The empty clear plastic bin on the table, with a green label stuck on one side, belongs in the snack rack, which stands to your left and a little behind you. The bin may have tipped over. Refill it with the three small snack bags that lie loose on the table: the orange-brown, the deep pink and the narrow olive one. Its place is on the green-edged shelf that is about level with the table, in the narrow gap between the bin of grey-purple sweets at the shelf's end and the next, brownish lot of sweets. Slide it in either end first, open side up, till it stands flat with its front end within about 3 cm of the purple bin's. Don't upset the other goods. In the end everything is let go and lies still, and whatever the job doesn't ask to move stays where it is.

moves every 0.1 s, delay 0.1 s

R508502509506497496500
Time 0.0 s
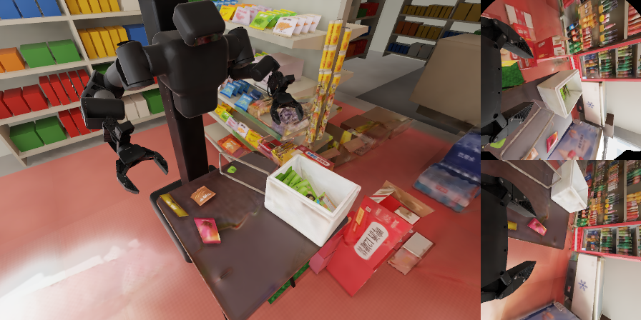C540 R430634373565556450439500421108e354591484 L558632470527557422406499467109e475598570

R516505519511494493500
R524507528518490489500e483496477
R532509537524488485500e479497468
R532513541525488486500
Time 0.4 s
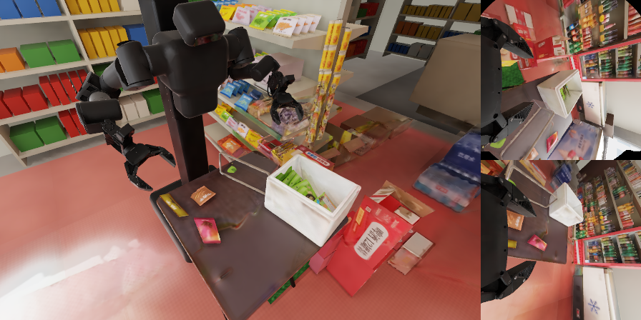C540 R439636384578555470450526417108e351592478 L558632470527557422406499467109e475598570

R535514544527488485500
R538514546528489485500
R539515547529491485500e504519476
R539516551530493486480e509520483
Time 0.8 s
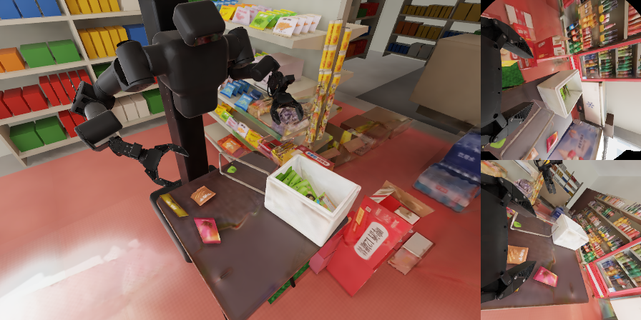C540 R453641403591541503473566430108e350598468 L558632470527557422406499467109e475598570

R538519553531494488480
R539519553531496489466
R540520553531497490475
R536518550529498491472
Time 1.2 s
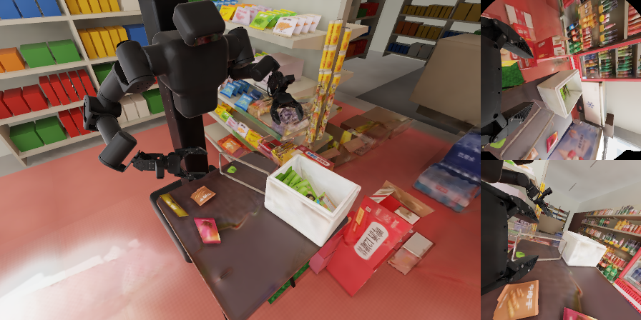C540 R469649424595519524490593465080e356606464 L558632470527557422406499467109e475598570

R533516545527499493482e519516500
R523511532519499495484e510510496
R514510523512498497491
R507504510506500498495
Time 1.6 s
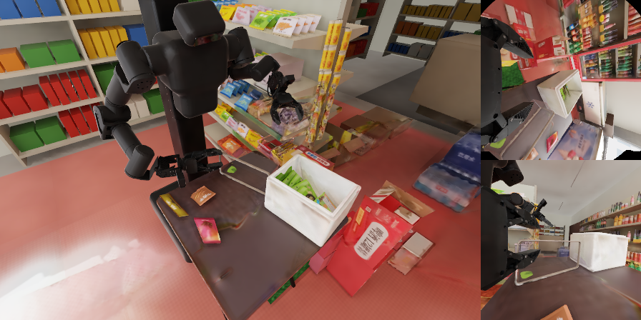C540 R480655440596502529499600497055e363613465 L558632470527557422406499467109e475598570

R503500503
hold
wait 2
R510499503
R519499505
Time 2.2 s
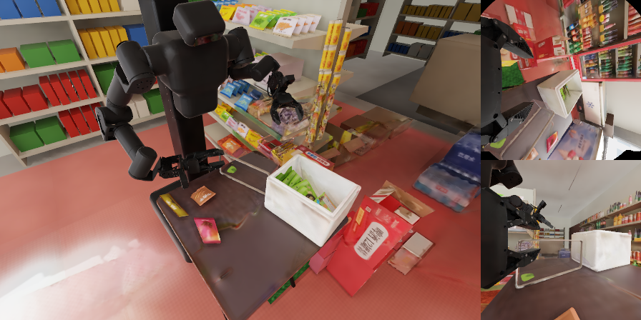C540 R481656442596500529500600500052e365614464 L558632470527557422406499467109e475598570

R527497506e509509493
R530497506500499500500e508509489
R523498508
R517498505
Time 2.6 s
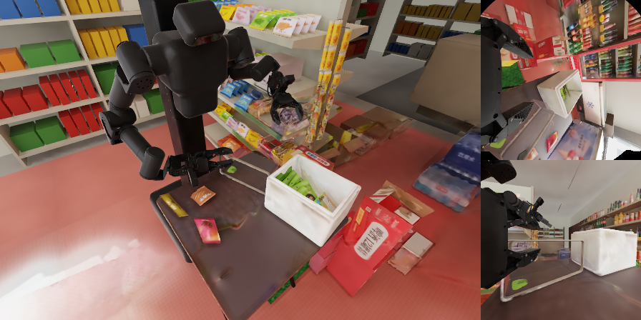C540 R491655444596500529500600500052e368617463 L558632470527557422406499467109e475598570

R509499502500500500460
R504500500499500500460e497500493
R501500500500500500460e495499492
R499501502500499500476
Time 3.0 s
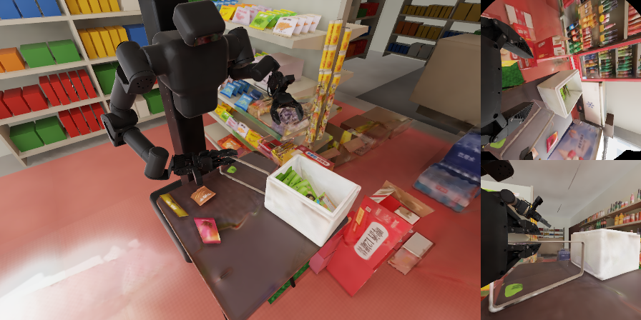C540 R495654445596500529500600500018e370618462 L558632470527557422406499467109e475598570

R500501501500499500489
hold
hold
hold
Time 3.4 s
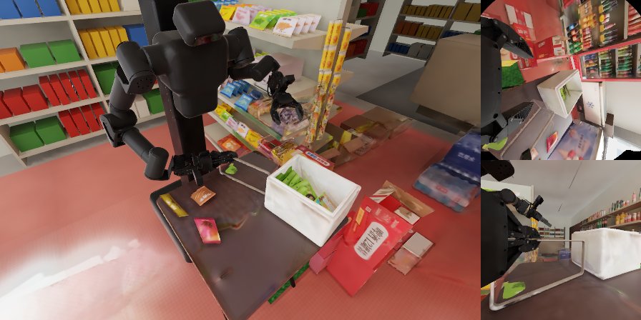C540 R494655445596500530500600500003e369618460 L558632470527557422406499467109e475598570

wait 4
R501493503494496503498
R502486506488491506498
R503482510480484508498
R504482511475479508498e505509454
R504484510473477506498e514511445
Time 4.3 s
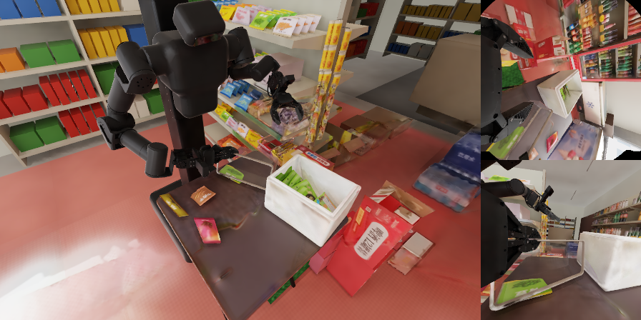C540 R495651449588518544490597479003e370619453 L558632470527557422406499467109e475598570

R504489511472477505498
R505495510472477503498
R505498509472477501498e531502440
R505504506470478498498e528496442
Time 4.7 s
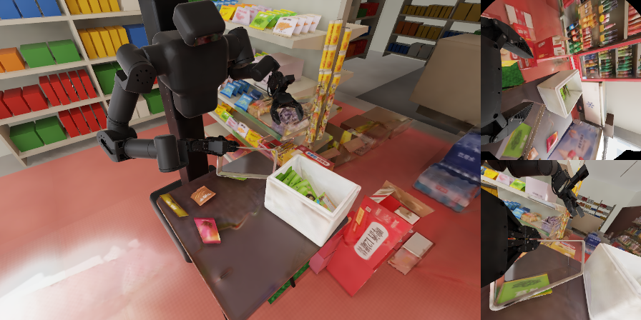C540 R496649454568545558496581441003e379623433 L558632470527557422406499467109e475598570

R503509505469478497498
R504513504470479495498
R507515501470480492498e521488460
R505520500471482491498e510481458
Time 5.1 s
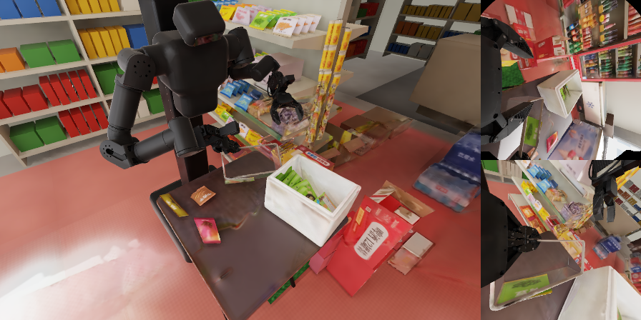C540 R497655455554567551521548415003e389621415 L558632470527557422406499467109e475598570

R505526497471483490498
R502525498478487492498
R501521501484491493498
R501520500488495495498
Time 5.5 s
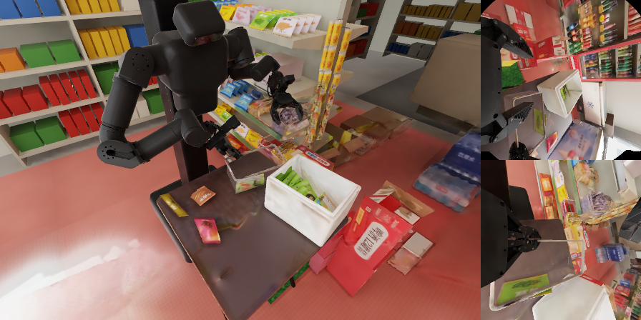C540 R499665454555576535543511410003e392615402 L558632470527557422406499467109e475598570

R499518502492496497498
R500510500496498498498
R500502499
R502498498
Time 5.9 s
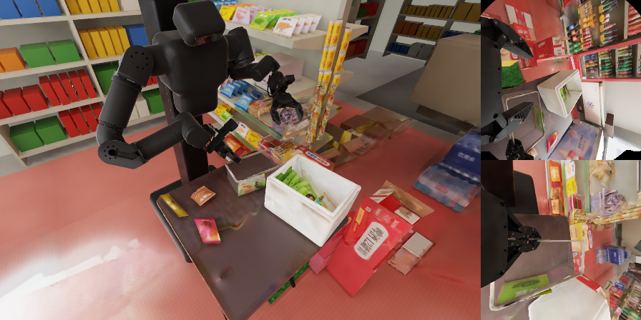C540 R499671454556577531547501412003e392613400 L558632470527557422406499467109e475598570

R503498498
R503498499
R502498499
R502499499
R502499499
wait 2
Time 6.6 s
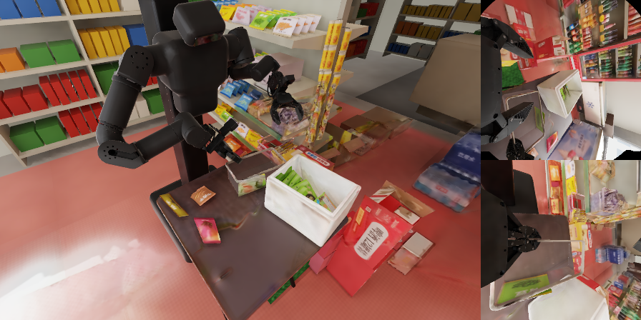C540 R499670454556577530547500412003e392613400 L558632470527557422406499467109e475598570

hold
R500500500500501500532
R500500500500501500532
R499501501500500500525
R499501501500500501509
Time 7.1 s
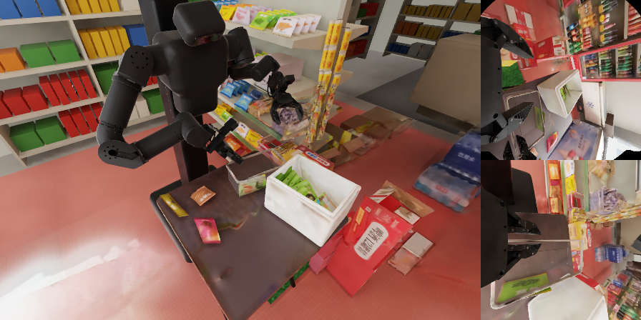C540 R500670454557576530546500411028e392613400 L558632470527557422406499467109e475598570

R498501501
hold
hold
hold
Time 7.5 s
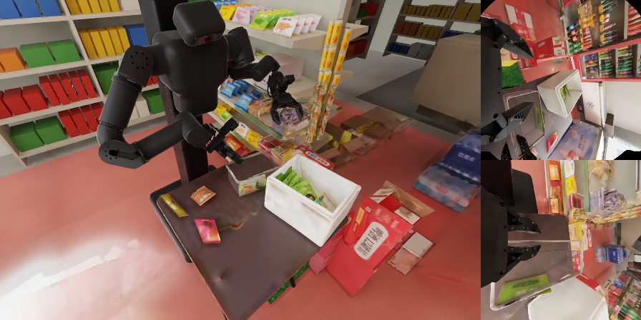C540 R500670454557577530547500412033e392613400 L558632470527557422406499467109e475598570

R494486496
R488472493
R482466483501504498511
R475467475502507498511
R464484458503516498539
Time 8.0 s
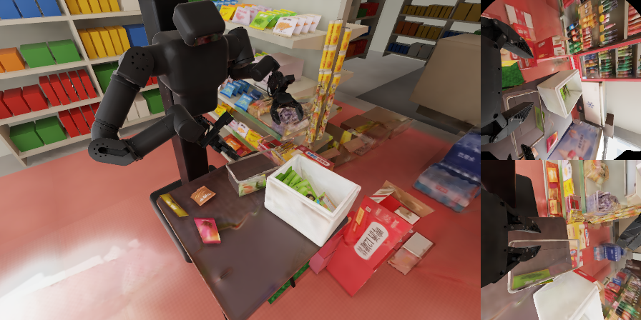C540 R493659450558576529544501410038e384609399 L558632470527557422406499467109e475598570

R460498446505523497534
R448516446505528504540
R448521449505531507540
R457525461505532511531
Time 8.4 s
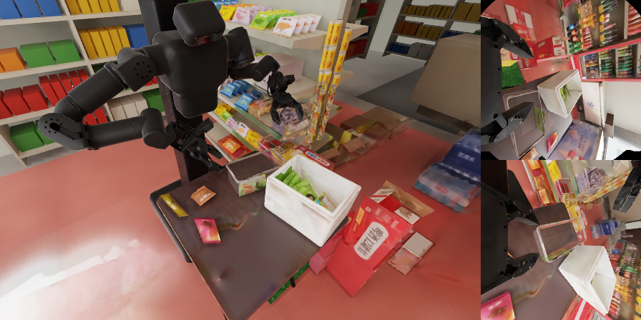C540 R478658429567573512510507401083e360591400 L558632470527557422406499467109e475598570

R461531471504532516518
R474529482504531516507e503535524
R479530487504531517500e512550532
R484528491505529516500
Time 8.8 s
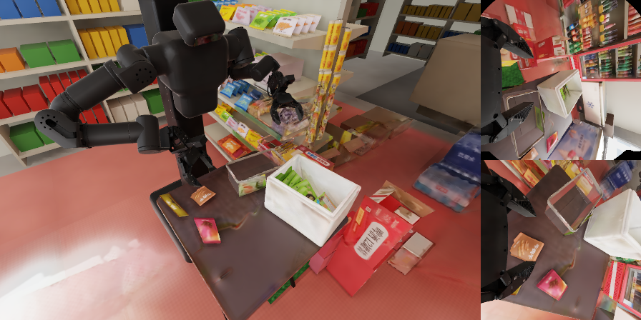C540 R463670417548587487461508408108e356592406 L558632470527557422406499467109e475598570

R486526491504526515500
R492518493502518511500
R496512498502512507500
R499506499501506503500
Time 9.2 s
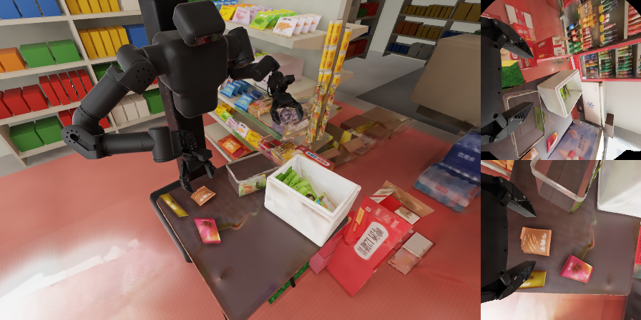C540 R457679413524595478433500426108e362607415 L558632470527557422406499467109e475598570

R501502500
hold
hold
R502514498501503500500
R504528495501505500500
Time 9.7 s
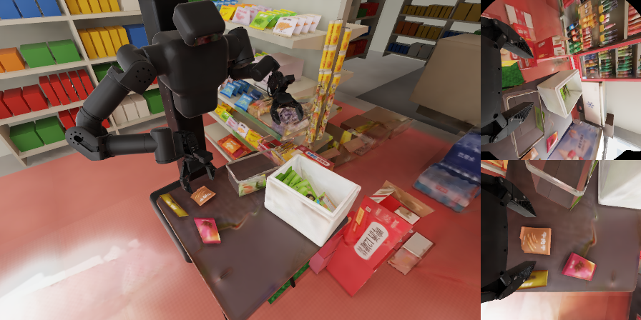C540 R457681412522595478430500429108e364609416 L558632470527557422406499467109e475598570

R502529498500504500500
R501525501
R500514503501500500460
R499505502501500501460
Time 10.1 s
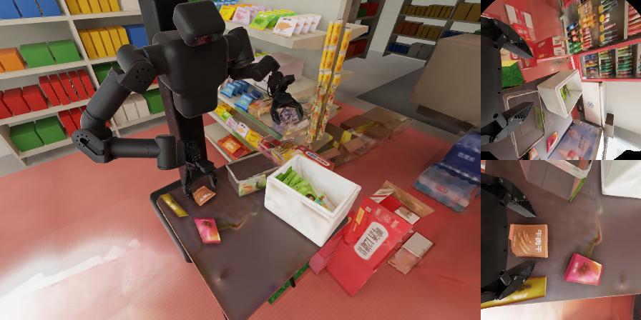C540 R458690411522595477427500432106e365611419 L558632470527557422406499467109e475598570

R500501501501500500460
R500501501500500500460
R499502499500500500460
R498502500500500501460
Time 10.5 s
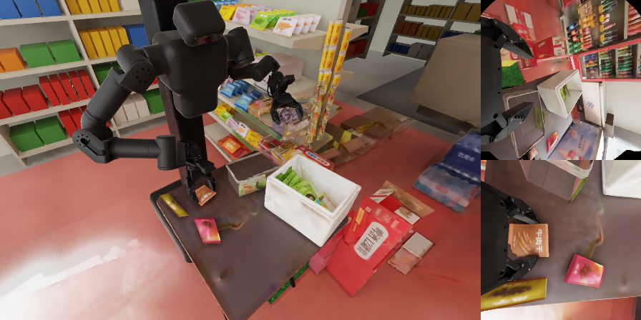C540 R459691412522595478427501432083e365612419 L558632470527557422406499467109e475598570

R498502500500500501460
R499485500
R499468500
R507449500500500498490
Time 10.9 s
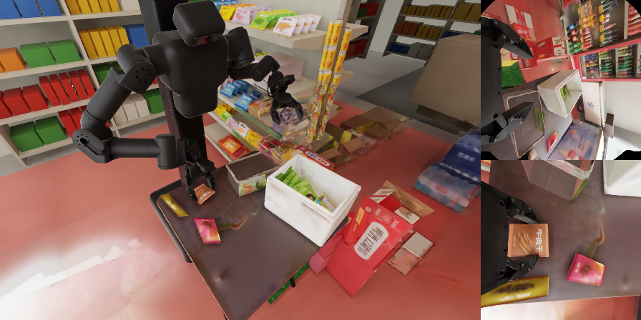C540 R457687412520596478427500432082e365611419 L558632470527557422406499467109e475598570

R511439502500499497490e504499492
R512451502500499497490e506500491
R511467500499499497490
R505485499
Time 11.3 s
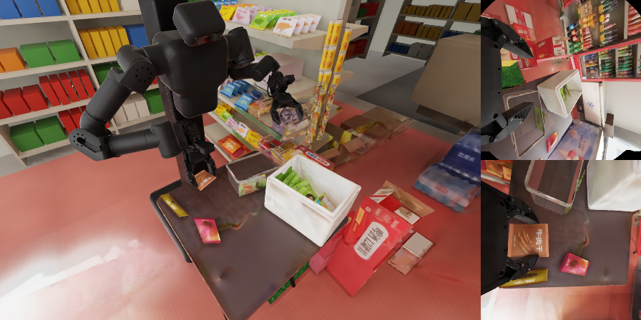C540 R460667414522595479427502432082e366611415 L558632470527557422406499467109e475598570

R502495500
hold
hold
hold
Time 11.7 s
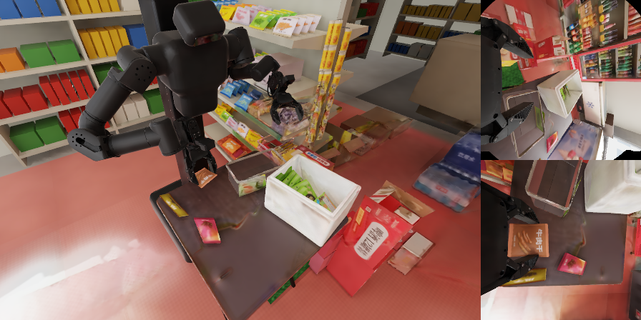C540 R461665414523595479428502431082e368609412 L558632470527557422406499467109e475598570

hold
R511494507505500499490
R521489513510499498490
R539485516511500499490
R552483522513502500490e561485442
R560484522507504501490
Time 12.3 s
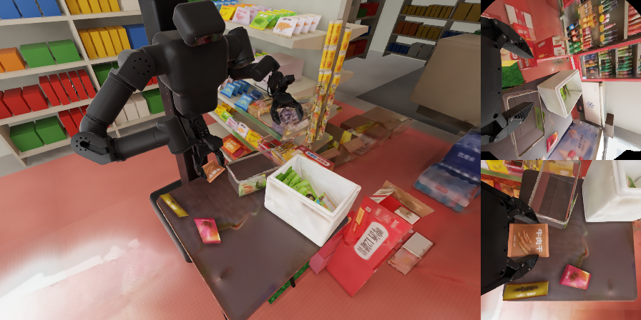C540 R472661422524597495426515434082e380607400 L558632470527557422406499467109e475598570

R563488520502507502490
R561493522499508505490
R562495519496510506490e612458483
R555505514495508505490
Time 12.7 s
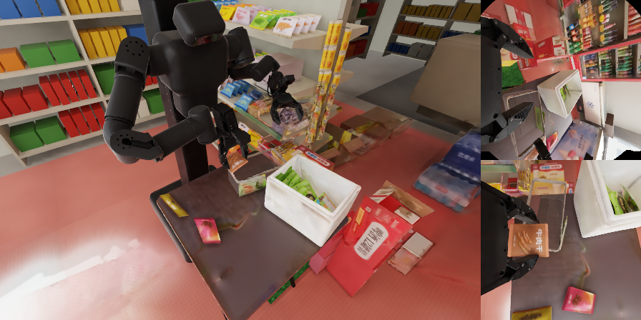C540 R496657432517598498417514446082e415599385 L558632470527557422406499467109e475598570

R546515511496506504490
R524538508498505503490
R510554506e514509514
R498556502e506508509
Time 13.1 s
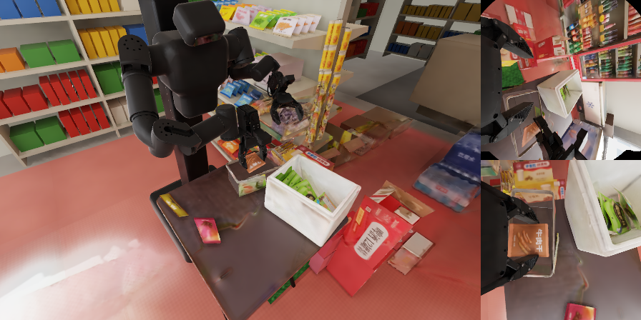C540 R512667436514599493412509453082e439596389 L558632470527557422406499467109e475598570

R498545499
R499533500
R497525502
R499512501
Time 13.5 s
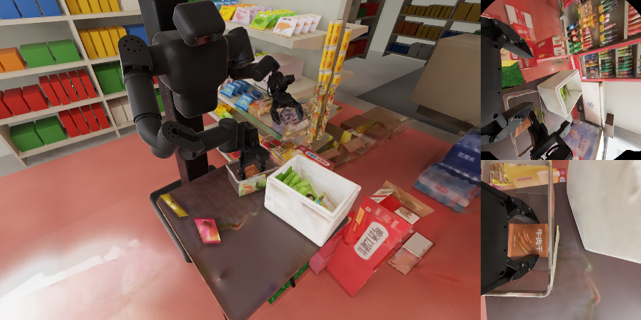C540 R512684436513599492412508453082e440599392 L558632470527557422406499467109e475598570

R500504501
R501501501
hold
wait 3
R500500500500500501514
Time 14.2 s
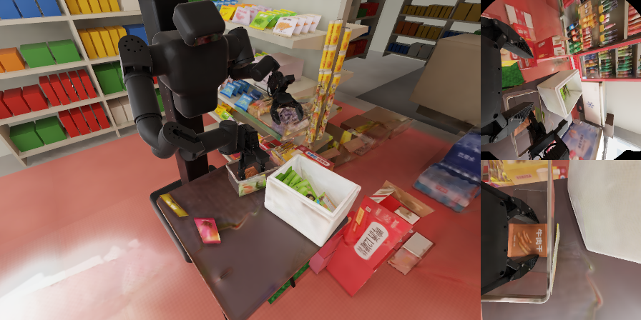C540 R512686436512599492412507453082e440600393 L558632470527557422406499467109e475598570

R500500500500500501511
R500500500500501500509
hold
hold
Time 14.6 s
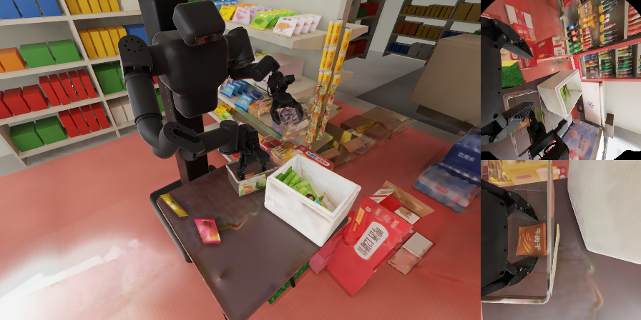C540 R512686436512599492412507453092e440600393 L558632470527557422406499467109e475598570

hold
hold
R500485500
R500469500
R503449499
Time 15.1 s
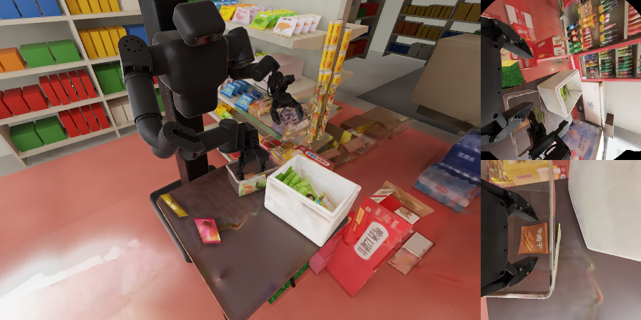C540 R511682437511599492412506454093e440599392 L558632470527557422406499467109e475598570

R502437498
R492446494501498497500
R479460489502496495500e479471472
R455482480502495495492e452472466
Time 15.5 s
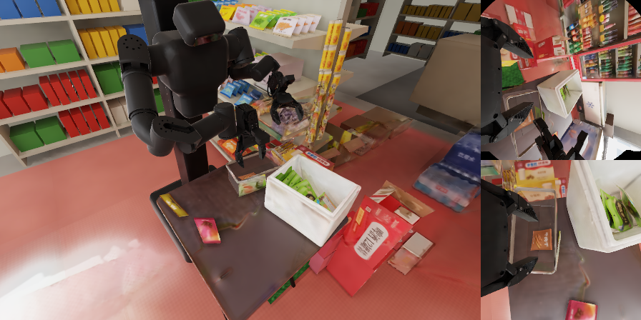C540 R508661436513599494413509452093e435591386 L558632470527557422406499467109e475598570

R443493473501494493492
R431502472502494495488
R431502473503493495491
R432505472501494496489
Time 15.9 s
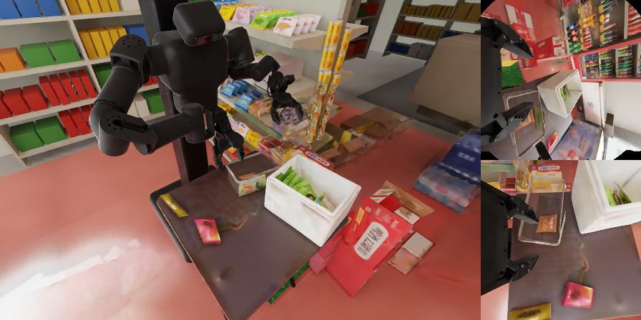C540 R486658426524597499419519444083e407581375 L558632470527557422406499467109e475598570

R432508470499496497492
R433514472497496499494
R434518471494497501500e426478536
R436523472491498503500e441484536
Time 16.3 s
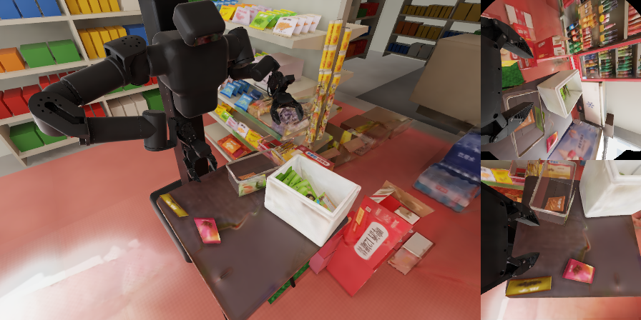C540 R460662414529596498426521437073e372570381 L558632470527557422406499467109e475598570

R437528473489499505500
R441529478490500506500
R445529480490500506500
R460522487493500504500
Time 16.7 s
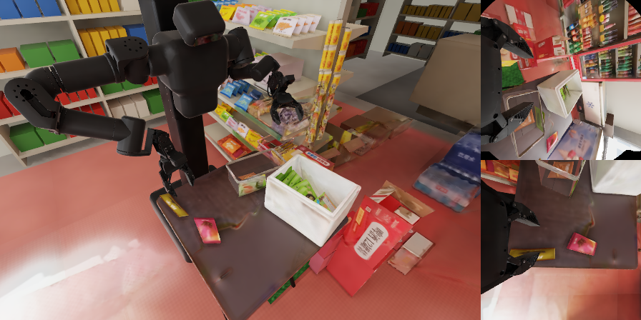C540 R437672402524595483427506432073e354564393 L558632470527557422406499467109e475598570

R472515494496500503500
R487507498
R494503500
hold
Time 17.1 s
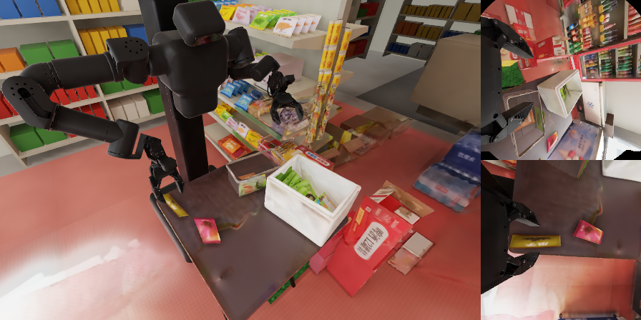C540 R428676399521595477427500432073e351562396 L558632470527557422406499467109e475598570

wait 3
R498514500
R497527501500498500500
R497529504
R497525503
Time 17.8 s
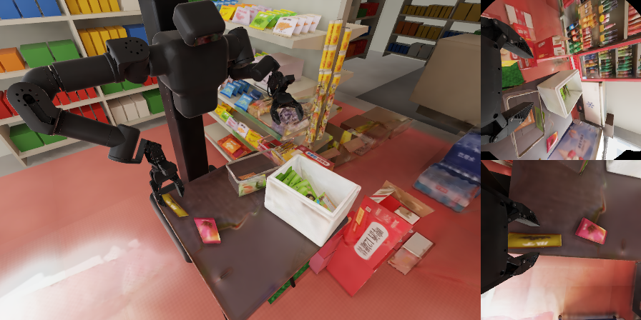C540 R427683399522595477428500431073e353565394 L558632470527557422406499467109e475598570

R499514502501500500460
R499505502501500501460
R500500501500500500460
R500500500500500500460
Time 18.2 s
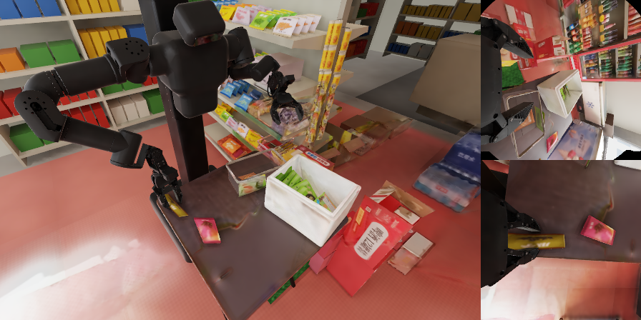C540 R427688399522595478428500431044e355568393 L558632470527557422406499467109e475598570

R500500500500500500460
R500500500500500500460
R500500500500500500460
R500485500
R501471500
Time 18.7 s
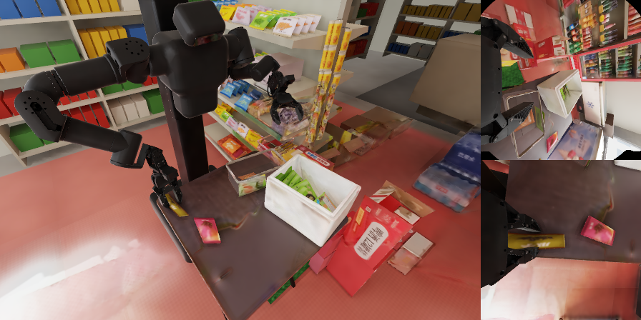C540 R426687400521595478428500431042e354567393 L558632470527557422406499467109e475598570

R507454500
R512445501
R514456501
R512471500
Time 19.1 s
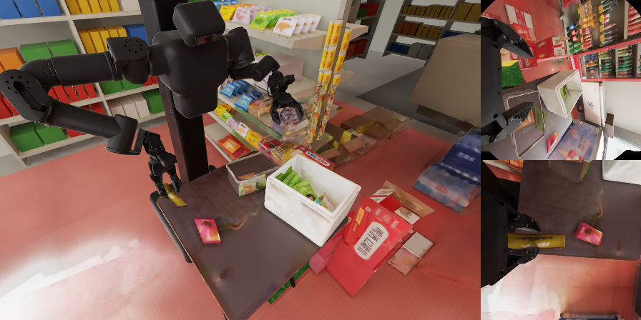C540 R428670401520596479428500431042e349559399 L558632470527557422406499467109e475598570

R506486500
R503494499
hold
hold
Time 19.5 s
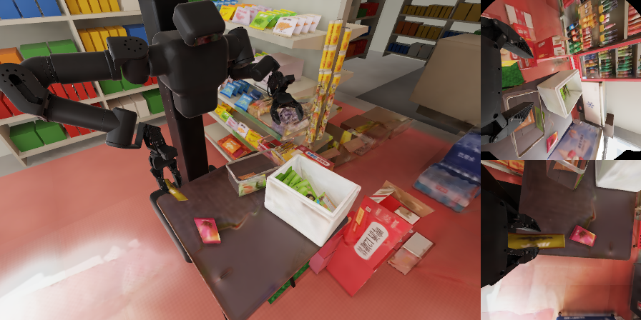C540 R430665401521595478428500431042e348558400 L558632470527557422406499467109e475598570

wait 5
R512498505500492500490
R523495511500485500490
R541490517501475499490
R551488522501468499490
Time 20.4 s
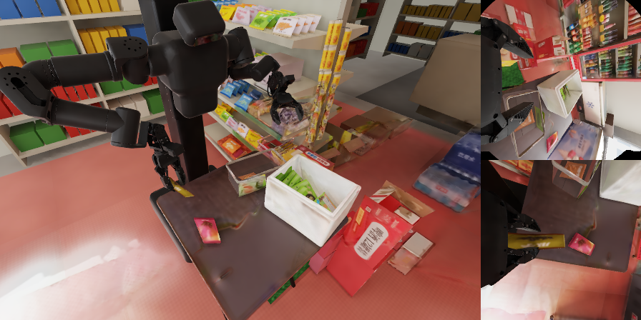C540 R435664405524596483440501420042e352560395 L558632470527557422406499467109e475598570

R561486522500466498490
R563487524500466499490
R566489525499470499490
R567491526499474499490e583529474
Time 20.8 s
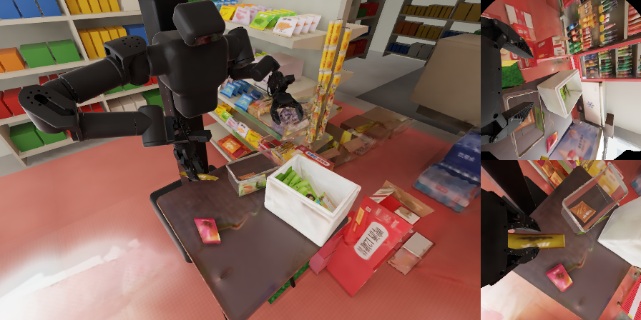C540 R458659416528596498483503402042e375569380 L558632470527557422406499467109e475598570

R566494529499478499490e583529486
R567496532500482499490
R565498532500484500490
R565498529499485499490
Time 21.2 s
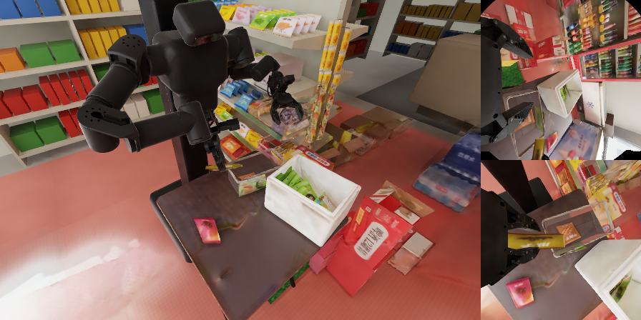C540 R484657428528596506513502401042e410578374 L558632470527557422406499467109e475598570

R564498531499486499490e576506519
R564497531499486500490e572504527
R563499532500487500490
R561501530499487500490
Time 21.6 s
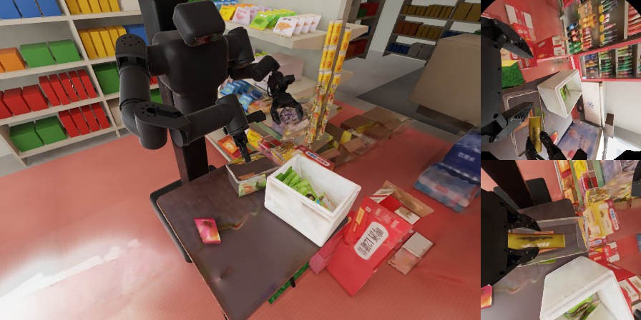C540 R509657441526596510534501406042e439579381 L558632470527557422406499467109e475598570

R544516521499491500490
R528530513500495500490
R508543506
R499546504
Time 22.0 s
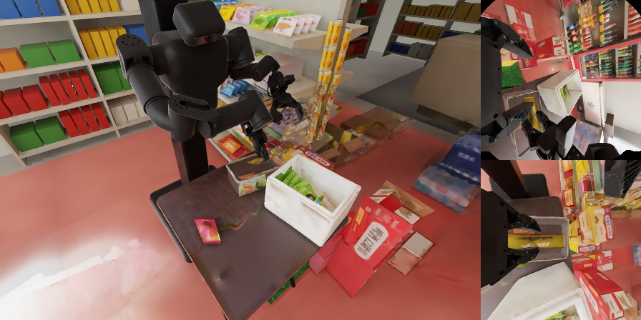C540 R526664448526596512545500411042e455581392 L558632470527557422406499467109e475598570

R496538503
R496528503e496519509
R499513503e497513506
R498505504
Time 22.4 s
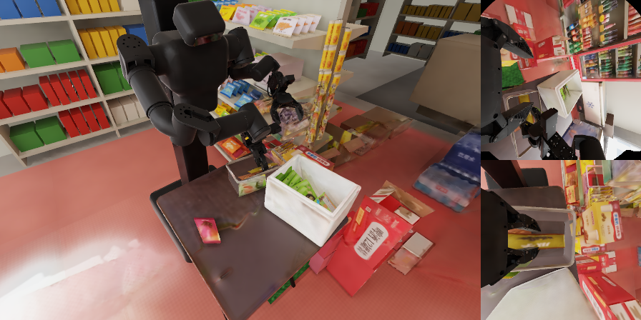C540 R526678448525596512545500411042e454588395 L558632470527557422406499467109e475598570

R501500502
hold
hold
R500500501500500500516
R500500501500500500516
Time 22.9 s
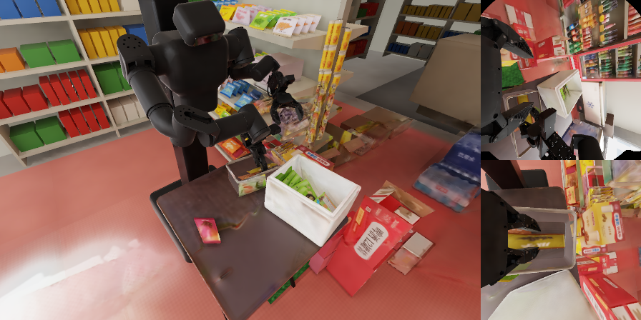C540 R525678448524596513545500411043e454589396 L558632470527557422406499467109e475598570

R500500501500500500513
R500501501500500500505
hold
hold
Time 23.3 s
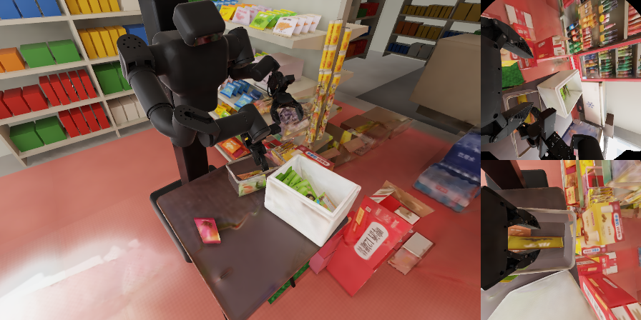C540 R525678449524596513545500411056e454589395 L558632470527557422406499467109e475598570

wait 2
R500486499
R500472499
R500456497500501499500
R497449494500502499500
R484462483500509499508
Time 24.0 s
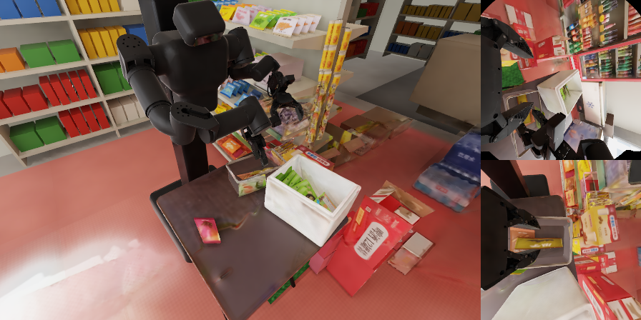C540 R524666449524596513544501410056e453586393 L558632470527557422406499467109e475598570

R470478472500516499508
R454494464501521501515
R447499462501523501511
R443502461502523501516
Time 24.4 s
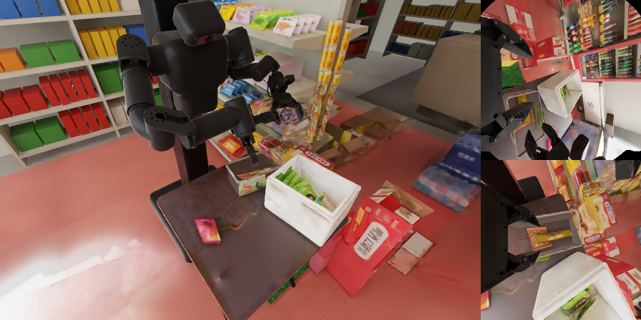C540 R511658437527596506520501402068e437584383 L558632470527557422406499467109e475598570

R443501462502523501512
R445501461502525502517
R446502461502525501512e424500499
R451507455500528501516e426498506
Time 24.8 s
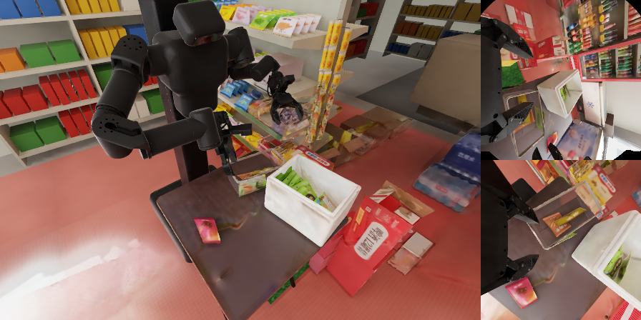C540 R489658420527596499485503401086e408585377 L558632470527557422406499467109e475598570

R455512452500530501511
R464518448500532500507
R470522445499533500500
R479526444498533500500
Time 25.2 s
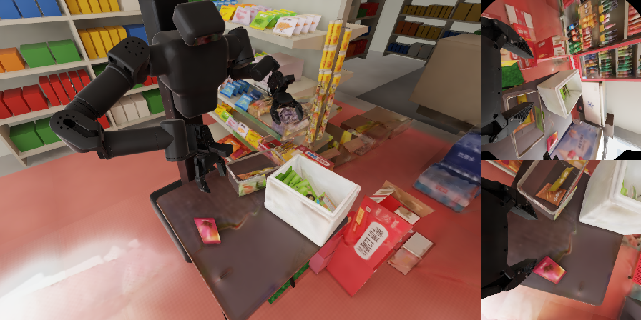C540 R473663399524596487444503418100e384584380 L558632470527557422406499467109e475598570

R485528444497534500500
R490527450498531500500
R491526455498527500500
R495518468498519500500
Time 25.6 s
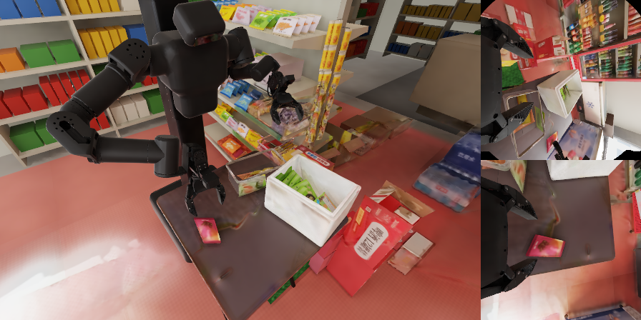C540 R468674376515595474412501452100e379586383 L558632470527557422406499467109e475598570

R496512480499512500500e503511505
R499505491500505500500
R499502497
hold
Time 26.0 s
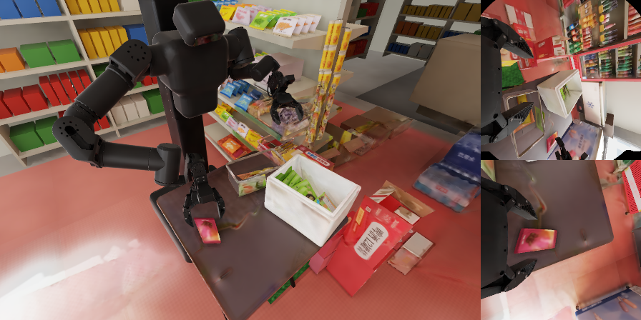C540 R466678369511595471406500466100e380589384 L558632470527557422406499467109e475598570

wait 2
R501513501
R502526501500499500500
R500530503
R499526502
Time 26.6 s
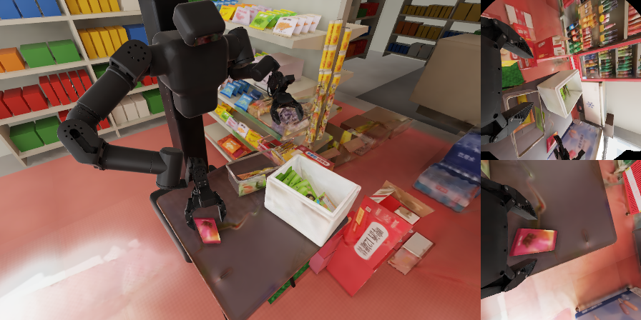C540 R467684368511595471406500465100e382592385 L558632470527557422406499467109e475598570

R499514501500499500460
R499505501500499500460
R500500500500500500460
R500500500500500500460
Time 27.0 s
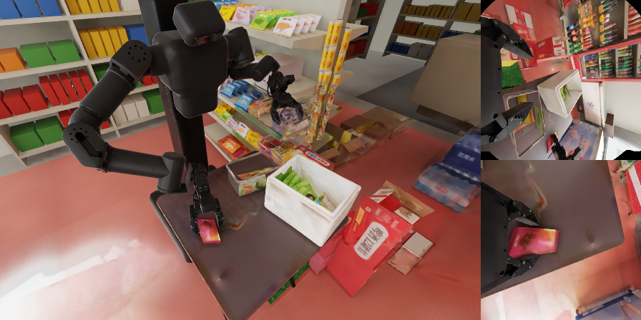C540 R467689369511595471407500464073e383594385 L558632470527557422406499467109e475598570

R500500500500500500460
R499500500500500500460
R499500500500500500460
R500485500
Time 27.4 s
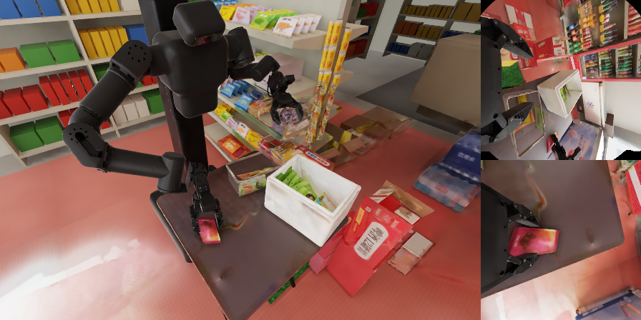C540 R467689369511595471407500464070e383593385 L558632470527557422406499467109e475598570

R500469500
R506450502
R509441505
R511453505e496492497
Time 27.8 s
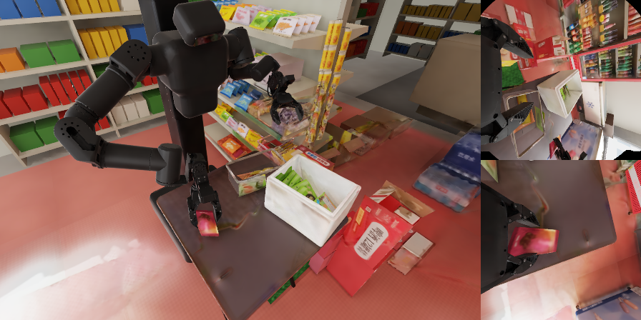C540 R466676371509595472406499465069e381589384 L558632470527557422406499467109e475598570

R509467503e499496499
R504485503
R503495501
R501498499
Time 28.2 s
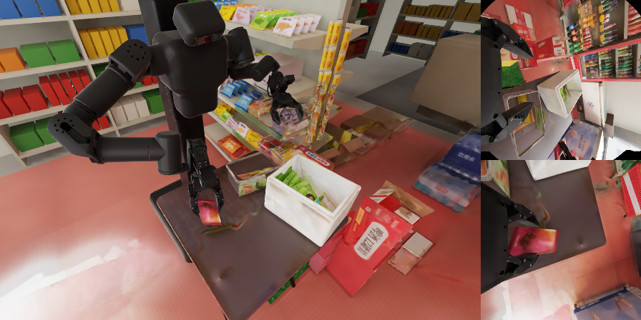C540 R469665372511595471407500464069e380587383 L558632470527557422406499467109e474598570

R501498499
R501498499
R501498499
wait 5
R503498513503498498490 L495507512502497501500
R505496527506496496490 L491514523503494502500
R508493546509492494490 L482524540505489504500e458449508
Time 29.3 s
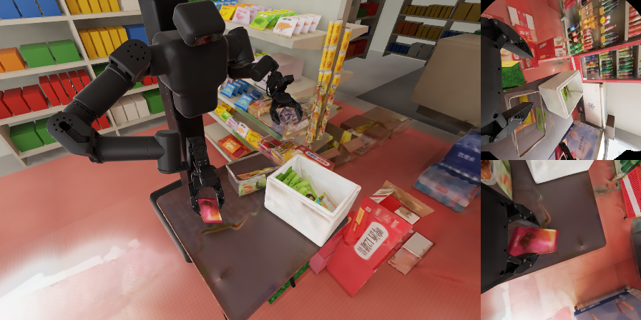C540 R470664375513596474407503463069e379587383 L557634473529558424407499464109e471593571

R510491559512490493490 L477531551507485505500e465419519
R515490564513490493490 L470536560509483507500
R517490563511491494490 L466536561508484508500
R526491562509493496490 L464533560507483508500e496424504
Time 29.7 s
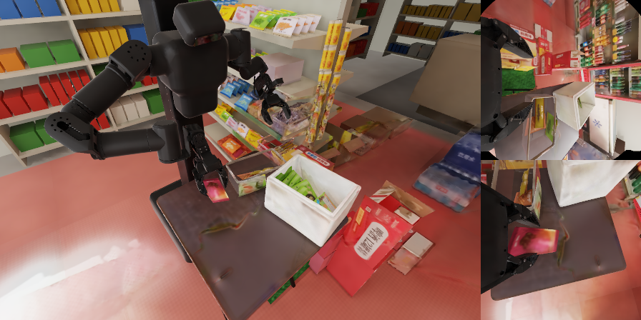C540 R475660398525596491414518453069e379588384 L549644493541565436416499445109e459567575

R531493562508494498490 L463532560507482508500e502437500
R540495558505497500490 L460530558506481508492
R545497552502499503490 L460527557505480508492
R551498550500500505490 L460524556505480508479e502471495
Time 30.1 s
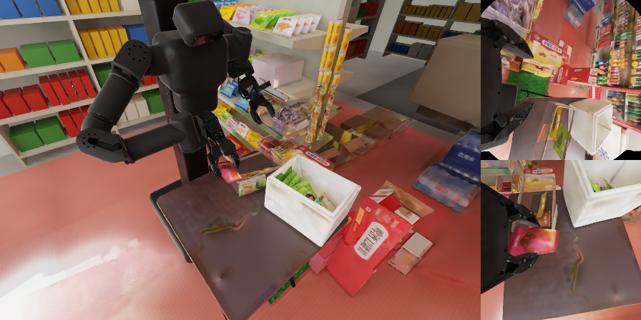C540 R488657420526597500416522451069e396598386 L536656516550574454434498425106e457544575

R554498545498501506490 L459523556505479507482e505477497
R552499538496501506490 L457522555504479507474
R551500533495501505490 L455520554503479507481
R537512525496500504490e562481518 L456517554503477506475e501493498
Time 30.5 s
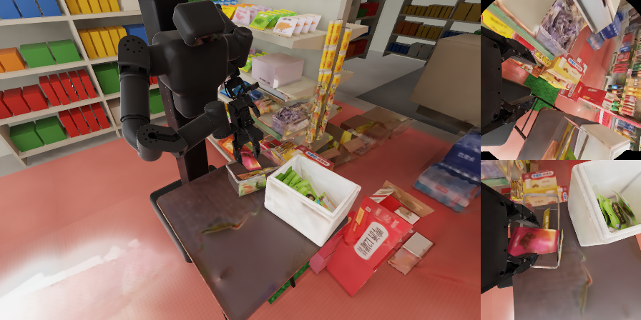C540 R509657438517599498412514454069e431597387 L521665539554580475461497408080e456536572

R524523517497500503490e539490517 L455516553503477507482e503496500
R509535505498500502490 L457515547502480507478
R503540502 L461512543502481505485
R497535500 L472508531502486503486e504502504
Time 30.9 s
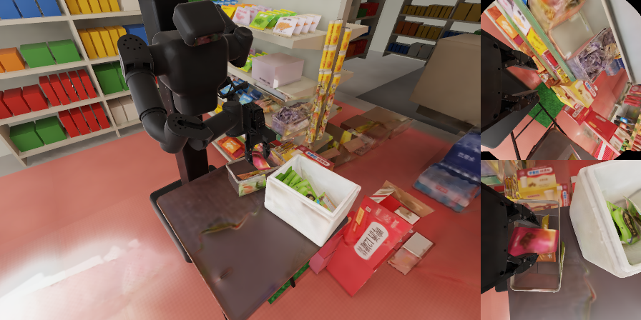C540 R518666444515599496412511454070e447594393 L504670560552585495492499400054e455534571

R495528501e503501504 L481506519501491502492e509503508
R496516501500500502512e504497501 L492504507500497501500
R498506498499500501514 L496502502
R501500500499500500512
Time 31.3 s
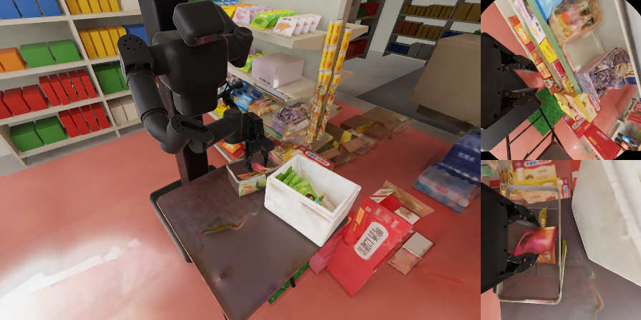C540 R517675444513599496412510454071e447595394 L497672567550587502503500400044e456535572

R500500500500500500505
hold
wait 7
R500486500 L503497485499504499500
R500472500 L506493471499508497500
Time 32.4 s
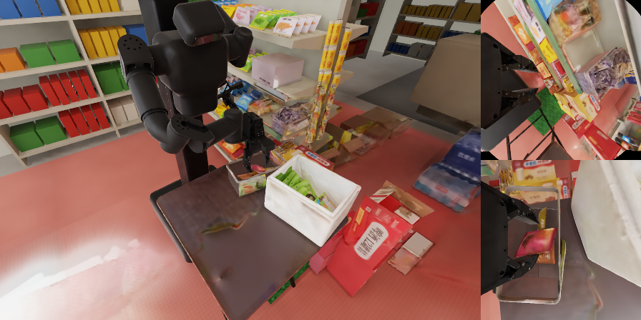C540 R517674444513599496412509454080e447594394 L498672566550586501502500400044e457535573

R497459496500499498500 L511488452498513494500
R491456491501498498500 L513484441498517492500e515505511
R473470479503496496508e468473465 L515483435497517492500e521508515
R459485468504494494508e444473458 L514485431496517493500
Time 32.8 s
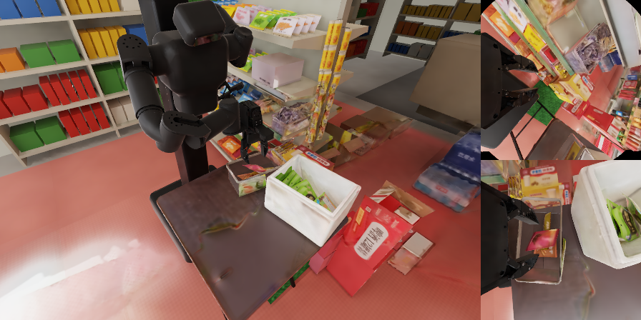C540 R513660443515599498413512451081e442589388 L502667546557581489480500402044e459536574

R446497459504493495512 L516486432497515494500
R443500460505492495509 L519487434497514494500e519519514
R441501458505493495512 L523487433497513494500e525527518
R442500457504493495508 L523488431497512495500
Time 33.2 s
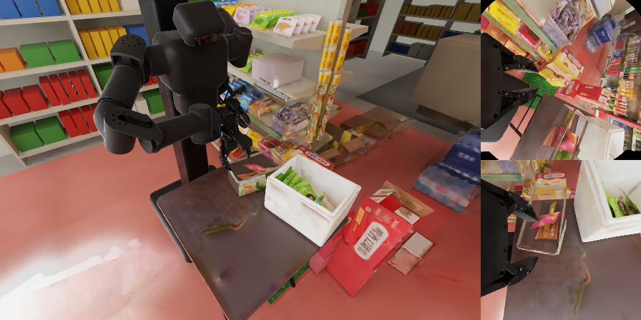C540 R493658429524597508422524442093e412579375 L509662519560575473459500409044e465543579

R444500454501494496512e411476509 L526488431497509496500
R447499451499495497509e421479518 L527489432497508496500e514551507
R452500448495497498507 L530490432497506497500e515565503
R456500442490498499500 L531491431497505498500
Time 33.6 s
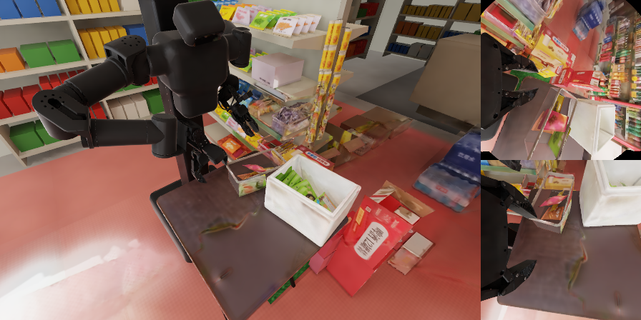C540 R471658411528595513430529435106e379569377 L519659493559572464447501415044e471561582

R461498440485499501500 L530490429497505498500
R465498437482500502500 L527490429497505498500
R471497443482500502500 L514491427498508499500e522591455
R474497447483501502500 L501492425499511500500e529584444
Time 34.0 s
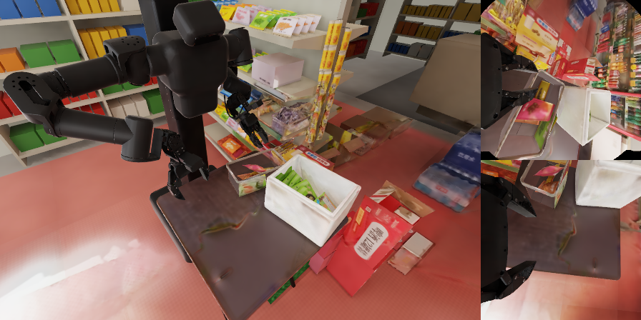C540 R455658387527596493432513428108e363562385 L527658467556573460440501420044e473593572

R481498463488500501500 L481494430500515501500
R487499476492500501500 L466496437502516502500
R494499488496500501500 L451500448503518504500
R498499496 L445500454503518505500e504527451
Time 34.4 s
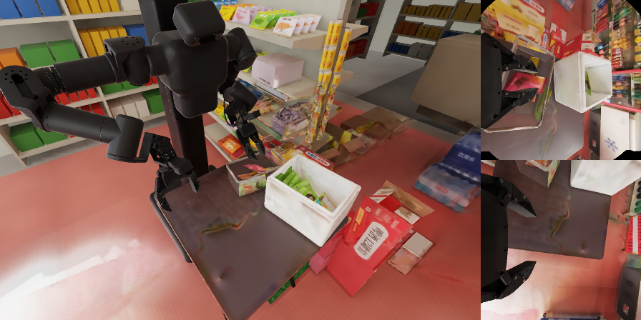C540 R448657373525594478432501427108e358560388 L517658441544576452424503435044e479618550

L445502464504517505500e502519456
L451501468504516503500
L463501477503511503500
L475500484501507503500
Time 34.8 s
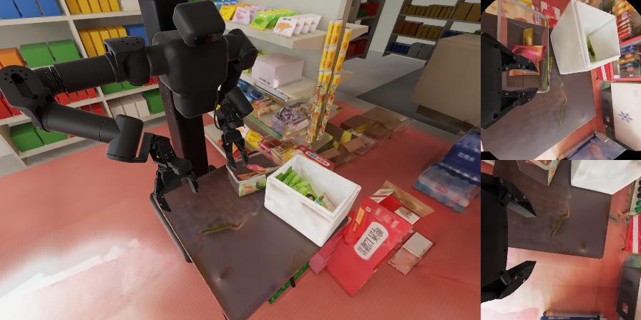C540 R448657373525594477432500427108e358560389 L496659428528581449411501454044e478626533

L490501493500504501500
L496499497
hold
hold
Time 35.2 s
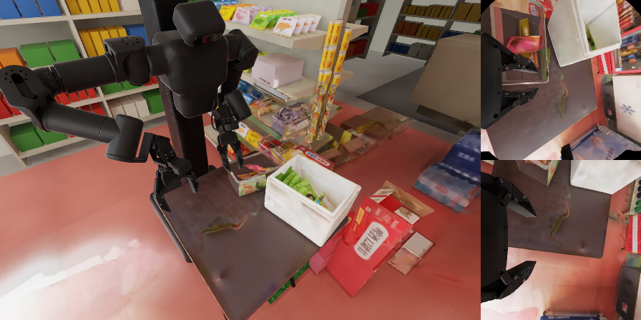C540 R448657373525594477432500427108e358560388 L492659425524582448409500458044e480627529

hold
L500508496500498500500
L501515493
L500523496
L500527499e532503510
L500523501e531502508
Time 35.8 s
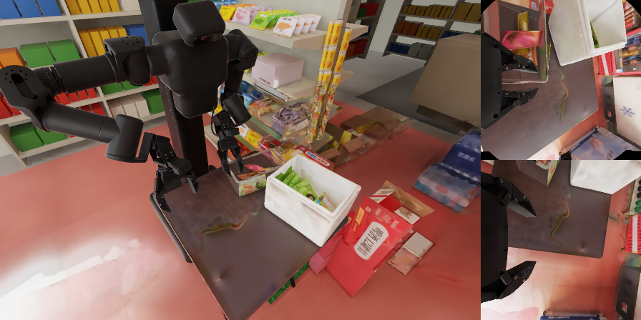C540 R448657373525594477432500427108e358560388 L492666423525582448410499456044e484628530

L501518501
L500508500500499500460
L499503501501499500460
L499500500500500500467
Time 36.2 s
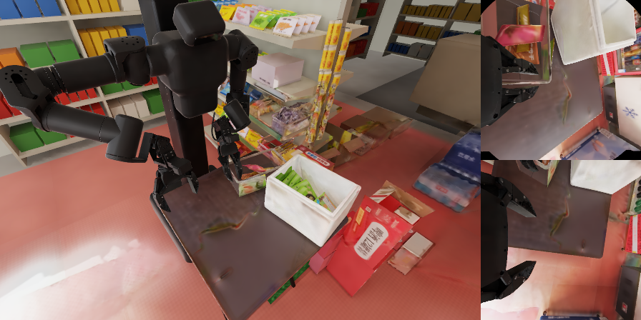C540 R448657373525594477432500427108e358560388 L492671423525582449410500456023e491628532

L499501500500500500487e505500500
L500501501
hold
hold
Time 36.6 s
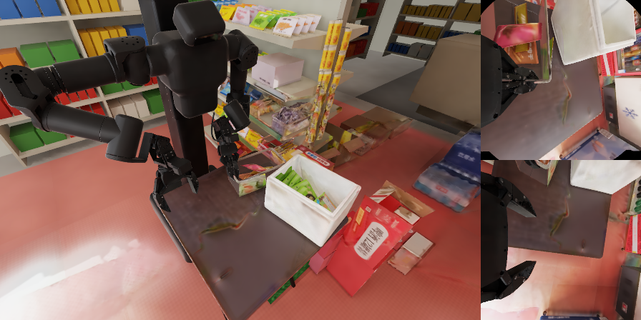C540 R448657373525594477432500427108e358560388 L492671423525582449410500456003e492628532

L502492502
L504485503
L507481501
L507483500
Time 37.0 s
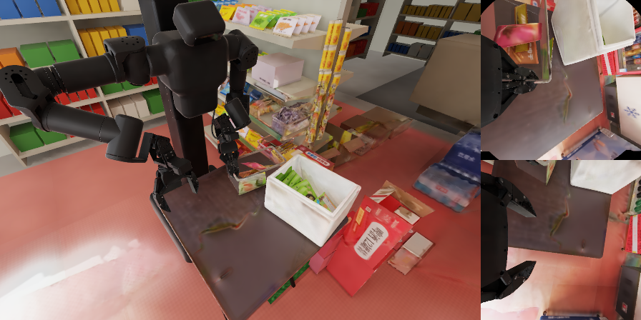C540 R448657373525594477432500427108e358560388 L492669424524583449410500457003e491628532

L505490499e506501497
L503495499e508501498
L503497498
L502497499
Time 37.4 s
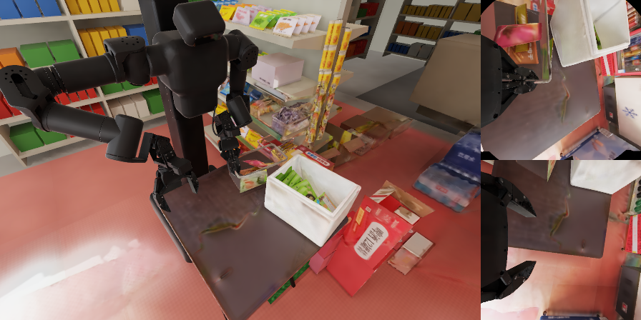C540 R448657373525594477432500427108e358560388 L493666424525582449410500456003e491628531

L502498499
L502498499
L502498499
L501498499
hold
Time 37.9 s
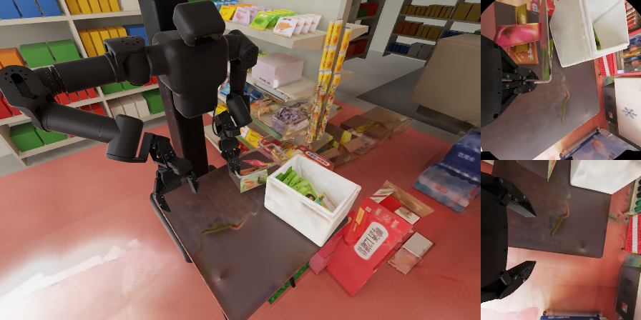C540 R448657373525594477432500427108e358560388 L494665424525582449410500456003e492629531

hold
hold
L513500508501498501498
L526500516502496502498
L548501529504493501498
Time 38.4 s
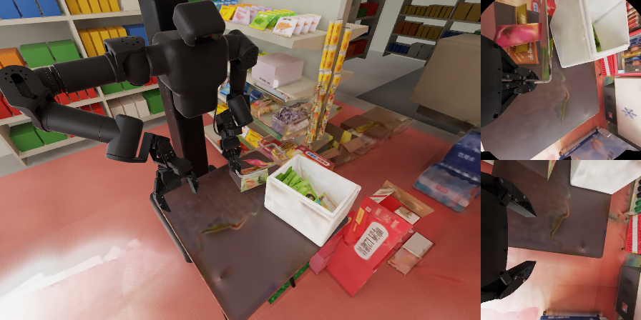C540 R448657373525594477432500427108e358560388 L496665426524583450411498455003e493628533

L559501537505491502498e523493523
L565501543505490501498e533490529
L564501544505491501498
L552501554505492501498
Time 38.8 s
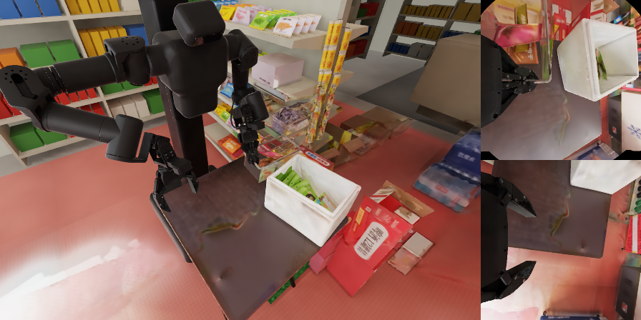C540 R448657373525594477432500427108e358560388 L517665440525587457416497445003e500624542

L543502562505492501498
L518503569504495502498e497453567
L501503573503497500498e479437572
L479504574503500500498
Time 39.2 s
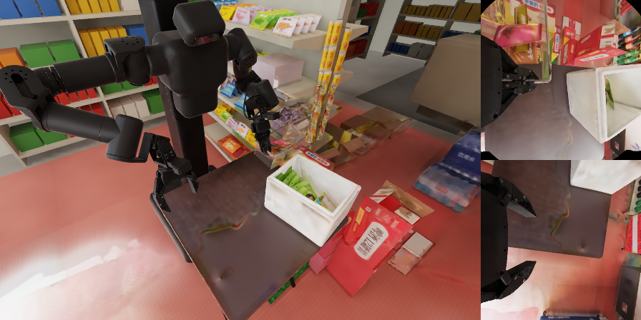C540 R448657373525594477432500427108e358560388 L530665464527589462421498438003e502609563

L466505571503502501498
L457504569503503502498
L452505569504503502498
L448506569504503503498
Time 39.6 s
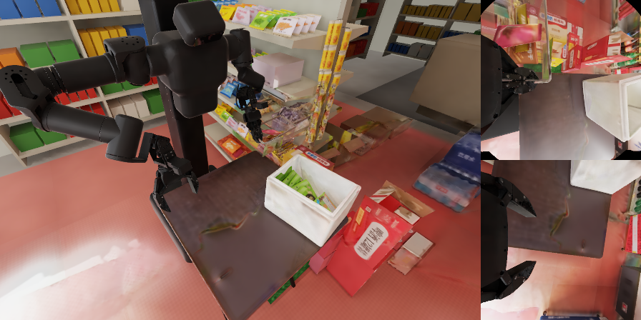C540 R448657373525594477432500427108e358560388 L520665489529588462420500440003e489571585

L447507570503503504498
L449508570503503504498
L450508569503503503498
L450509566502502501498
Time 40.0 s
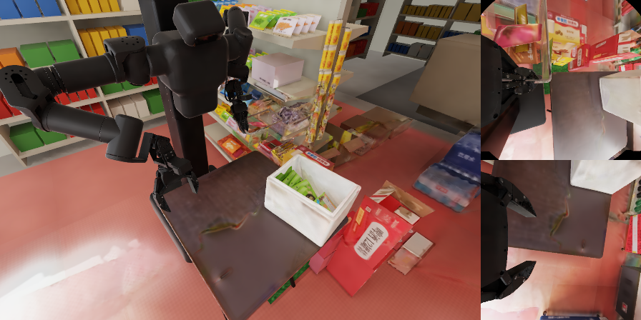C540 R448657373525594477432500427108e358560388 L502667513526588460417499444003e487540585

L449511562500501499498e475490493
L451517548496500497498e465512496
L454523537494499496498
L478521527494499497498
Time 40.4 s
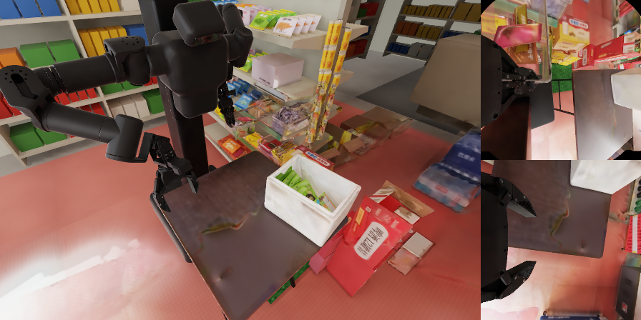C540 R448657373525594477432500427108e358560388 L483671534529585456416500445003e479537583

L499517527497498498498
L519509526
L525505525
L533502527
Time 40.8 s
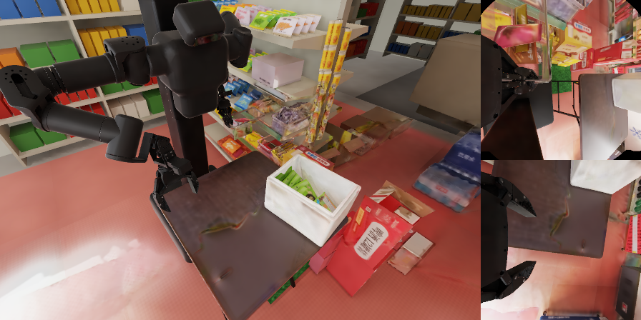C540 R448657373525594477432500427108e358560388 L484677544532582453418500443003e476546584

L536501530
L539501533
L539501533
L539501533
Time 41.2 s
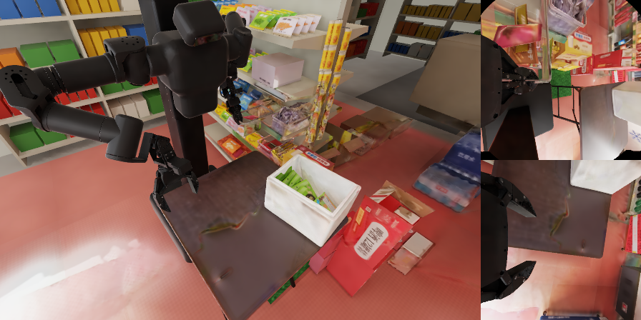C540 R448657373525594477432500427108e358560388 L499678555532582453418499443003e485546586

L539500533
L537502531
L536503529
L527505522e504510501
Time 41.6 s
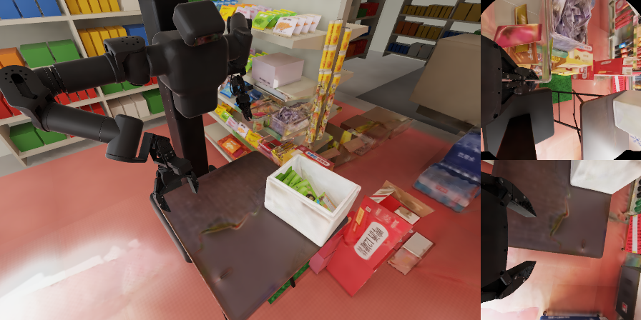C540 R448657373525594477432500427108e358560388 L514679567532582453418499443003e493548587

L520506516e499510501
L510504509
L505501506
L501500503
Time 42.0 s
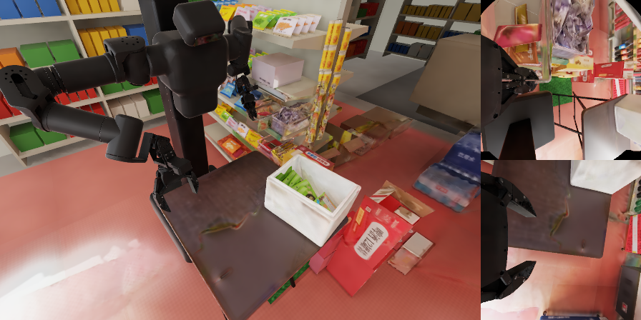C540 R448657373525594477432500427108e358560388 L521681572532582453417500444003e494551588

L501500503
L501500503
L501500503
L501499502
hold
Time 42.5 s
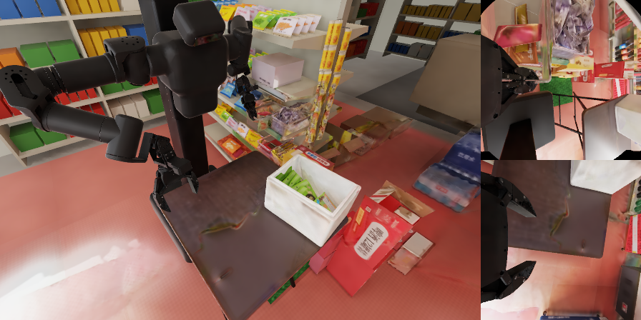C540 R448657373525594477432500427108e358560388 L521681572532582453417500444003e494551588

hold
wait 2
L500500500500500500532
L500500500500500500532
L499501500500501500525
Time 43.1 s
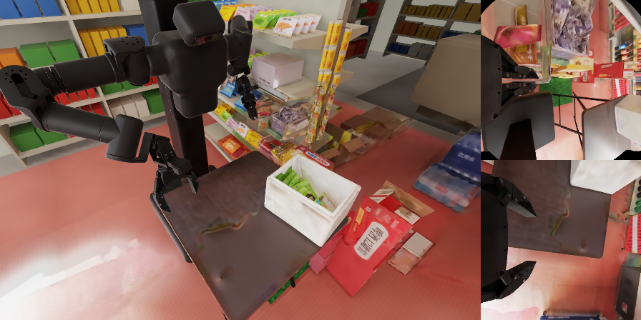C540 R448657373525594477432500427108e358560388 L521680572532582453417500444017e494551588

L499501500500501500510
hold
hold
hold
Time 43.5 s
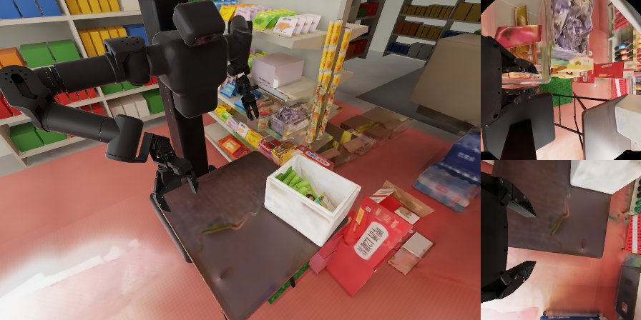C540 R448657373525594477432500427108e358560388 L521680572532582453417500444034e494551588

hold
L506500506503500495500
L513500511507500491500
L521499516510499487500
L524498518511500484500
L526498522512499483500
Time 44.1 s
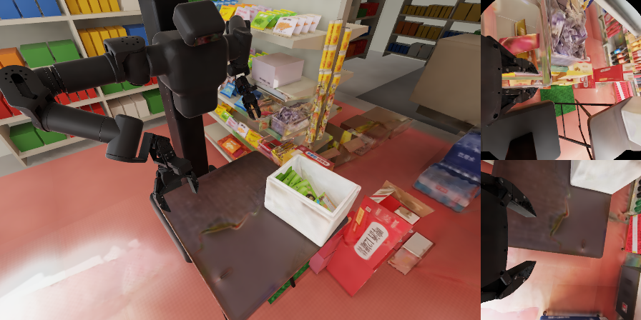C540 R448657373525594477432500427108e358560388 L526680577544581461418518446034e490552587

L526499522512499483500
L526499521512499484500
L526499520512499484500
L521499515509500488500e485513497
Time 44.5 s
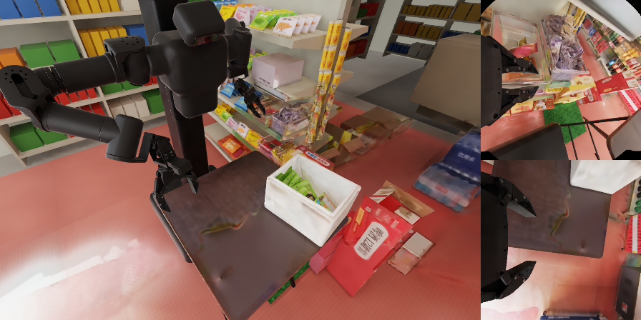C540 R448657373525594477432500427108e358560388 L536680585562574475426546452035e484555587

L515499511506500492500e488511497
L509499507503499495500
L504499504
L501499502
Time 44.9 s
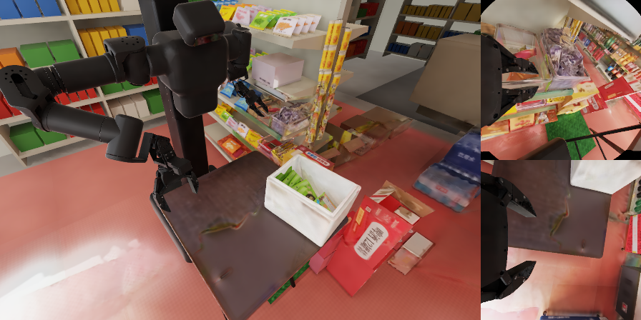C540 R448657373525594477432500427108e358560388 L541680589570569481431557455035e480558586

L501499502
L501499502
L501499502
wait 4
L490490503
L480480506
L467473498
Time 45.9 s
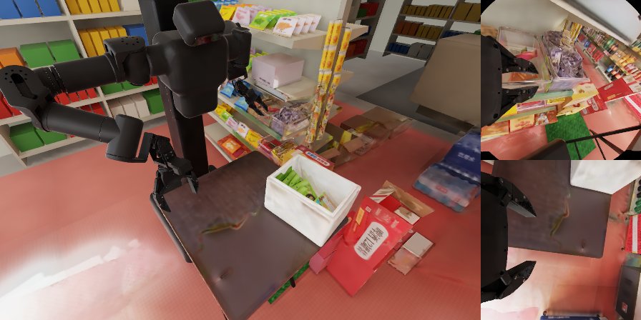C540 R448657373525594477432500427108e358560388 L539677590570568481432558455035e479556585

L461470487
L461475472
L464481462e494467493
L475487466e505476497
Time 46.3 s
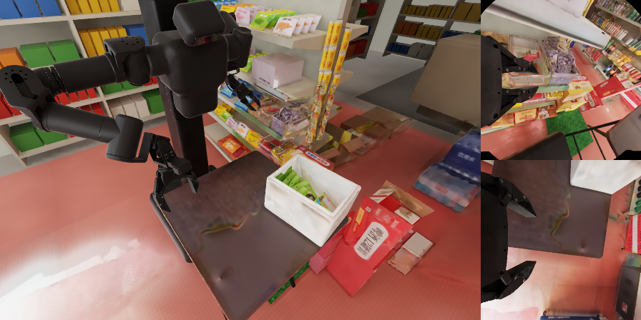C540 R448657373525594477432500427108e358560388 L525666583571568482432559456035e472544583

L481493476
L490497488
L495499495e504497501
L498500499e505499502
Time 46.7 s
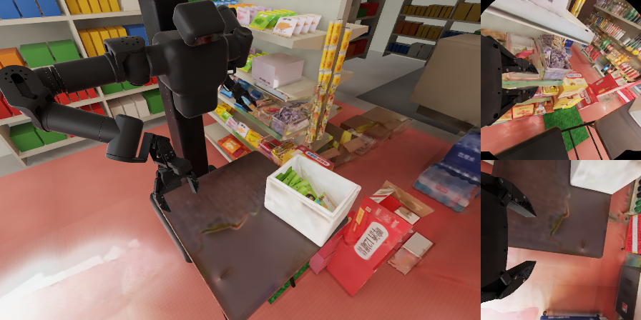C540 R448657373525594477432500427108e358560388 L520663575571568481432558455035e473538582

L498501498
L498501498
L498501498
L498501499
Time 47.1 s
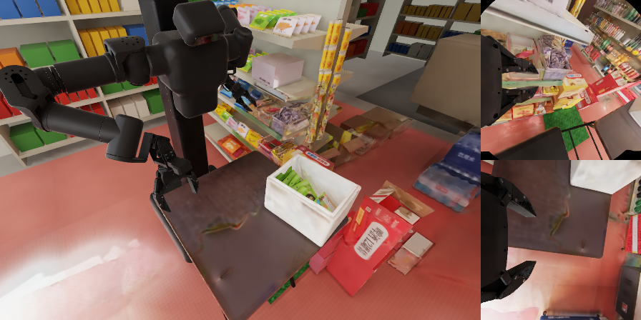C540 R448657373525594477432500427108e358560388 L519663575570568481432558455035e474538582

hold
hold
hold
hold
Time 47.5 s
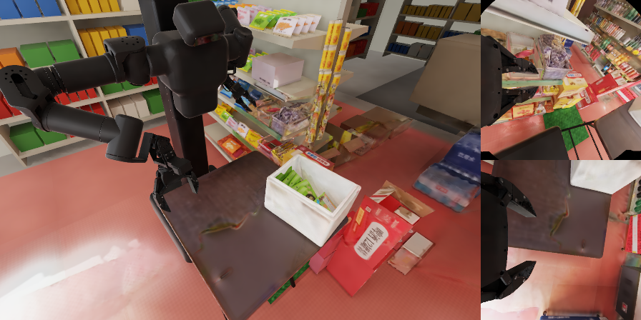C540 R448657373525594477432500427108e358560388 L519663575570569481432558455035e474538582

hold
hold
hold
hold
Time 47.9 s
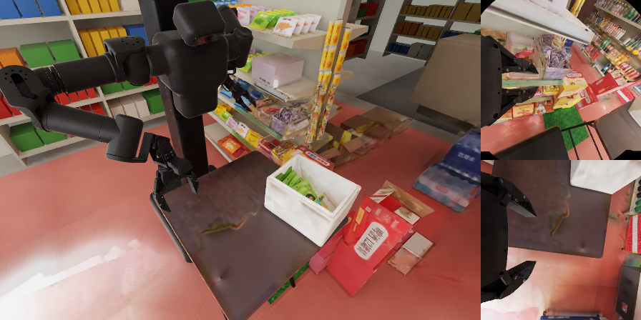C540 R448657373525594477432500427108e358560388 L519663575570569481432558455035e474538582

hold
hold
hold
hold
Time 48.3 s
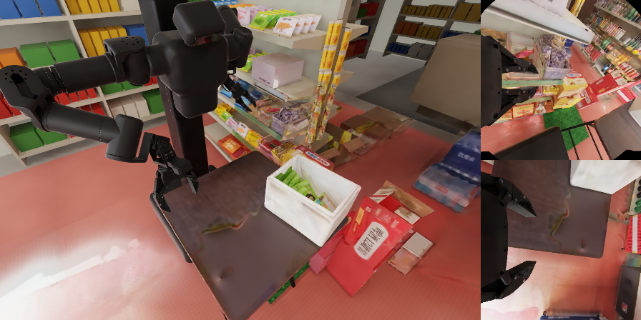C540 R448657373525594477432500427108e358560388 L519663575570569481432558455035e474538582

done
